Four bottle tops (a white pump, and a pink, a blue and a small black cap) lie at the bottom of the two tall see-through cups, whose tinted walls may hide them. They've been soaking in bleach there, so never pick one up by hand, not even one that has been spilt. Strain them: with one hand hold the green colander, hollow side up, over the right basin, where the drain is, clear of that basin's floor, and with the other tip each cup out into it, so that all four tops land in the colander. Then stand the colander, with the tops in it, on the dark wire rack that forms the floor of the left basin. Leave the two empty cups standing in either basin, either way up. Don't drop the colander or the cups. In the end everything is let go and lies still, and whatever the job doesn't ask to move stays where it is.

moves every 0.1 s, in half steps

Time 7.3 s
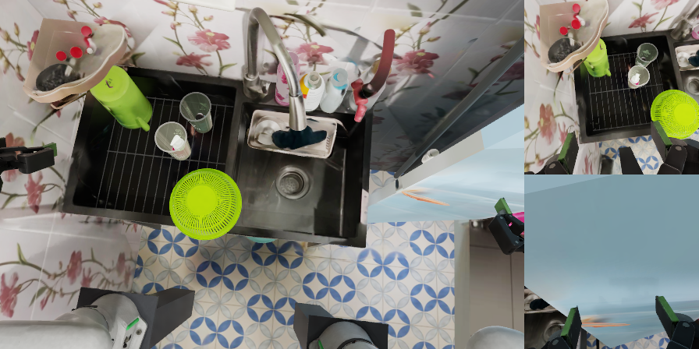C577 R618661277508554584599502490088e556631122 L399658299506586550599499490088e403617147

R498500498496496497500 L507510507498500500494
R497502495493494495500 L514522512496500499494
R493500493489488490492 L531538526492500501477
R489500490486486488492 L538548533492500501481
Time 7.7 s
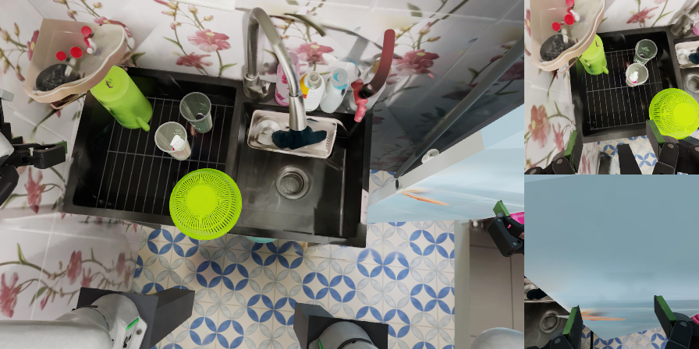C577 R617662276506559580600496496082e556631122 L403664302506588546599498490074e403613151

R489500490485486490495 L538546533492500501484
R491498491486486488495 L534544531492500501477
R491500491486484488495 L536546529492500501484
R491500491486484488495 L542550534492502501487
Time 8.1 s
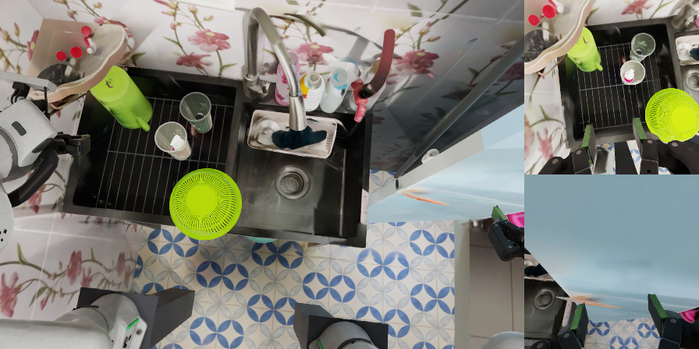C577 R615662274503567574599487508074e557631122 L410674308505591540599499490048e403604162

R495498493491492493500 L525530522
R495500493491492493494 L524528519494500499491
R491504491487488490494e514502500 L530538520492500499491
R491500489484484488495e520500501 L544558530490500501492
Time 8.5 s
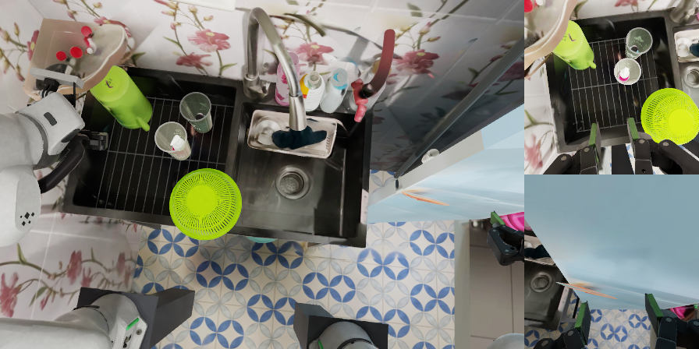C577 R614663272502573568597482517068e558630122 L416683312506593535599498489037e403598171

R495496495491490493500 L529534526
R493498495491490493494 L526528520496500499500
R493504489487488488494 L530536518492502499500
R491502489484486488494 L545558526490502499500
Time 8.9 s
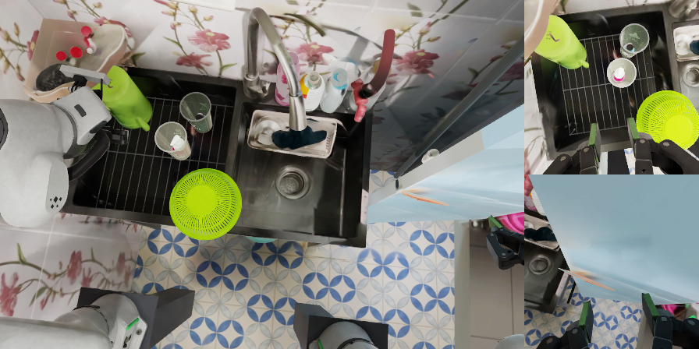C577 R612663270501578562593477527062e561630122 L423691316506595530599497488038e404593183

R497498495489492492500 L529534524
R495500495489490492494 L526530516496500499500
R493502491487486490494 L533538511494500499500
R489502488484484488500 L548558519492500501500
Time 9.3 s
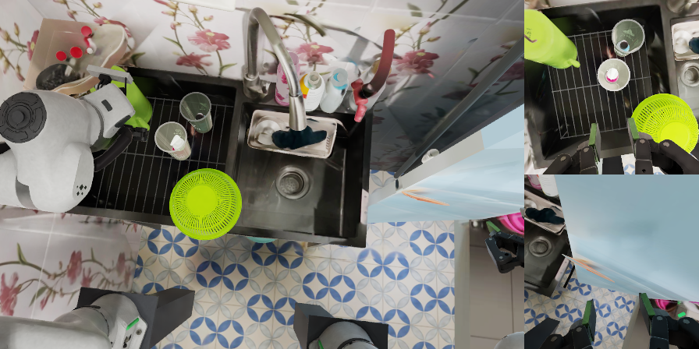C577 R611663268502583555589473538056e562628123 L429700319506596526599497488038e406590195

R489502492484486486500 L550558521
R487506492484486486500 L545552512498500502500
R487506492484486486500 L546552506
R487506492486486488492 L546552504
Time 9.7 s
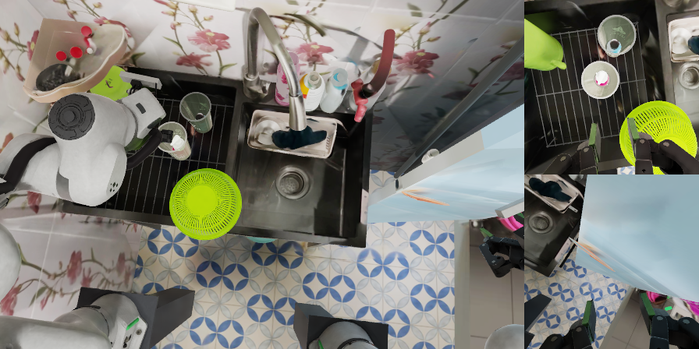C577 R608665267505589546581470550054e564626125 L439711321506597524599497488038e409589208

R485506494484486486492e515492508 L548552503498500500500
R485508494484486486495 L549552499
R490504497491492491500 L530530502
R490506499491492491500 L530532500502498502500
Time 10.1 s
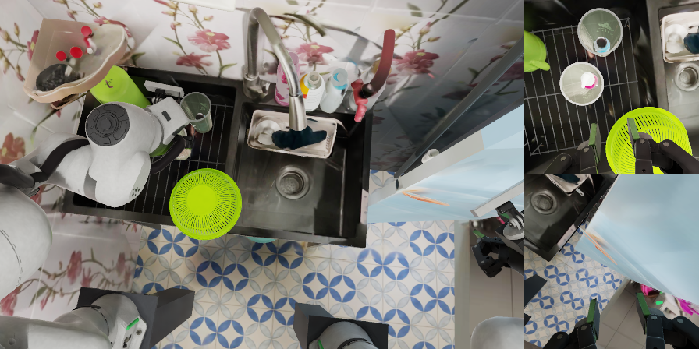C577 R605666266508592538574469559047e566624126 L447720321506597523599497488038e412590217

R487510494488490486500 L535538497
R478514495484488486500 L553556493
R488506498491494491500 L532536500
R488508498491492491495 L526530502502500502500
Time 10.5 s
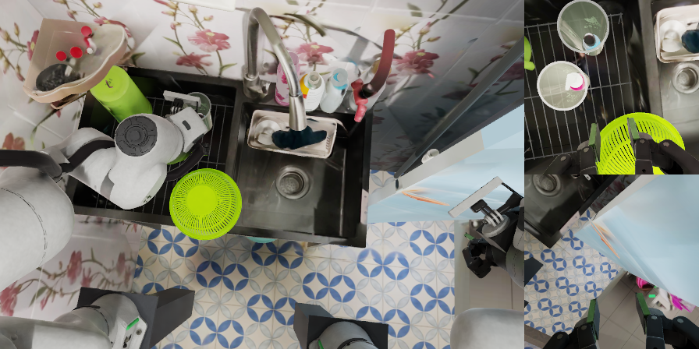C577 R602668265514594531566468567047e566622128 L455729319505597523599498489038e414592227

R482512498488490486495 L535538497
R474516496486490486500 L551554493502498502500
R486508500491494491500 L534536501
R482512498490490486500 L522522505
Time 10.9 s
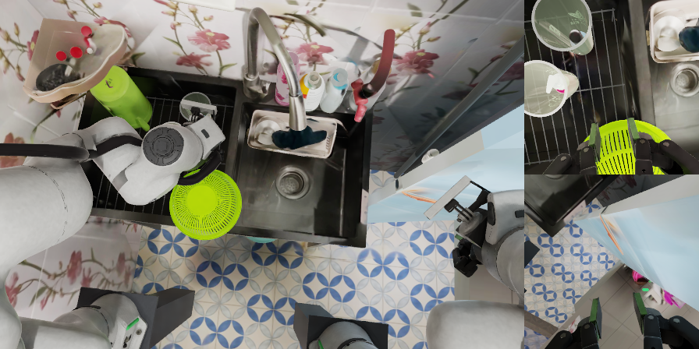C577 R598671264521595524558468575042e566620130 L462737318503597524599499490038e416595236

R476518499484486482500 L520520499
R470522500484490484500 L525528497
R480514501489494488500 L514514502
R486508500493494491500 L501502504
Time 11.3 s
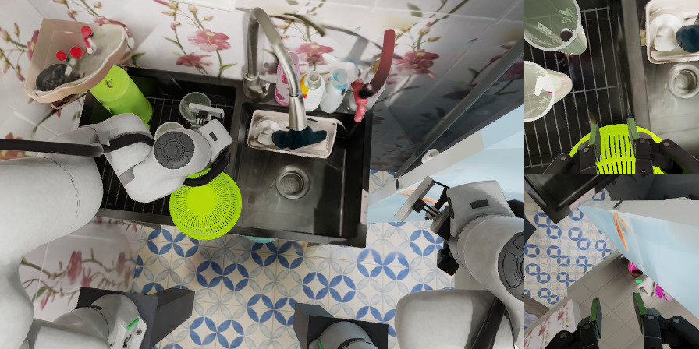C577 R593674264529594517549470582042e567617132 L466741318503597524599499490038e417596240

R486510500495494491500e513496506
R488510500495496491500e515494508
R488508500495496493500
R488508500493496493500
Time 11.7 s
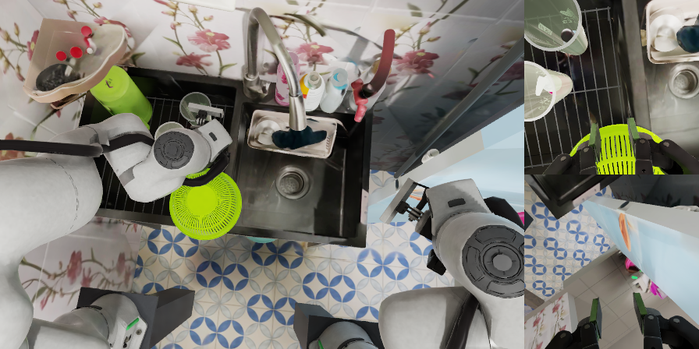C577 R591676264533593515545471584042e569616133 L466740318503597524599499490038e417596240

R492508501493496493500
R494504501497498495500
hold
hold
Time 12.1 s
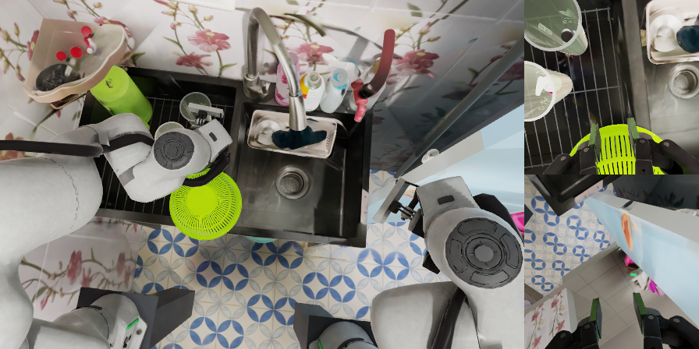C577 R590677264535593513543471586042e569614135 L466740318503597524599499490038e417596240

hold
hold
R480516499490492486500 L498508498
R462530497481484475500 L499518496
R447538501478482471500 L499542492498500502500
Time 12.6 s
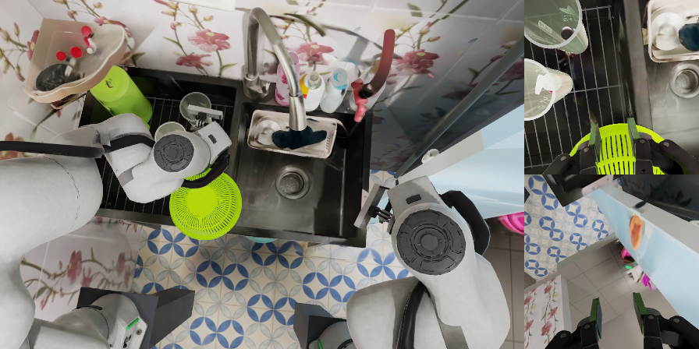C577 R585681263545589508533475591042e569611139 L465743317503597524599500490038e418597241

R455532504479484475500 L501562492
R458530500479484475500 L502556488
R454534500479484473500 L500540484
R454536498481482473500 L497514475
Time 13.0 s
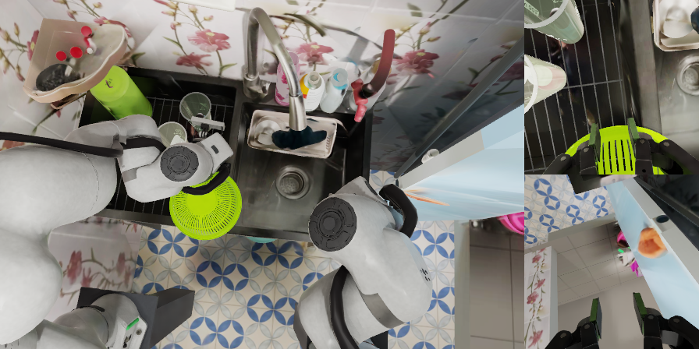C577 R576688263561580502516485598042e567602151 L465752313502597523599500490038e421601247

R456536498483482474500 L498504469
R456536494485482474500 L496500467
R455540492486482472500 L494498469
R457542492486482472500 L495500475
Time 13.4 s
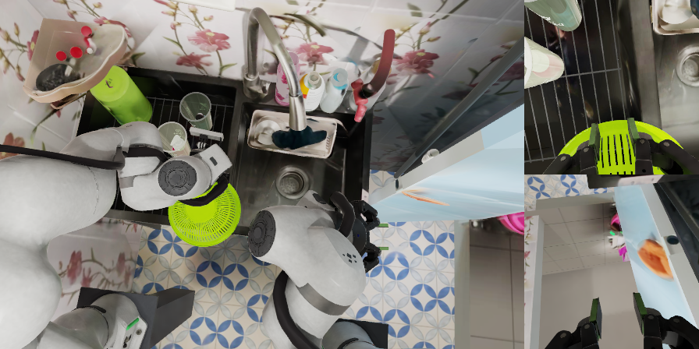C577 R567696261575566504499495600042e563595164 L464753307502597523599500490038e422600245

R457544492488482472500 L498500482
R455544490490480472500 L500486502
R456544486490478470500 L502474516
R458546484490478470500 L493466533505496505500
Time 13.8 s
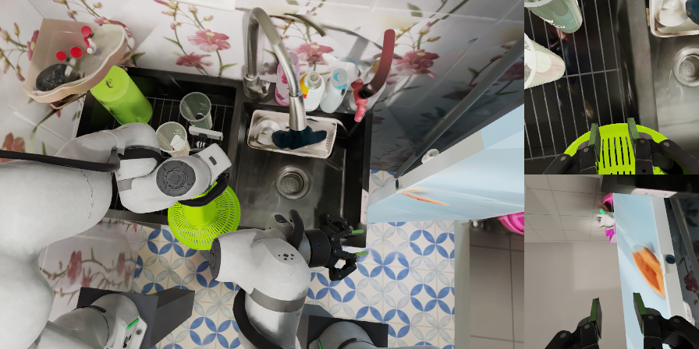C577 R558706259586549512483506598042e553591182 L464749308502597524600500490038e421598242

R456548484492480471500 L487470539509492507500
R456550484494480471500 L481484548516486512500
R454552482494478471500 L473496553522482515500
R458548484493480475500 L466504556521488511500
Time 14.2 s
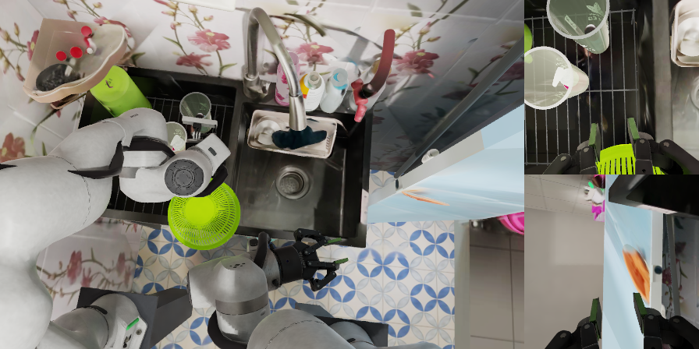C577 R549716255592531524470516594042e540592204 L459746317491593535600509501038e421598241

R462544485493482477500 L466506560516494504500
R473530490495486481500 L463506549510496501500
R469534488495484479500 L467504550514494502500
R462542485495480475500 L469502552518492502500
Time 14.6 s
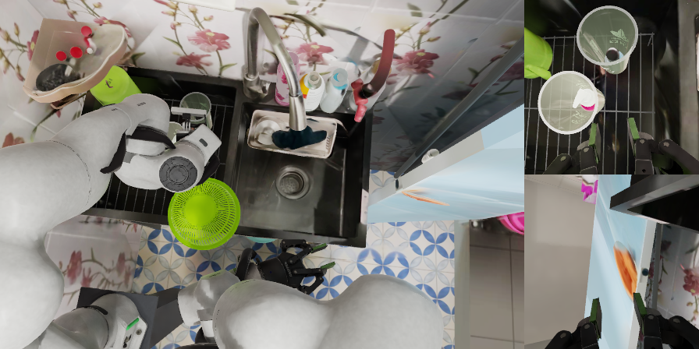C577 R543723252592518535461526588042e527601221 L451746328488589544599511507038e422600245

R470534486496486483500 L478502541514496502500
R472536486496488483500e434560539 L479504533516492502500
R467534491493482477500 L477500537526484504500
R450552479492476469500 L478498541526486504500
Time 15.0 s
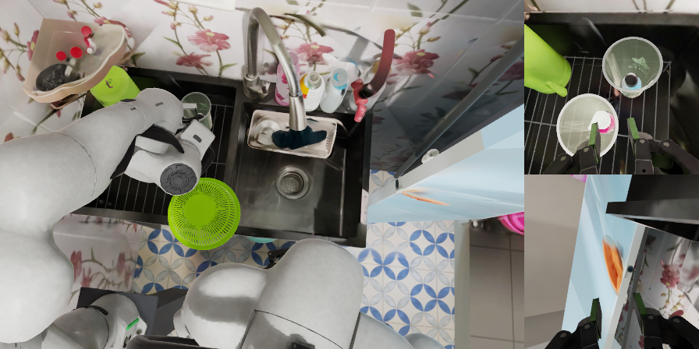C577 R536731249588505547455537581042e512615230 L446745336482581556598511516038e424601247

R449558477494478469500 L488504527516492502500
R448544495496482471500 L490502515506496501500
R447538493496480469500 L497500508
R443542490496480467500
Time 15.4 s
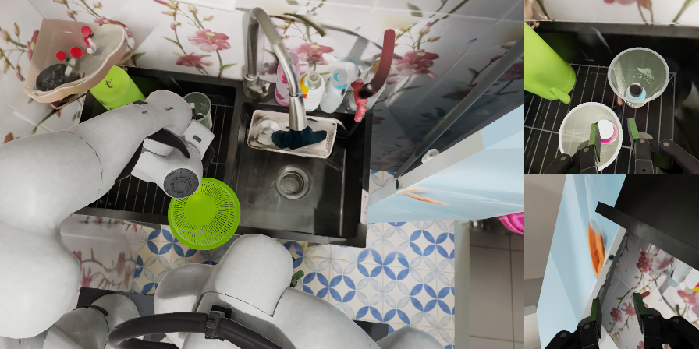C577 R525740246579488561452550572042e495637232 L444745338480578559598510519038e425602248

R441540492496482467500
R437534499496486467500
R436530499496486467500
R433530501498484467500e459580446
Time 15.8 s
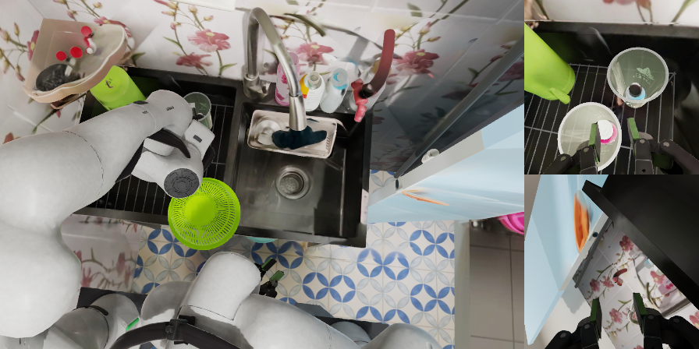C577 R513747246566472570458563565042e484655225 L445746338480578559598510519038e425602248

R431530501501484466500e464578441
R428524506501486466500
R428524506501488466500
R458514508501494480500
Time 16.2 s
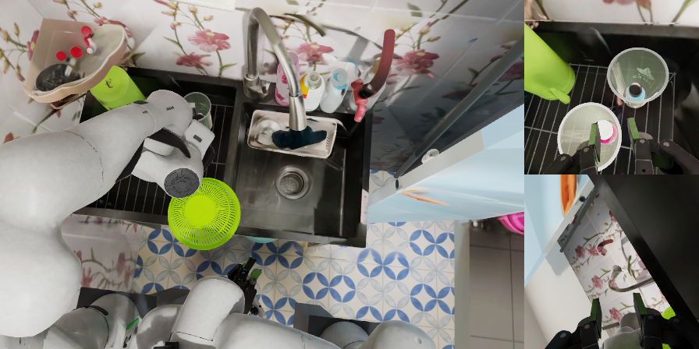C577 R499751247550458576467572562042e479670214 L445746338480578559598510519038e425602248

R457514506501494480500
R442514508500490472500
R453516506501490478500
R457520502503492476500
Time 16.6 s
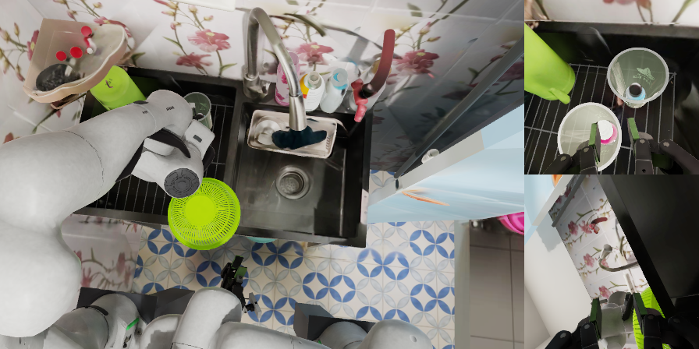C577 R489753248537450578475576560042e478678209 L445746338480578559598510519038e425602248

R442514508502492470500e496534457
R450512509501492478500e497526461
R455518502501490478500
R449514505500492474500
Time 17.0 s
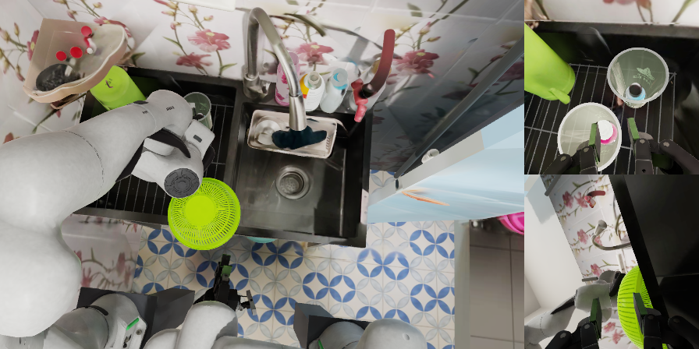C577 R478755250522444580485579560042e477683202 L445746338480578559598510519038e425602248

R456516512501492480500
R467516506500494484500
R465510503500494482500e500510472
R463510503500494482500e500512468
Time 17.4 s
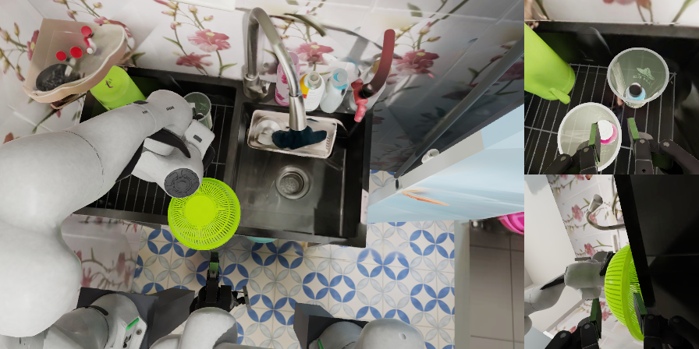C577 R470757251510441580493580560042e477686198 L445746338480578559598510519038e425602248

R473512502500496486500
R479510503499498490500
R485508508499498492500
R487510506499498492500
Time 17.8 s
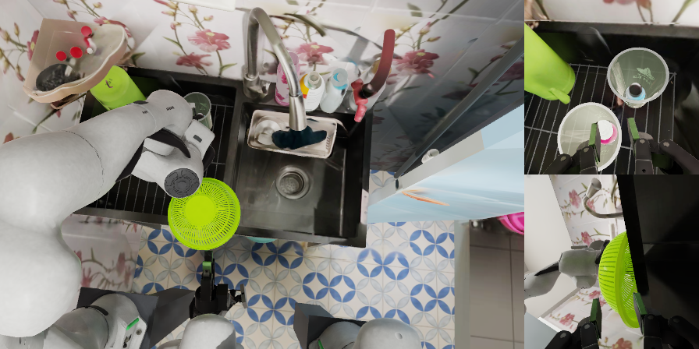C577 R466759252504440580497580560042e477687195 L445746338480578559598510519038e425602248

R488508502499498492500
R486508500501496492500
R486508502501496492500e501506480
R492508503e500504482
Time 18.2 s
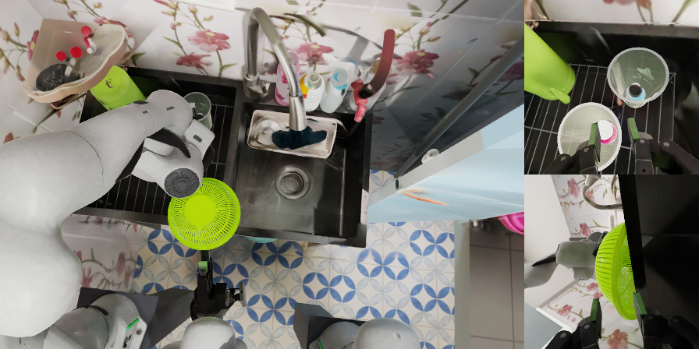C577 R463759252498440580499580560042e478688194 L445746338480578559598510519038e425602248

R498504500
R504502499
R504504501
R504504503
R504504503
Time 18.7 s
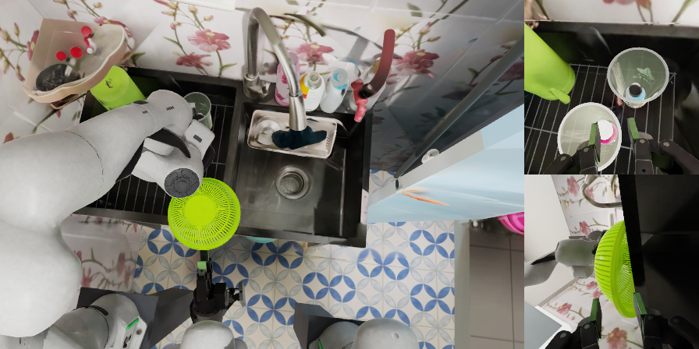C577 R462760252498440580500580560042e478688192 L445746338480578559598510519038e425602248

R504502501
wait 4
L500506500
R502498502504500499500 L498510502
R501488510510500499500 L497524506502500500495
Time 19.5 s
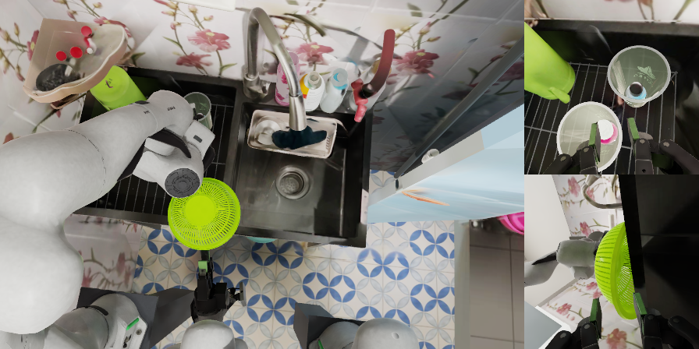C577 R463759252498438579500579562042e478689193 L444747338480578559597511519037e426603250

R500480518514500500500 L497534508502500498495
R497476524516500500500 L497544510502500498493
R497474524516500500500 L496546512
R498474526518500500500 L497534510
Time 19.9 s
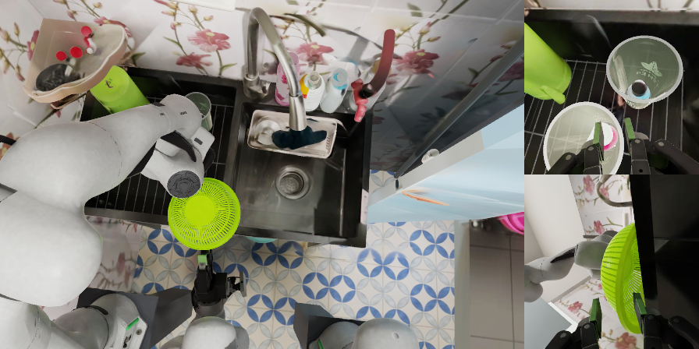C577 R463754257499429571500571571042e478691194 L443756340480578559597510520029e428608255

R496474526518500500500 L499524506
R495480520512500500500 L501506504500502498471
R496488514508500499500 L500500502500502498471
R497494504504500499488 L500500500500500498474
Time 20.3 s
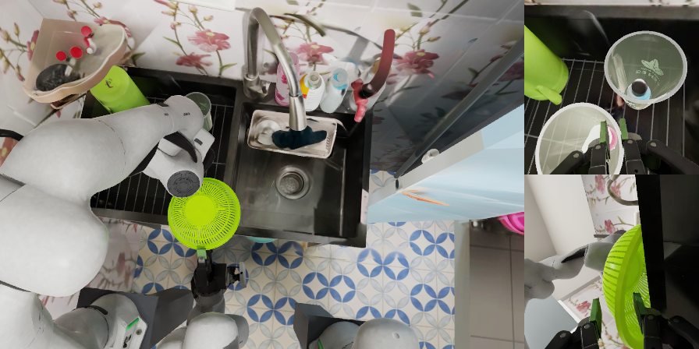C577 R463750261499424565500565576041e479693196 L443758341480578559598510519013e429610257

R498498502502500498488 L500500498500500500484
R498500500500500500461 L502500498500500500491
R496498499500500500470 L500500498500500500491
R496498499500500500471 L500478500500500500491
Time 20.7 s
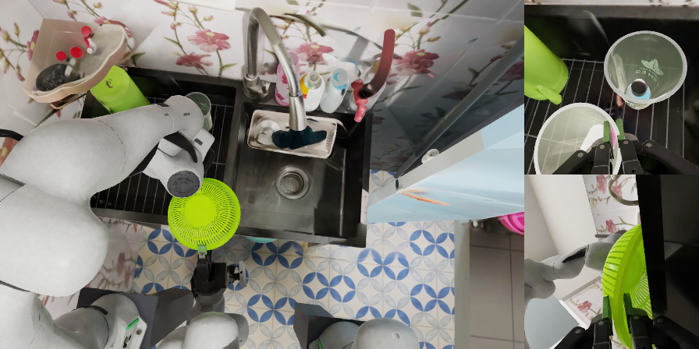C577 R463750261499423564500564577017e479693196 L443758341480578559598510519009e428609257

R498496500498500498481 L500454500
R498492500498498500486 L498438498
R498488500498498500486 L497440495
R500480500500500500486 L497472495
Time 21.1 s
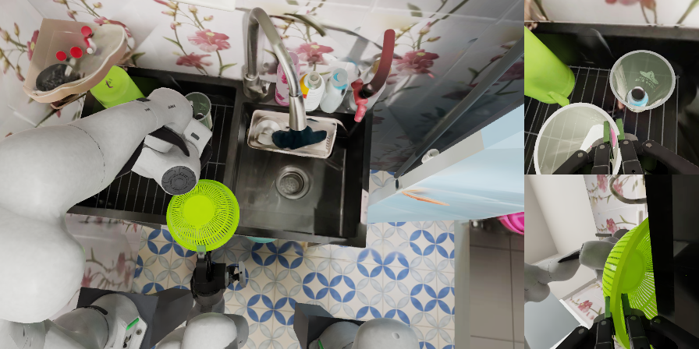C577 R462748261499423564500564577013e478691196 L443747341481578560598510519009e425604251

R504474501 L500492498
R506460501 L500504498
R508456501
R508458501
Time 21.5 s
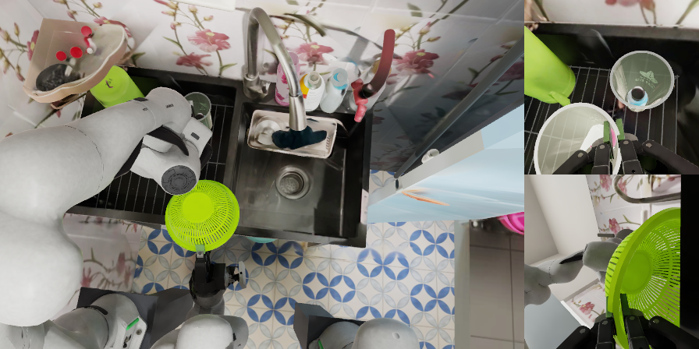C577 R463741261498423564500564577011e477684196 L443747340480578559598510519009e424603250

R508468499
R506474499
R504486501
R504486501
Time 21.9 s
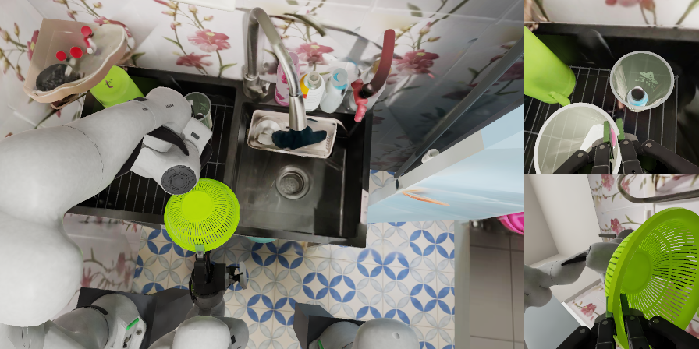C577 R463737261498424565500565576011e476679196 L443747340480578559598510519009e425603250

R504486501
R504480499
R504480499
R506482499
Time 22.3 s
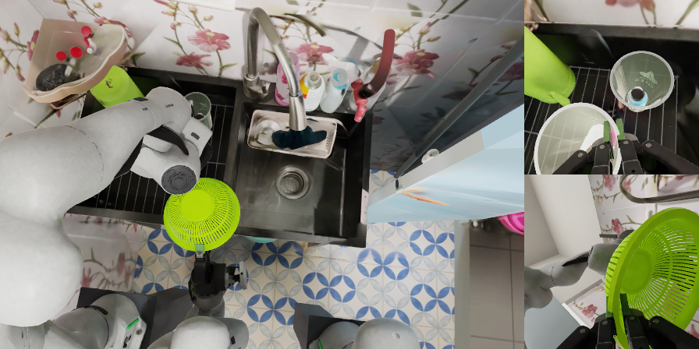C577 R464734261498424565500565576011e476676196 L443747340480578559598510519009e425603250

R504486499
R502490500
R502494500
R504498501
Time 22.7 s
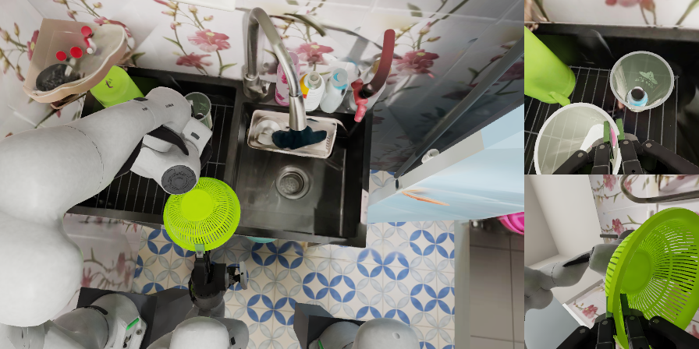C577 R464733261498424565500565576011e476675196 L443747340480578559598510519009e425603250

R502498498
hold
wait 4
R510498503499500506490
R520496505498500512490
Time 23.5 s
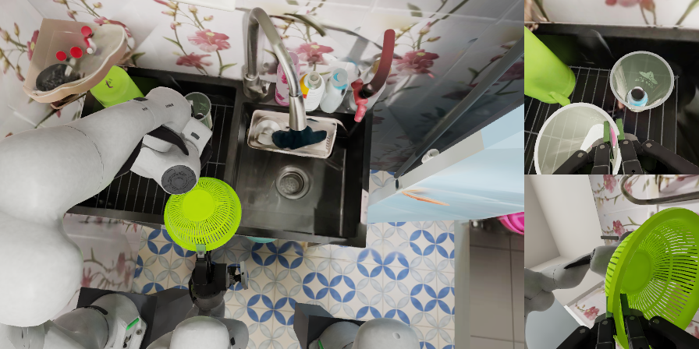C577 R466732261501424564498564576011e476675197 L443747340480578559598510519009e425603250

R539494509495502524490
R551492513494504531490
R562490517493504535490
R564492517495502536490
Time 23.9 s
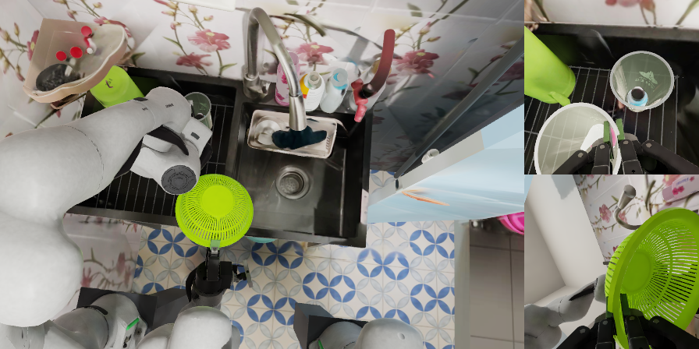C577 R476731264519428567484565574011e476669202 L443747340480578559598510519009e425603250

R567494515495502538490
R563494513495504538490
R561494514493504537490
R561494514493502537490
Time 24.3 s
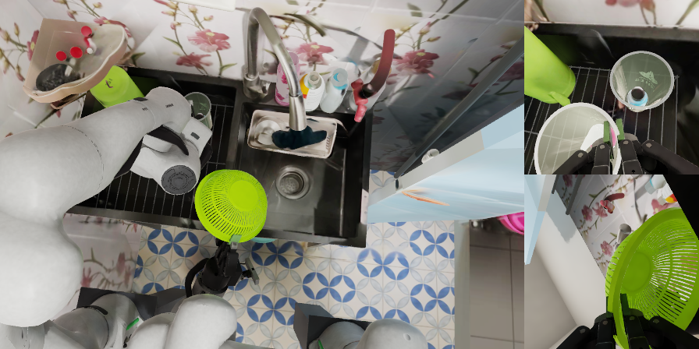C577 R489730267540439569468561572011e478660208 L443747340480578559598510519009e425603250

R559496514493502537490
R555496514495502538490
R546498514495502538490
R544500514493504537490
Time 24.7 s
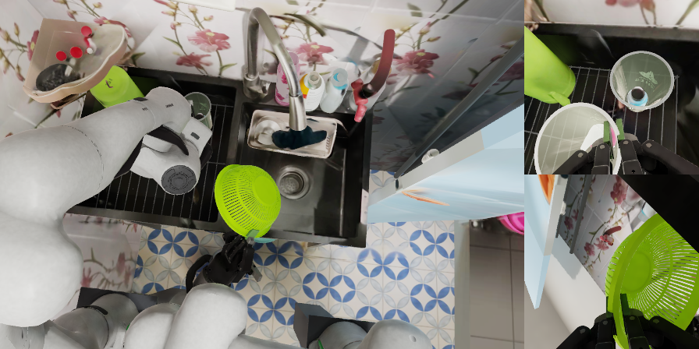C577 R500729270556455570453552571011e482647213 L443747340480578559598510519009e425603250

R539500513493504537490
R535500513493502537490e531432506
R529504512493502535490e532434504
R525504509495502536490
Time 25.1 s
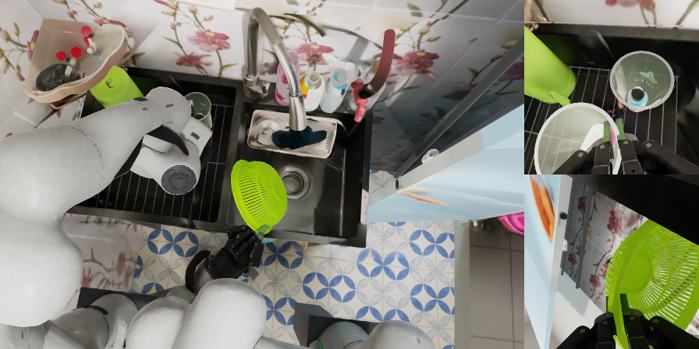C577 R506730272567476570442541571011e489633216 L443747340480578559598510519009e425603250

R521502511495504538490
R520506513493504537490
R517504510493502537490 L509490495498498498491
R517508508495502538490 L520480489
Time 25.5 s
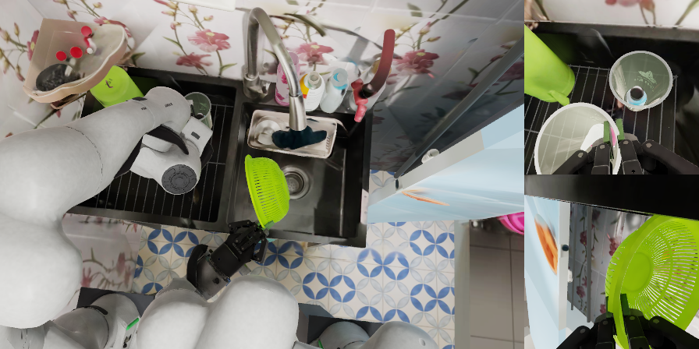C577 R510731275574498568435525571011e498621217 L444746340481579559598509520009e424603249

R513508508495502534490 L535462481495498493491
R511506510494502527490 L542454473493496491491
R507508507495500524490 L540454473493496491491
R507508505497500524490 L540456473493496493491
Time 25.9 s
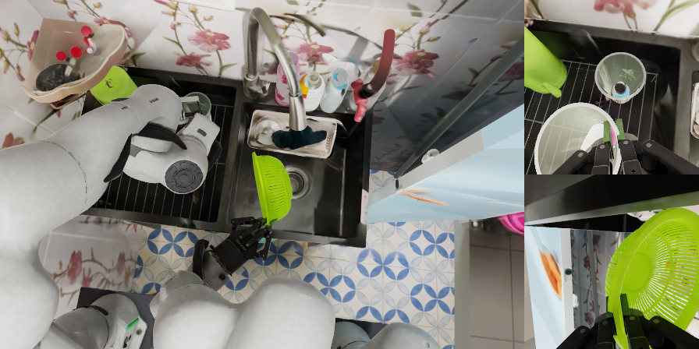C577 R512733276574516566433513573011e506612218 L453736335485582555597503522009e421598241

R507506507497500524490 L545458470491496493491
R507506509497500524490 L546452472491496493491
R505504507496500514490 L525470483495496495491
R505508505496500516490 L527472481495496495491
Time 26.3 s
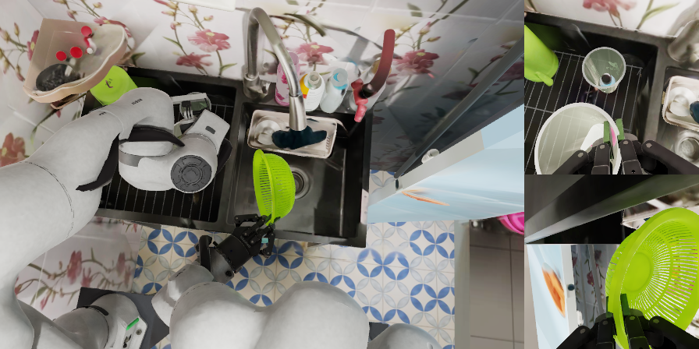C577 R513734277572527564432505574011e514606217 L461728330488585551597499525009e419594233

R503512505497500522490 L537468477491496491491
R507508509496500526490 L546454474491496491491
R509506509496500528490 L540456473489494488491
R505514509496502532490 L544462474486492484491
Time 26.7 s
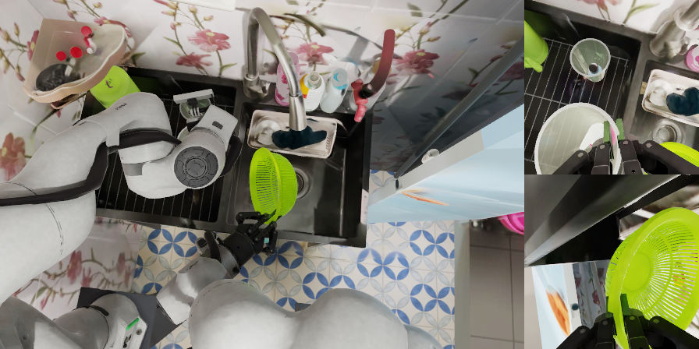C577 R514736279566542562434493575011e521602216 L470720326494589544595492529009e417592227

R505510507497500524490 L533472480489496488491
R507508507497500524490 L528474484490496486491
R503512505496502532490 L537476481484490482491
R505510509493502539490 L543474482481490475491
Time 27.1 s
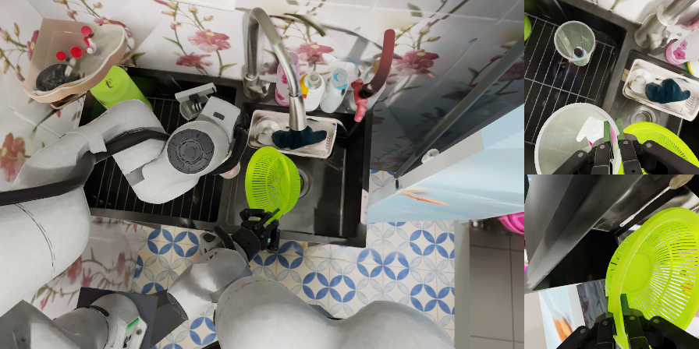C577 R515738280557557559439481577011e530597213 L478714322504593536592483535009e415591223

R509508511495502540490 L534478485481492475491
R505510507495502538490 L530490490480492471491
R503510505495502536490 L527494492480490469491
R503506506495500538490 L529494494480490471491
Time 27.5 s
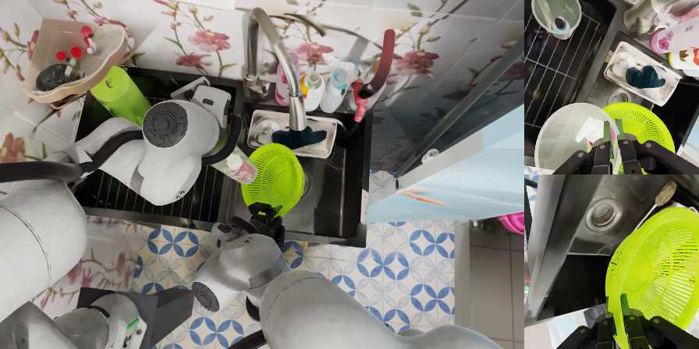C577 R515740282540573555449468580011e541593210 L483711320521595524584470546009e415591222

R505504505495500538490 L531492494480490471491
R505504505495502538490 L531494494480490471491
R501504506495502538490 L531498496480490469491
R499504504495502538490 L533502496482490469491
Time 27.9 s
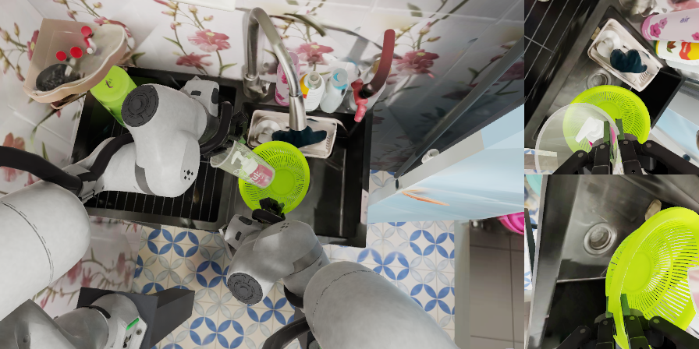C577 R516741283520583552462458583011e549591208 L489710318540591513571460558009e415591223

R504502503493502537490 L537502497482490469491
R501498504495500536490 L535504497484490472491
R499498504496500532490 L533504498487492474491
R498502502497500524490 L524506501493494481491
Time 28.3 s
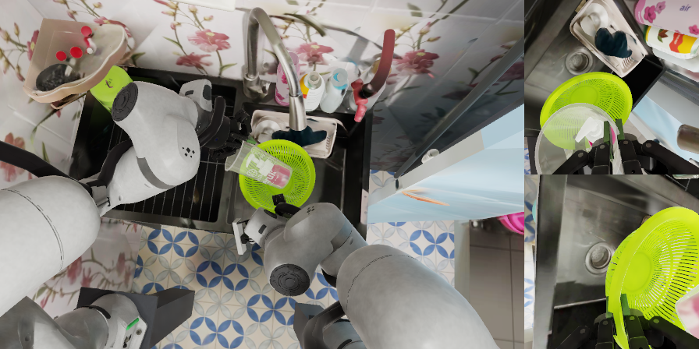C577 R517740284500588548476453585011e552591210 L495710318556582508558454567009e417592226

R496504499498498514490 L520506499494496485491
R496502499499498508490 L518504498494496487491
R498500498499500508490 L518506500494496487491
R498500498497500508490 L516508502493496489491
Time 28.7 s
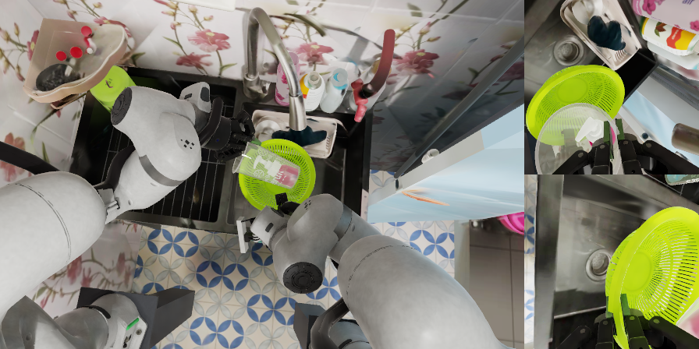C577 R516741284495588548480452585011e551592212 L499711317564577506551452571009e419593227

R500502500497498508490 L516506500493496489491
L512502500497498492491
L506502501
R499502496 L504504501
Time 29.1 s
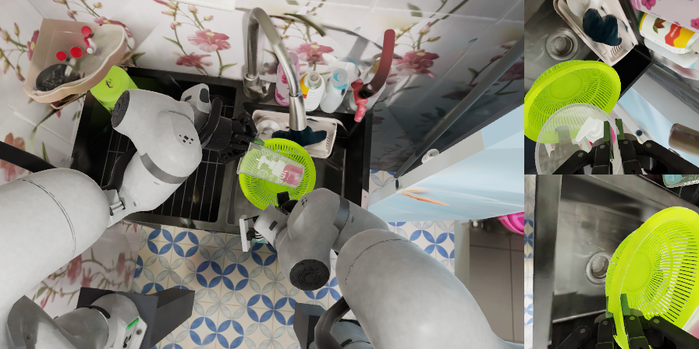C577 R517741285492588547481452586011e551592213 L500711317567574506548450572009e419593229

R499502494 L502504500
hold
hold
hold
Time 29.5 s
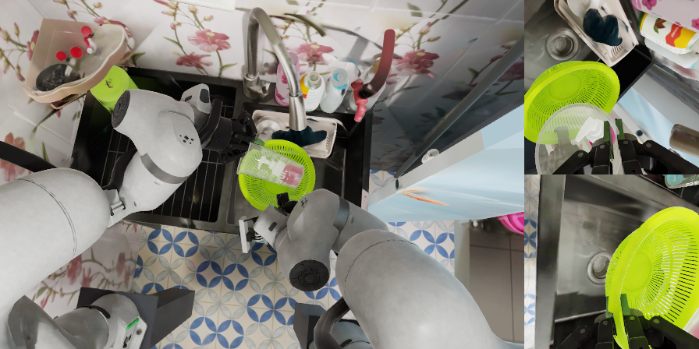C577 R516741284492588547480452586011e551592213 L500711317567574506548450572009e420593229

hold
hold
hold
hold
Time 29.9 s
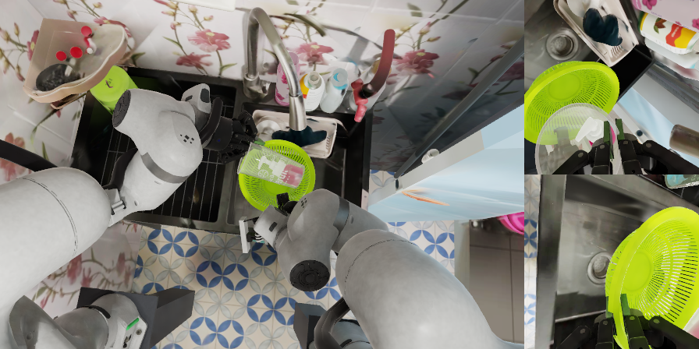C577 R516741284492588547480453586011e551592213 L500712317567574506548450572009e420593229

L518506498492494485492
L537512497486488472492
L544518500487486466492
L542516500488486468492
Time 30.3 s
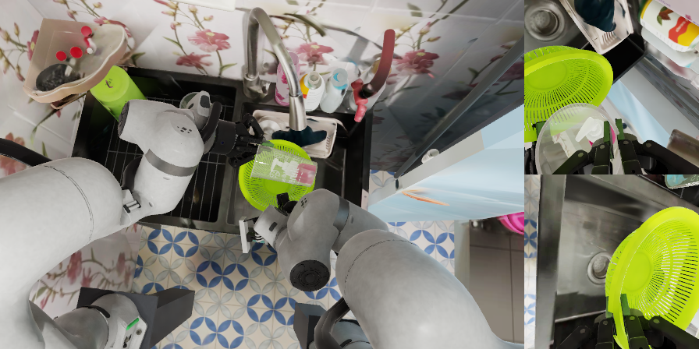C577 R516741284492588547480453586011e551592213 L508714316580560505532450581009e423595234

L539512497490488468492
L531514498491488475492
L522510499495492481492
L518506498495494479492
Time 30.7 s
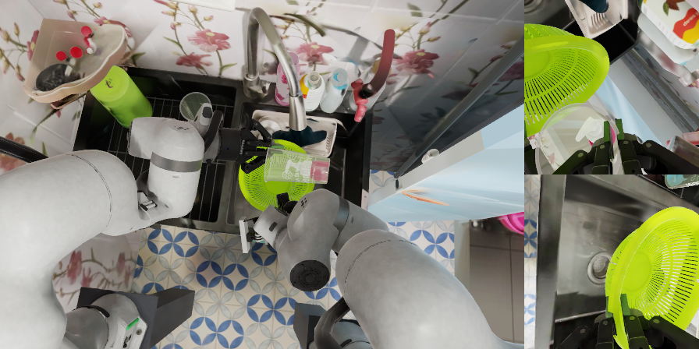C577 R516741284492588547480453586011e551592213 L514716316589545508517451586009e426598239

L514506500493494475492
L508510499495496481492
L502506498495498479492
L500498500496498471492
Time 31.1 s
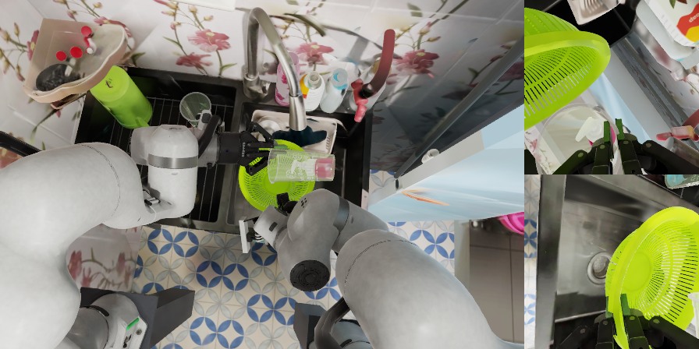C577 R516741284492588547480453586011e551592213 L516717316595530509506453588009e427601245

L492506501496498467492
L490508501496500467492
L494500499496500469492
L492502501496500467492
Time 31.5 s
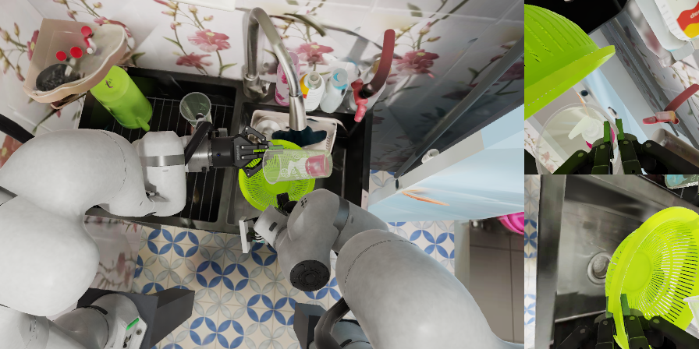C577 R516741284492588547480453586011e551592213 L514718316599507509495456590009e428608255

L492506501497500475492
L496504499498502482492
L502500498499502494492
L503498496
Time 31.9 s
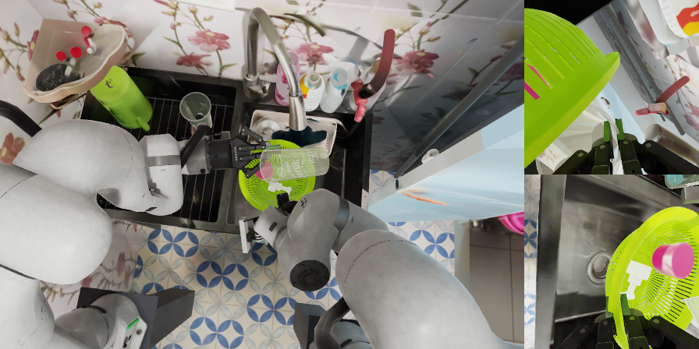C577 R516741284492588547480453586011e551592213 L513719316599496509490458590009e428613261

hold
hold
hold
hold
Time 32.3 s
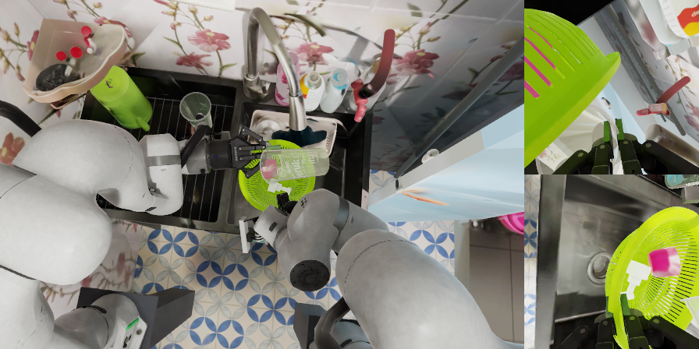C577 R516741284492588547480453586011e551592213 L513719316600496509490458590009e428613261

hold
hold
hold
hold
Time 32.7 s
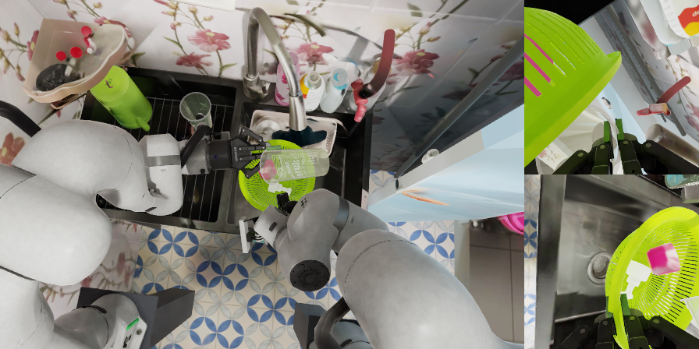C577 R516741284492588547480453586011e551592213 L513719316600496509491458590009e428613261

hold
hold
L500498500501500504492
L502498500501500510492
L506494499503500523492
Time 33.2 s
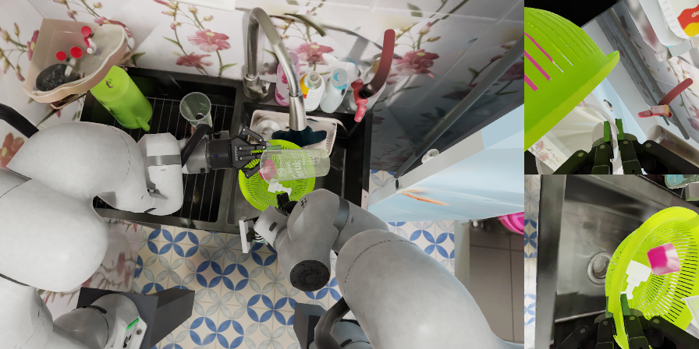C577 R516741284492588547480453586011e551592213 L514718316600502509493457590009e428610258

L508492497504500531492
L500488500505500537492
L492490503505500537492
L466490513503500539492
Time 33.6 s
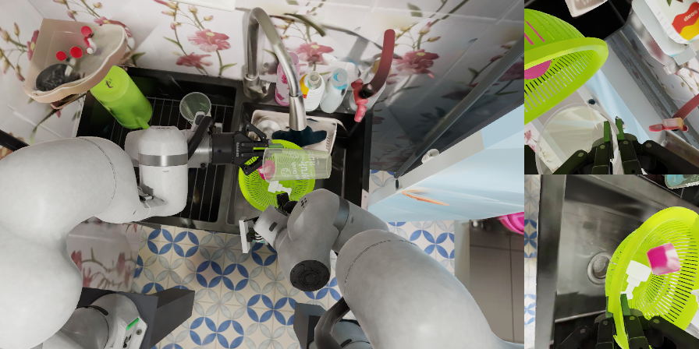C577 R516741284492588547480453586011e551592213 L513716317596528509505453588009e426601246

L449488519501502538492
L434486523499502534492
L434488521500502528492
L441494518499502524492
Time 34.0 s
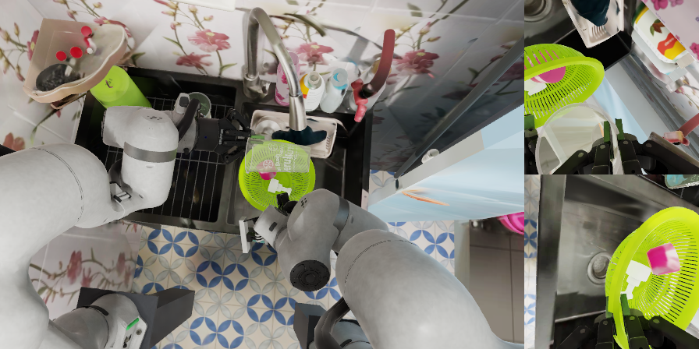C577 R516741284492588547480453586011e551592213 L500713321587549509517455588009e421596237

L441490520499502524492
L438490524498504526492
L440490524499502524492
L438492522499502524492
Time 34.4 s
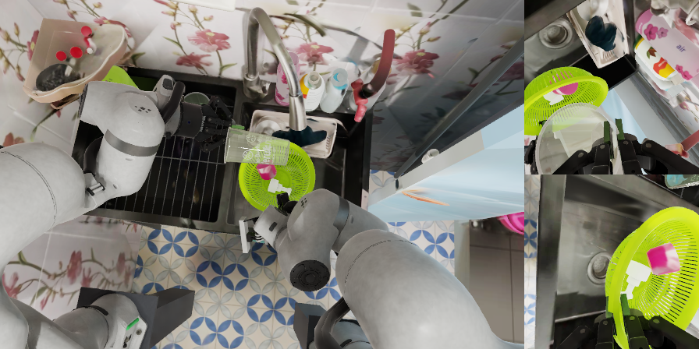C577 R516741284492588547480453586011e551592213 L487711326577564507526459588009e417594233

L437494520500502528492
L441492520500502526492
L441496520500502526492
L434508521500502528492
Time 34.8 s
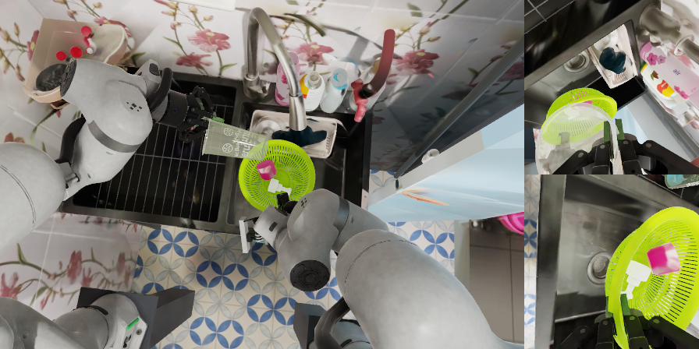C577 R516741284492588547480453586011e551592213 L474710331563578507534465587009e414593231

L443506518499500524492
L445508517501502524492
L439516516502502529492
L447514515501500524492
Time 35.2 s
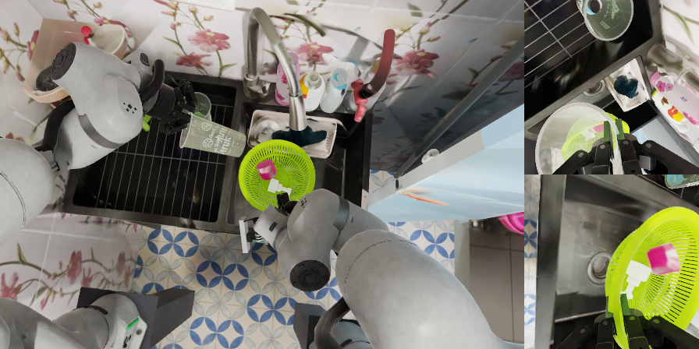C577 R516741284492588547480453586011e551592213 L461712334547588508541471586009e413593231

L452520514501502524492
L443530516502502529492
L449530515503500525492
L454532512503502525492
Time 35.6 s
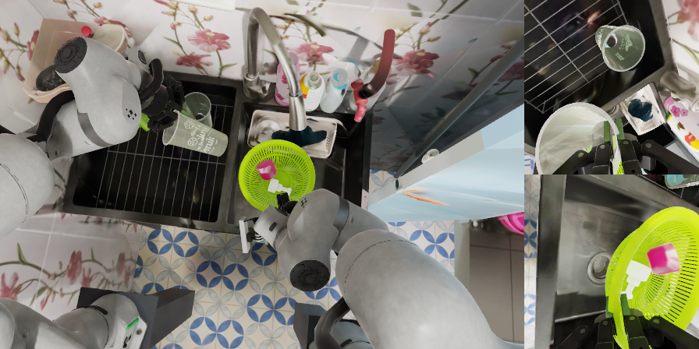C577 R516741284492588547480453586011e551592213 L451717337531595509547477585009e414593233

L448538513504502529492
L452536512505500525492
L456538510505500525492
L450540509504502529492
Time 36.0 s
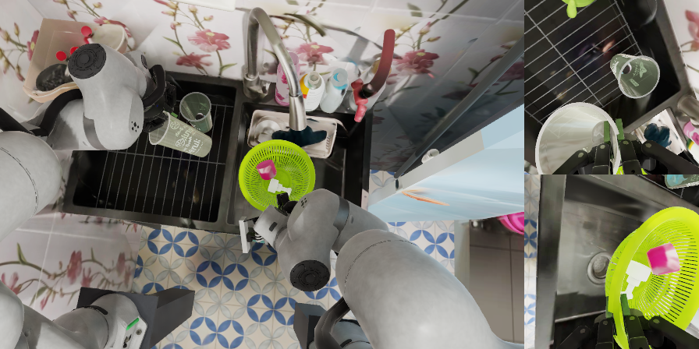C577 R516741284492588547480453586011e551592213 L441724339513598512551483584009e415595236

L456536510505500525492
L458536510505500525492
L450540509506500531492
L460534509505500525492
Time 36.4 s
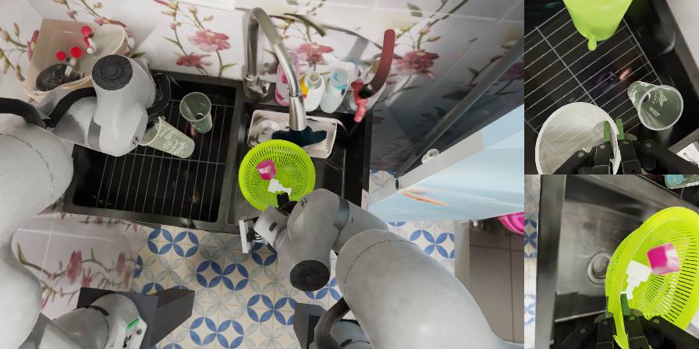C577 R516741284492588547480453586011e551592213 L432732340494599515554491584009e418597240

L462536509507500525492
L451538507506500531492
L463532507507498525492
L471532508507500523492
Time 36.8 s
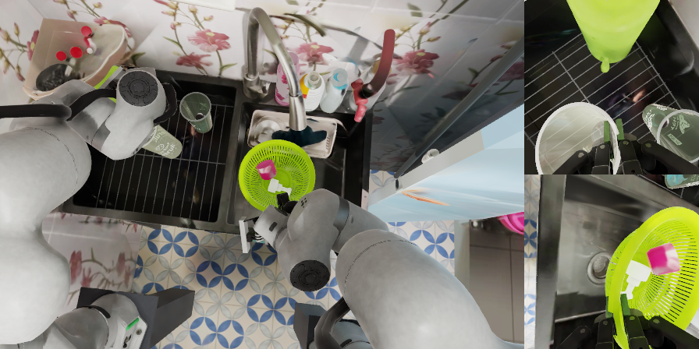C577 R516741284492588547480453586011e551592213 L425739341476595519555497584009e424601245

L455534508508500531492
L440550508509498540492
L452552510511498540492
L456544508509498536492
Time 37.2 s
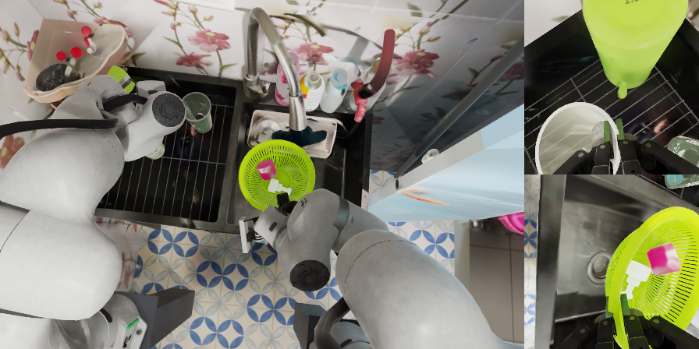C577 R516741284492588547480453586011e551592213 L414748342453585524554506584009e435607250

L459540506508500531492
L473538506503500519492
L485536506503500508492
L495526505
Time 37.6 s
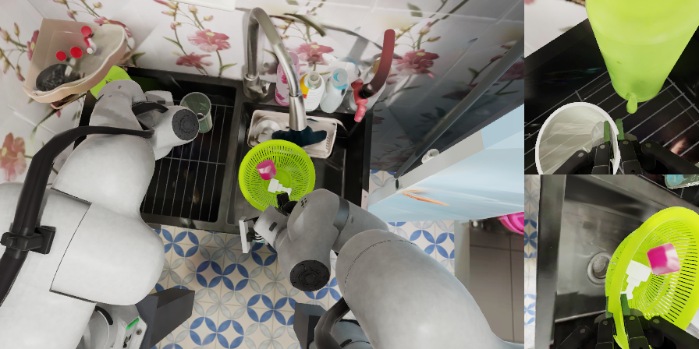C577 R516741284492588547480452586011e551592213 L410755342443578526552510585009e445615253

L495522503
L497512504
L500506502
L500502502500500500522
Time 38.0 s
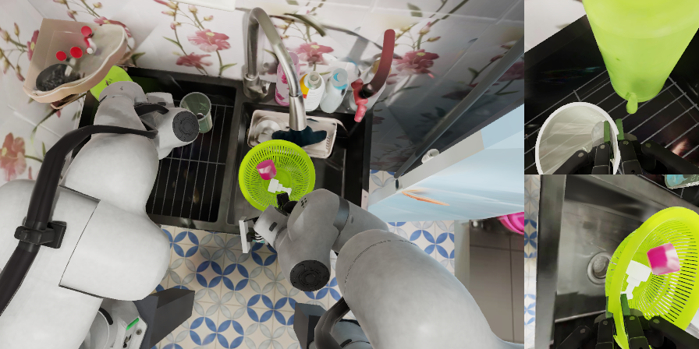C577 R516741284492588547480452586011e551592213 L410757343443578526552510585009e446617254

L498502500500500500522
L498504500500500500521
L498504500500500502512
L502488500
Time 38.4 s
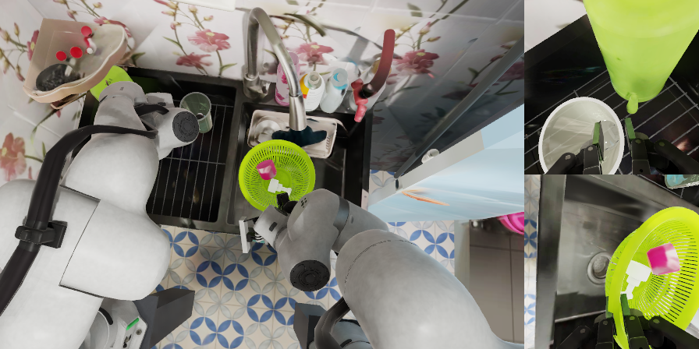C577 R516741284492588547480452586011e551592213 L410757343443578526552510585030e446616254

L506472499
L518442498502500500500
L527428496
L548448505506498501505
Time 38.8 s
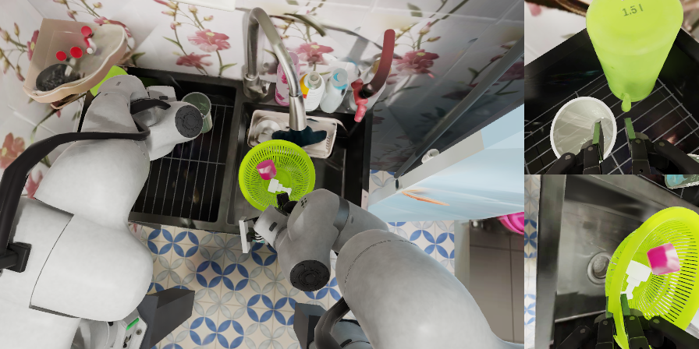C577 R516741284492588547480452586011e551592213 L415746343443578528552508585031e443611249

L561480512512496502505
L566500517512496502500
L566502517512496500500
L562498519512496498500
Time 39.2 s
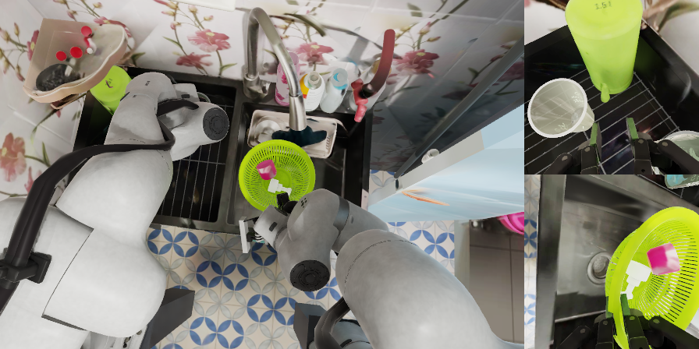C577 R516741284492588547480452586011e551592213 L429745347443575534550500586035e448612246

L554504516510498499500
L541508510508498501500
L533502509506496499500
L527500506
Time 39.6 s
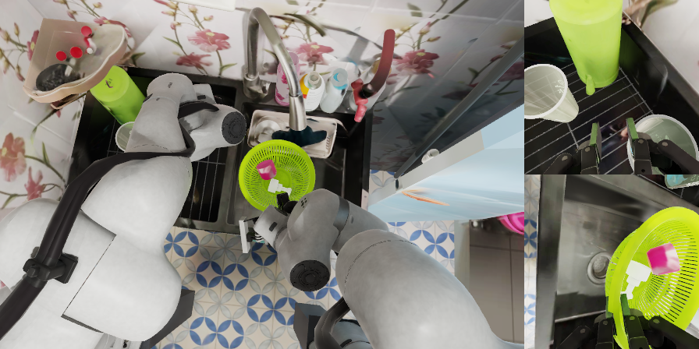C577 R516741284492588547480452586011e551592213 L438745349444574537549494587035e452615246

L525500506502498500500
L522504505
L516504504502498500500
L514502502
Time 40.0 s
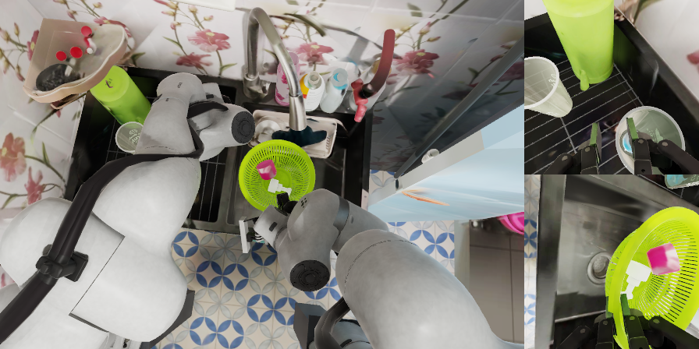C577 R516741284492588547480452586011e551592213 L442746350443573538549493587035e453616246

L512500502502498498500
L514502502
L514502502
L510502501
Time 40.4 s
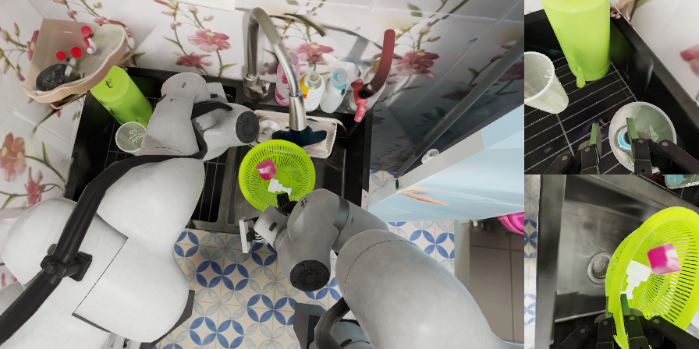C577 R516741284492588547480452586011e551592213 L445746351444573538548491587035e454617246

hold
hold
hold
hold
hold
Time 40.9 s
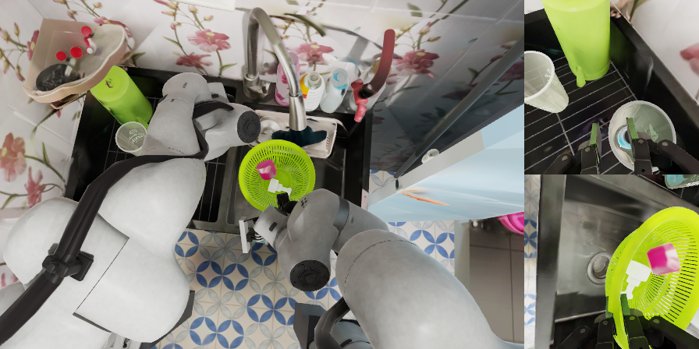C577 R516741284492588547480452586011e551592213 L445746351444573538548491587035e454617246

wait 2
L498506502
L498510502
L498524502
L497534504502500498500
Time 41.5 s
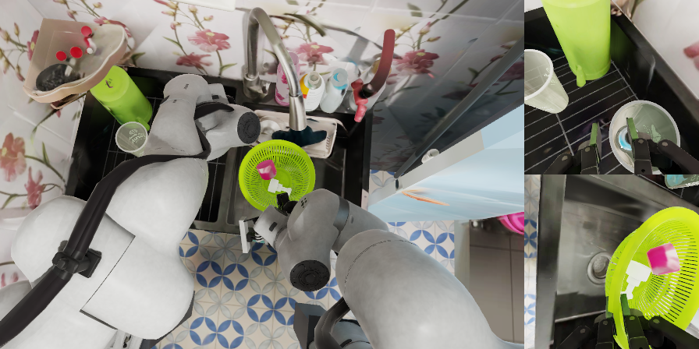C577 R516741284492588547480453586011e551592213 L444749351443573538548492587035e456619247

L493546505502498498494
L493548505502500500494
L497536506500500500494
L501524504
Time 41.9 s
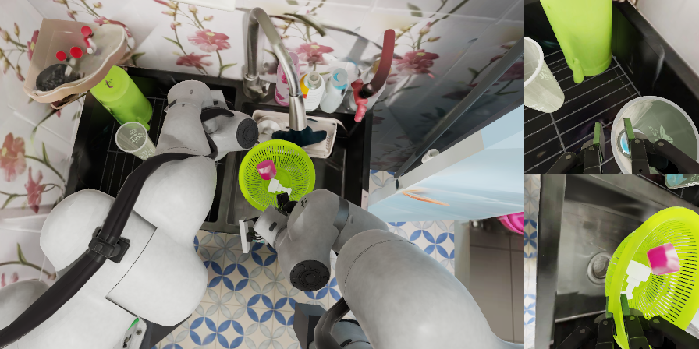C577 R516741284492588547480453586011e551592213 L443757351443573538548491588029e459625250

L502508502500500498471
L500504500500500498472
L500502498500500498476
L500502500500500500485
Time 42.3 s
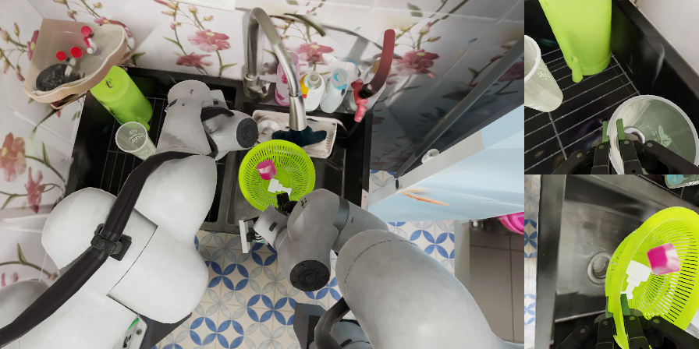C577 R516741284492588547480453586011e551592213 L443758352443573538547491588010e459625250

L500502500500500500490
L500502500500500500490
L500480500500500500490
L500458500
L500438498
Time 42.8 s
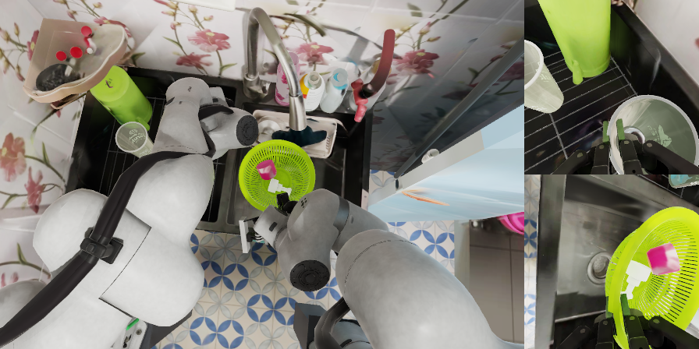C577 R516741284492588547480453586011e551592213 L443753352443573538547491588010e458623249

L499436496
L499468496
L498490498
hold
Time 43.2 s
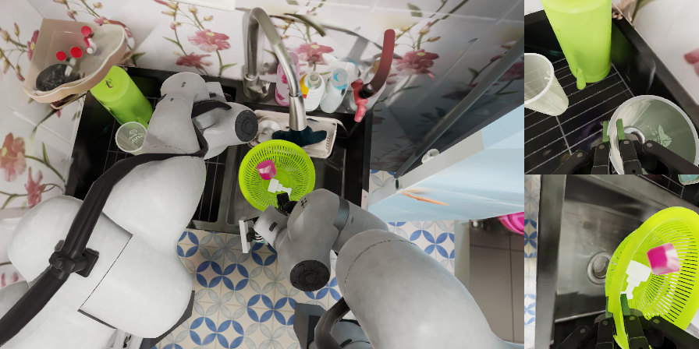C577 R516741284492588547480453586011e551592213 L443747352443573538547491588010e455618247

hold
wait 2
L505488495499498496490
L510480489497496492490
L518456470491492481490
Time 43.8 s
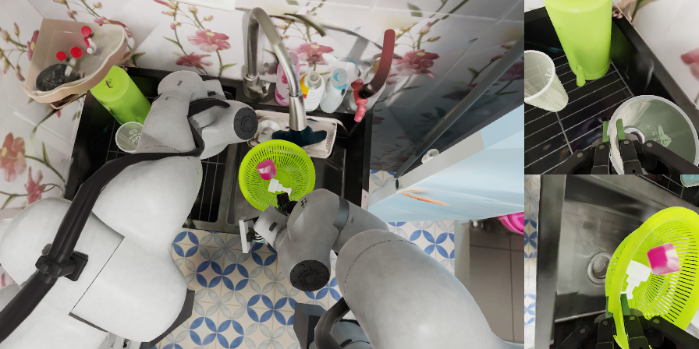C577 R516741284492588547480453586011e551592213 L445744350446576536545490589010e451615245

L524440459485488474490
L527426451484488468490
L529426451484488468490
L533432448482488467490
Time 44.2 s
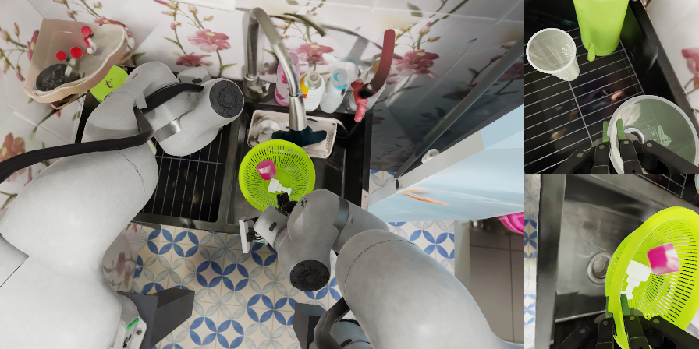C577 R516741284492588547480453586011e551592213 L451729341462590524534489593010e436602239

L533428450482486469490
L535430452482486469490
L537434451482488469490
L545444452482490467490
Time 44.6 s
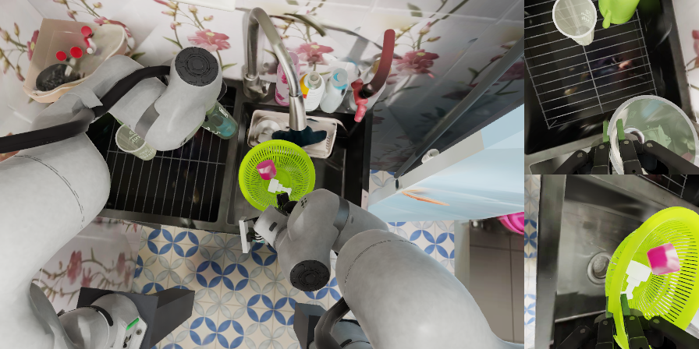C577 R516741284492588547480453586011e551592213 L459714332482598510522494597010e423595232

L547452450482490467490
L551466451480492469490
L553474453480494471490
L539486469486496482490
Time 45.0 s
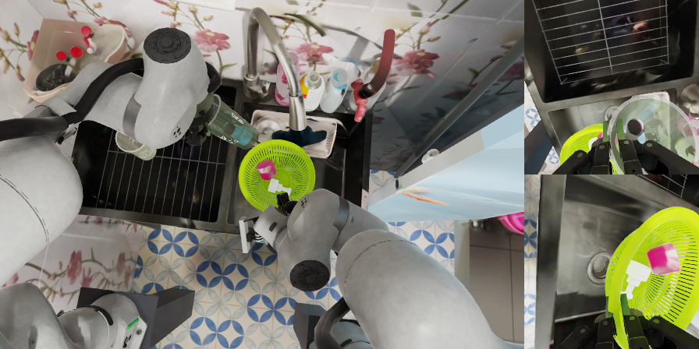C577 R516741284492588547480453586011e551592213 L469707323503600497516503599010e417593228

L539492469488496482490
L552494461485494478490
L545494464485496480490
L545498468485498480490
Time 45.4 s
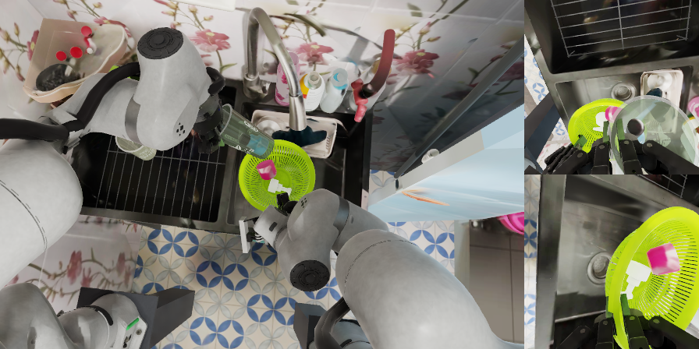C577 R516741284492588547480453586011e551592213 L478706316516598488513510599010e417592227

L553502465483496475490
L548506470487496480490
L546510472487496480490
L555506467481494473490
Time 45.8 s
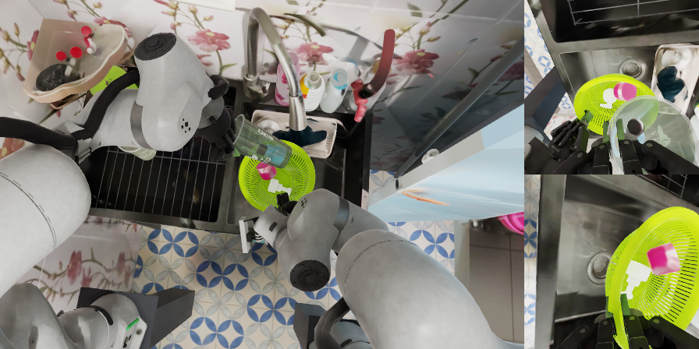C577 R516741284492588547480453586011e551592213 L488707309532592478511519597010e419593228

L540506475487498480490
L535510481486496482490
L548506474481492475490
L555516469478492467490
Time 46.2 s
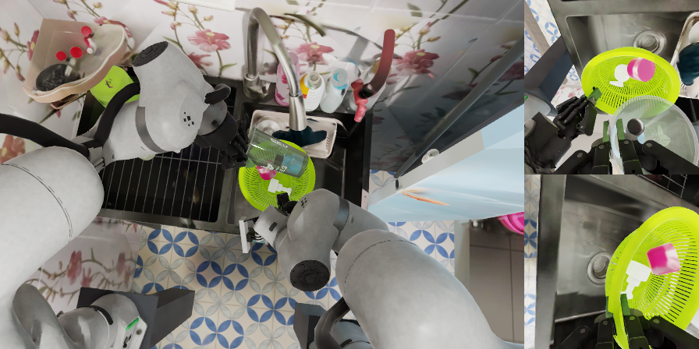C577 R516741284492588547480453586011e551592213 L497709303548582469511530595010e422594231

L552520477480492469490
L547516478480492469490
L545516480480492469490
L543518482480490467490
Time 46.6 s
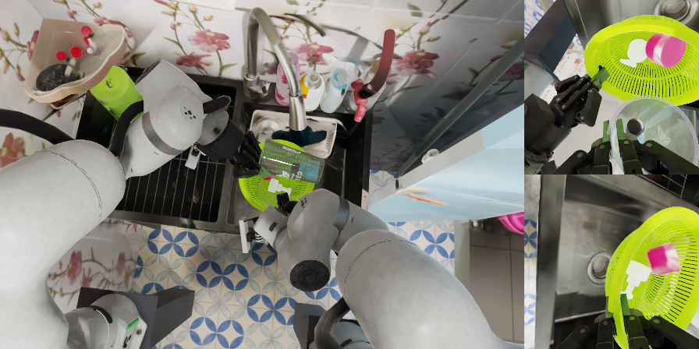C577 R516741284492588547480453586011e551592213 L506714298566564462512541590010e427597236

L539516483480492469490
L526510489489494480490
L521508495491496481490
L521504493489496474490
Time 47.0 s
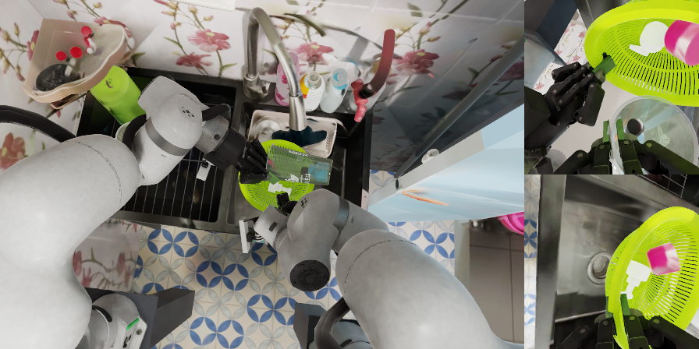C577 R516741284492588547480453586011e551592213 L511716296577549459516548586010e431601241

L513510494491498479490
L504510503495498479490
L506496503496498471490
L498506502493500465490
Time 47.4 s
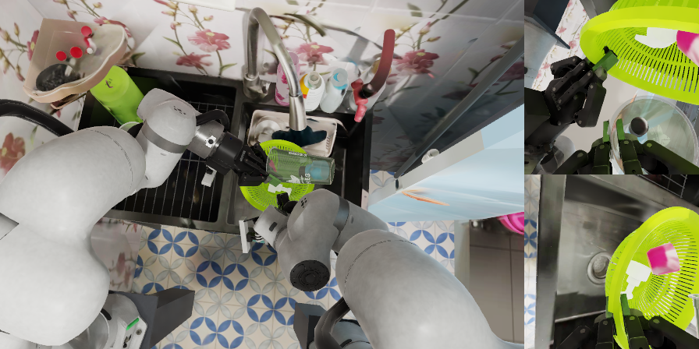C577 R516741284492588547480453586011e551592213 L512718295585532458524549584010e433605248

L494514503493500465490
L499506508495500465490
L497504506495500465490
L497504504496500473490
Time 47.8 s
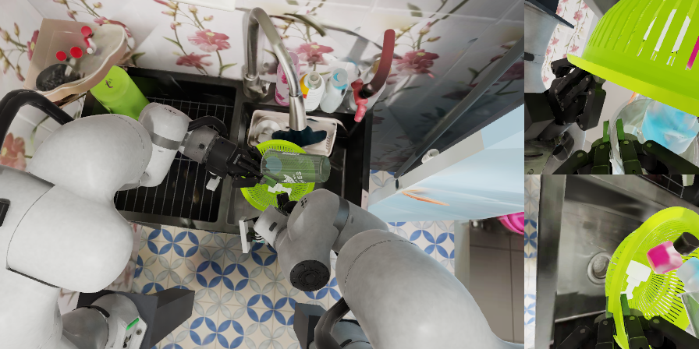C577 R516741284492588547480453586011e551592213 L510720295590509457535546582010e435614259

L499504506497500479490
L503498505499500490490
L502498502
hold
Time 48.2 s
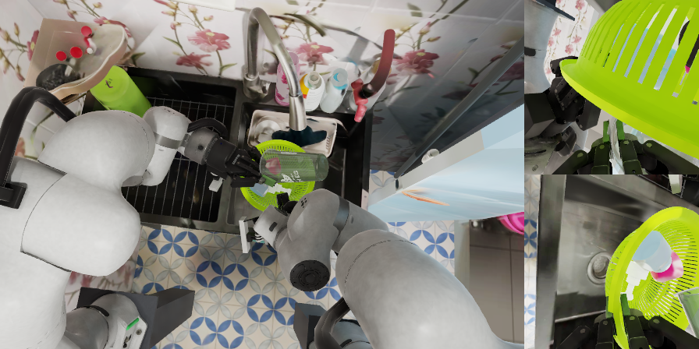C577 R516741284492588547480453586011e551592213 L510721296590503456538544581010e435618263

L502496500
L502496500
L502496500
hold
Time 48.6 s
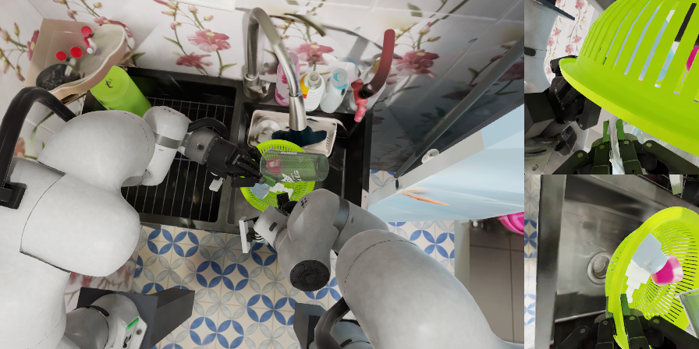C577 R516741284492588547480453586011e551592213 L510720296590503456538544581010e435618263

hold
hold
hold
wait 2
L502498500501500506491
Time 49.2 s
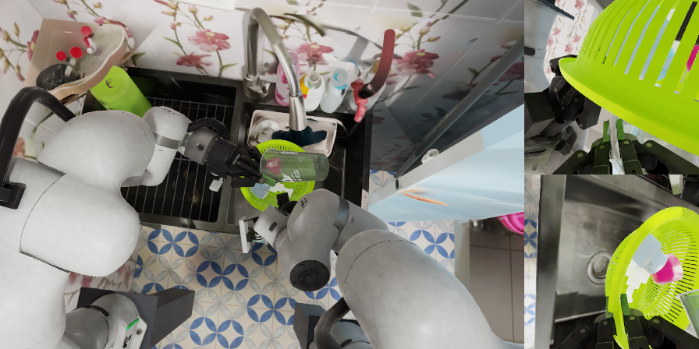C577 R516741284492588547480453586011e551592213 L510720296590502457538544581010e435618263

L502496500503500510491
L504488499505500523491
L505486497506500531491
L498482498505498537491
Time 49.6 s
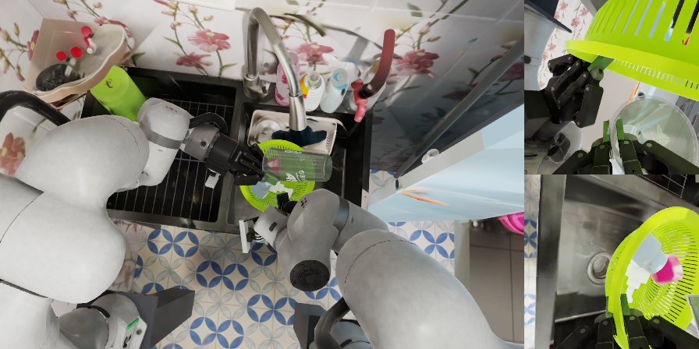C577 R516741284492588547480453586011e551592213 L511718296588520458529547583010e433610254

L490482497503498537491
L459486502499498536491
L436484507495498536491
L453490506495498520491
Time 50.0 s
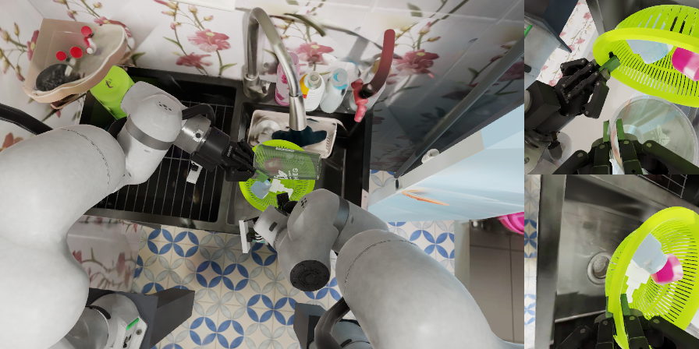C577 R516741284492588547480453586011e551592213 L503714297582540459515553583010e427601244

L457492504496498516491
L447498503491496519491
L426488510493496523491
L424482508493496521491
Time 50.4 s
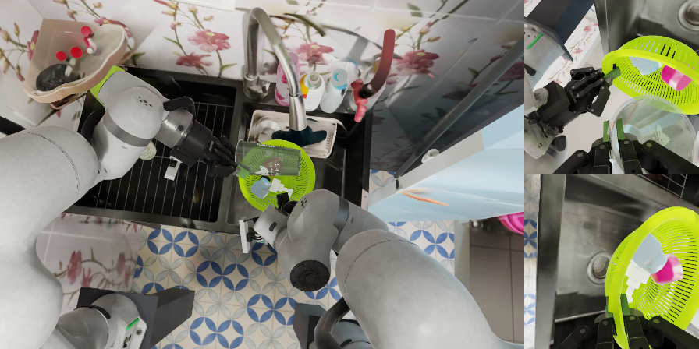C577 R516741284492588547480453586011e551592213 L491712299577549460505559581010e422598240

L430490507493498521491
L432492507493496521491
L428490508493496523491
L428492506493496523491
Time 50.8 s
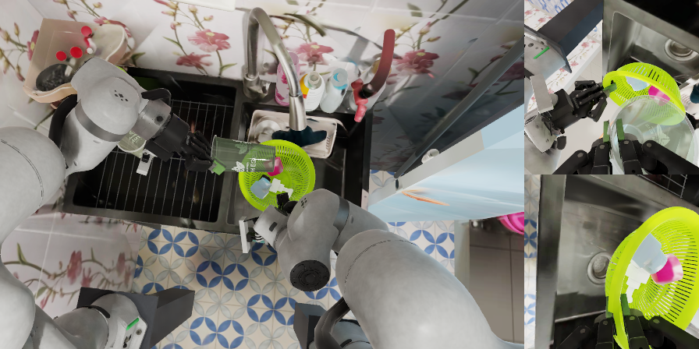C577 R516741284492588547480453586011e551592213 L477710301570559460492562578010e416595236

L433494505493496523491
L431500503493496523491
L427504502493498523491
L431504501493498523491
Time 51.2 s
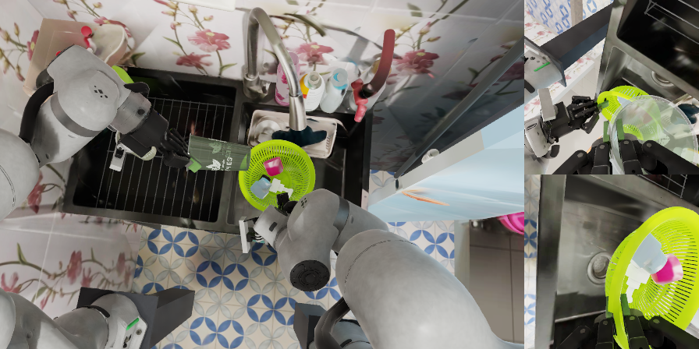C577 R516741284492588547480453586011e551592213 L462711302561568459479564574010e412594234

R491498505 L434508499493498523491
R483496510 L434510497492496525491
R478496511502498500490 L434514497495496524491
R465496517 L434518495495498524491
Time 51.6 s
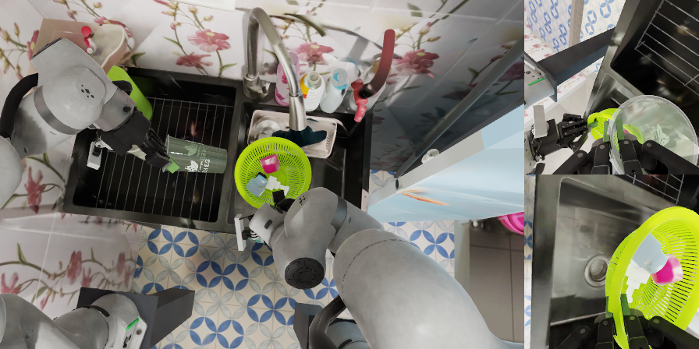C577 R513740286491588548480452585011e550592213 L449713301549575457467562571010e410593233

R450492527502498502490 L432522493494498525491
R441490532502496502490 L432524493494498525491
R441494530 L435528491495498524491
R439496530500496500490 L437532489494498525491
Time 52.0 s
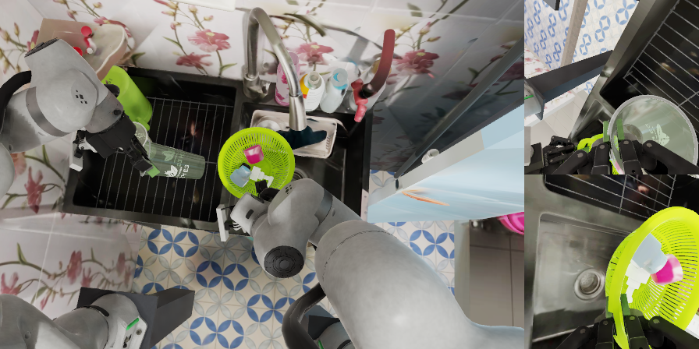C577 R501737292489587549479450584011e546593216 L435718299536581455455558568010e409593233

R437496532 L437534491496496526491
R437500532502496502490 L440532494496496526491
R439502534502496502490 L443532492496498526491
R437504532502494502490 L444532494494498525491
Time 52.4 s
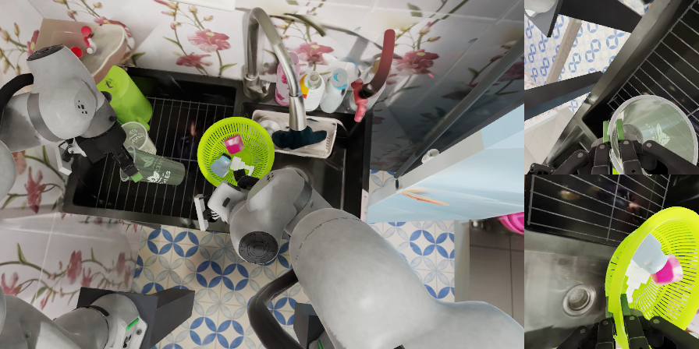C577 R488737299487586550477449583011e540596221 L423725297522586453443550565010e410594235

R437506532 L450532497496496526491
R437506532500496502490 L450530497496496526491
R437506532500494502490 L454530498496498526491
R437512534500494502490 L456530498496498528491
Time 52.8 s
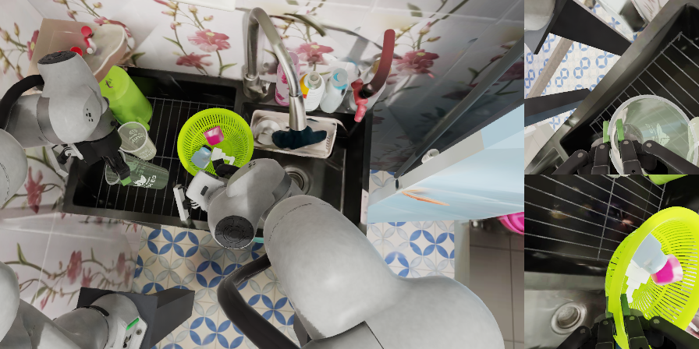C577 R477737305484585550475448582011e535599225 L415730297510587452434542563010e412595238

R439516536500496502490 L457532502498496528491
R443516531500496502490 L463528503498496526491
R449524531500496502490 L465528503498496526491
R453534536500496502490 L465530505498496530491
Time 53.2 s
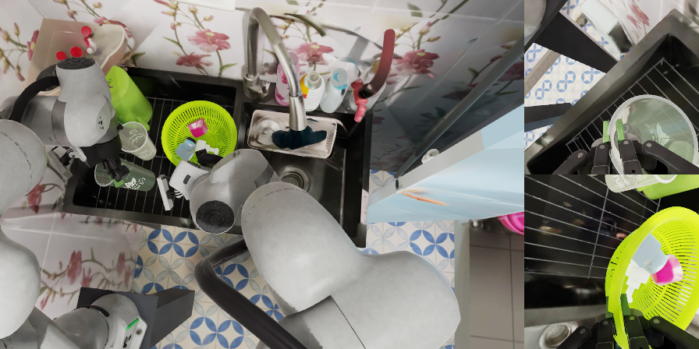C577 R465741312482585549473447581011e527606232 L406737297493586450425528559010e416598243

R459536531 L471526506498496526491
R466544530498496502490 L471526508499496524491
R474548531 L469524508498494526491
R477552533498496500490 L471524508498496526491
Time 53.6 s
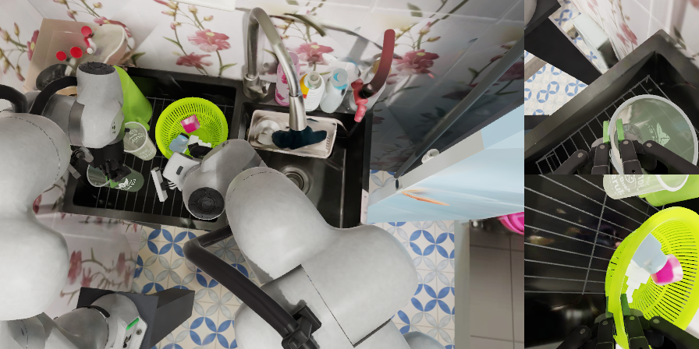C577 R459749318481585548472448581011e522613238 L401742297481584449419516556010e421601248

R480556530 L473524508498498526491
R482556528500496500490 L471524508498496526491
R484564530 L467526508498496526491
R484570530498496502490 L469530508498496526491
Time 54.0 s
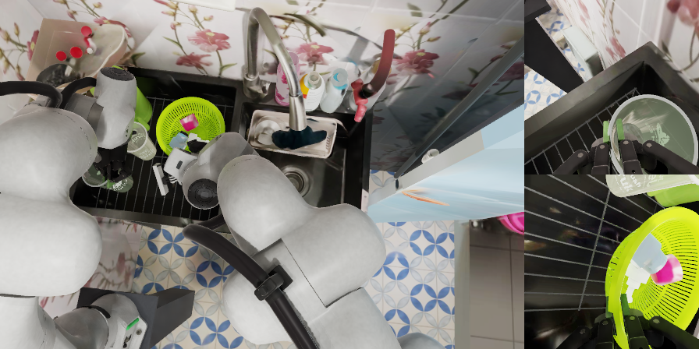C577 R456763325480586548470449580011e517625247 L396748298467578447416500554009e428607254

R484566528 L471530508498496526491e561546529
R489544519 L479520507500498518491e558540518
R493536509 L489522507501500510491
R495532503 L494526503501498506491
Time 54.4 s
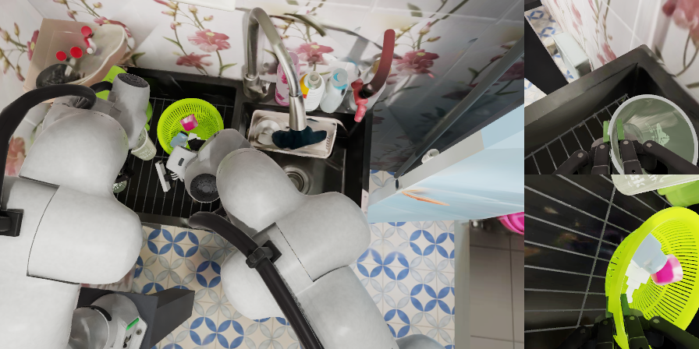C577 R454772328479586547470449580011e515634252 L393754299459574446415491553009e437614258

R497532504 L488528502
R498526502 L495524505e535530511
R498510500 L503510505e538522499
R498504498 L501502504
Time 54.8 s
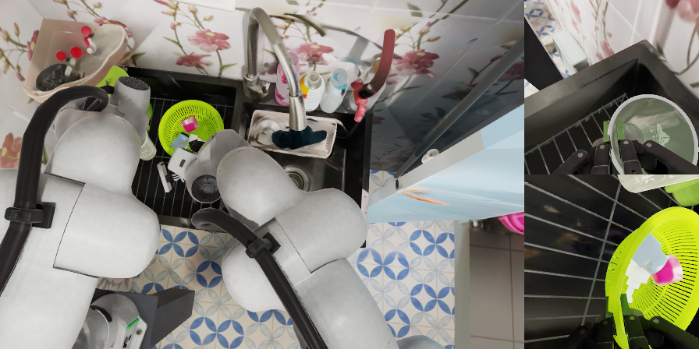C577 R454775328479586547470449580011e515637254 L392757299458573446415490552009e442618260

R500504498498498498525 L500502502500500500521
R500506500498498498525 L495502503500500498521
R500506498498500500524 L495502503500500500520e525514497
R501506496500500500515 L500500502500500502511e531518494
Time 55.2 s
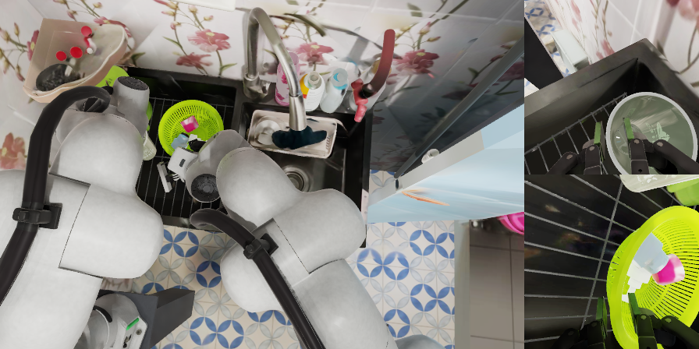C577 R454776328480586546469450581033e515637253 L392758299459574446415490552029e443619259

R501488496500500500506 L501484504
R503472492 L503470506
R511440479 L498434512
R516420472 L502412512e498462459
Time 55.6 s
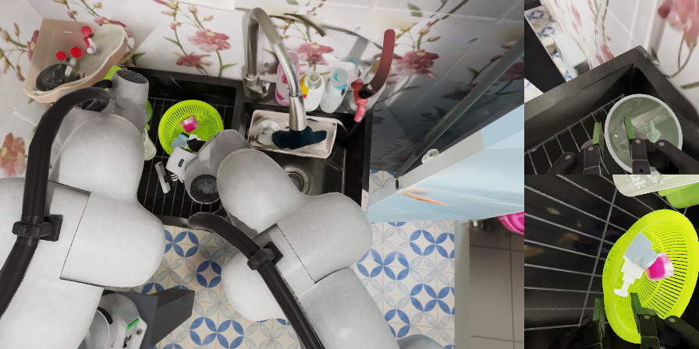C577 R455768326479586546469449581036e516630250 L392750301459573446415490552030e443616256

R516402470 L502396512e497458449
R518400472 L494394513
R515422478 L490416511
R514444484 L491436509
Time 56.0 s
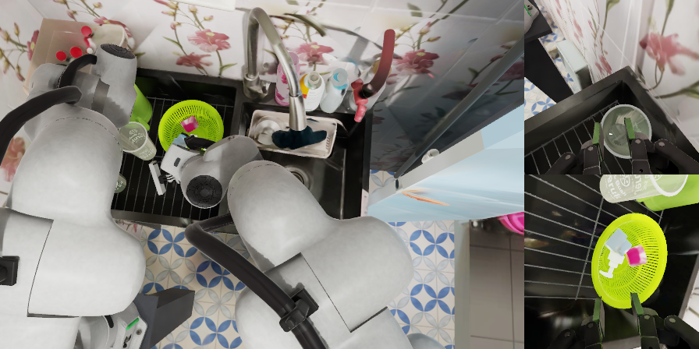C577 R457748322479586547469449580036e522615241 L392730304459573446415490552030e440608248

R507480491 L496472501
R505496497 L500492498e517504492
R502504500 Le517506496
hold
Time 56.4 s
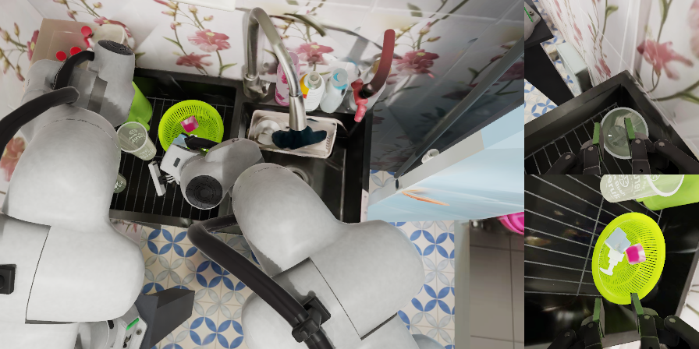C577 R458747321480586546469450581036e524613240 L391728304458573446415490552030e440608246

hold
hold
hold
hold
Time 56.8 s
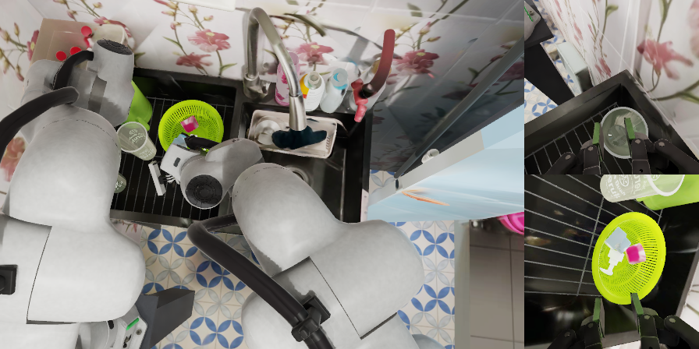C577 R458747321480586546469450581036e524613240 L391728304458573446415490552030e441608246

hold
hold
hold
hold
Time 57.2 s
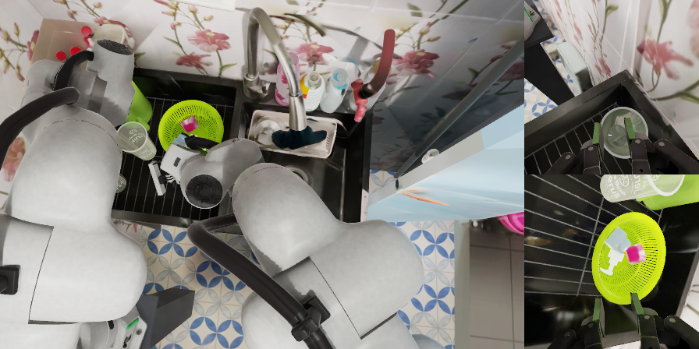C577 R458747321480586546469450581036e524613240 L391728304458573446415490552030e441608246

hold
hold
hold
hold
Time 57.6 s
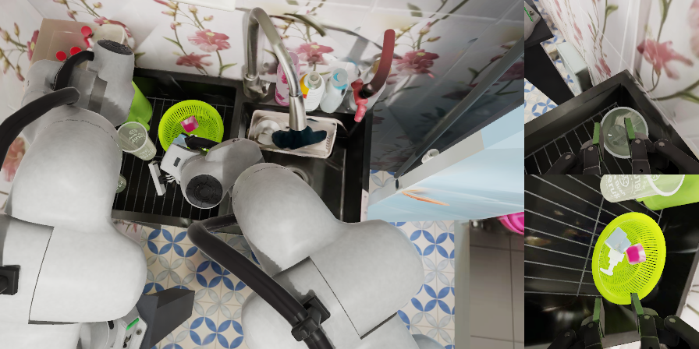C577 R458747321480586546469450581036e524613240 L391728304458573446415490552030e441608246

hold
hold
hold
hold
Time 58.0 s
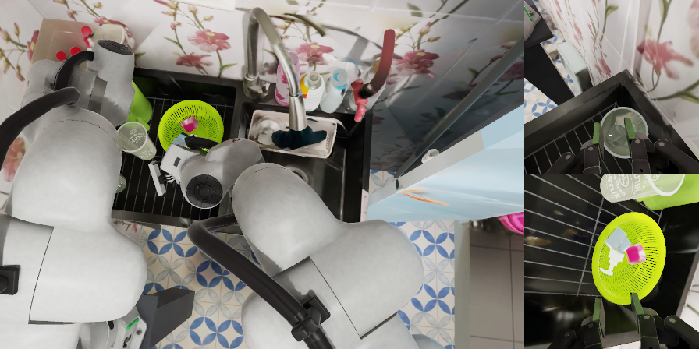C577 R458747321480586546469450581036e524613240 L391728304458573446415490552030e441608246

done
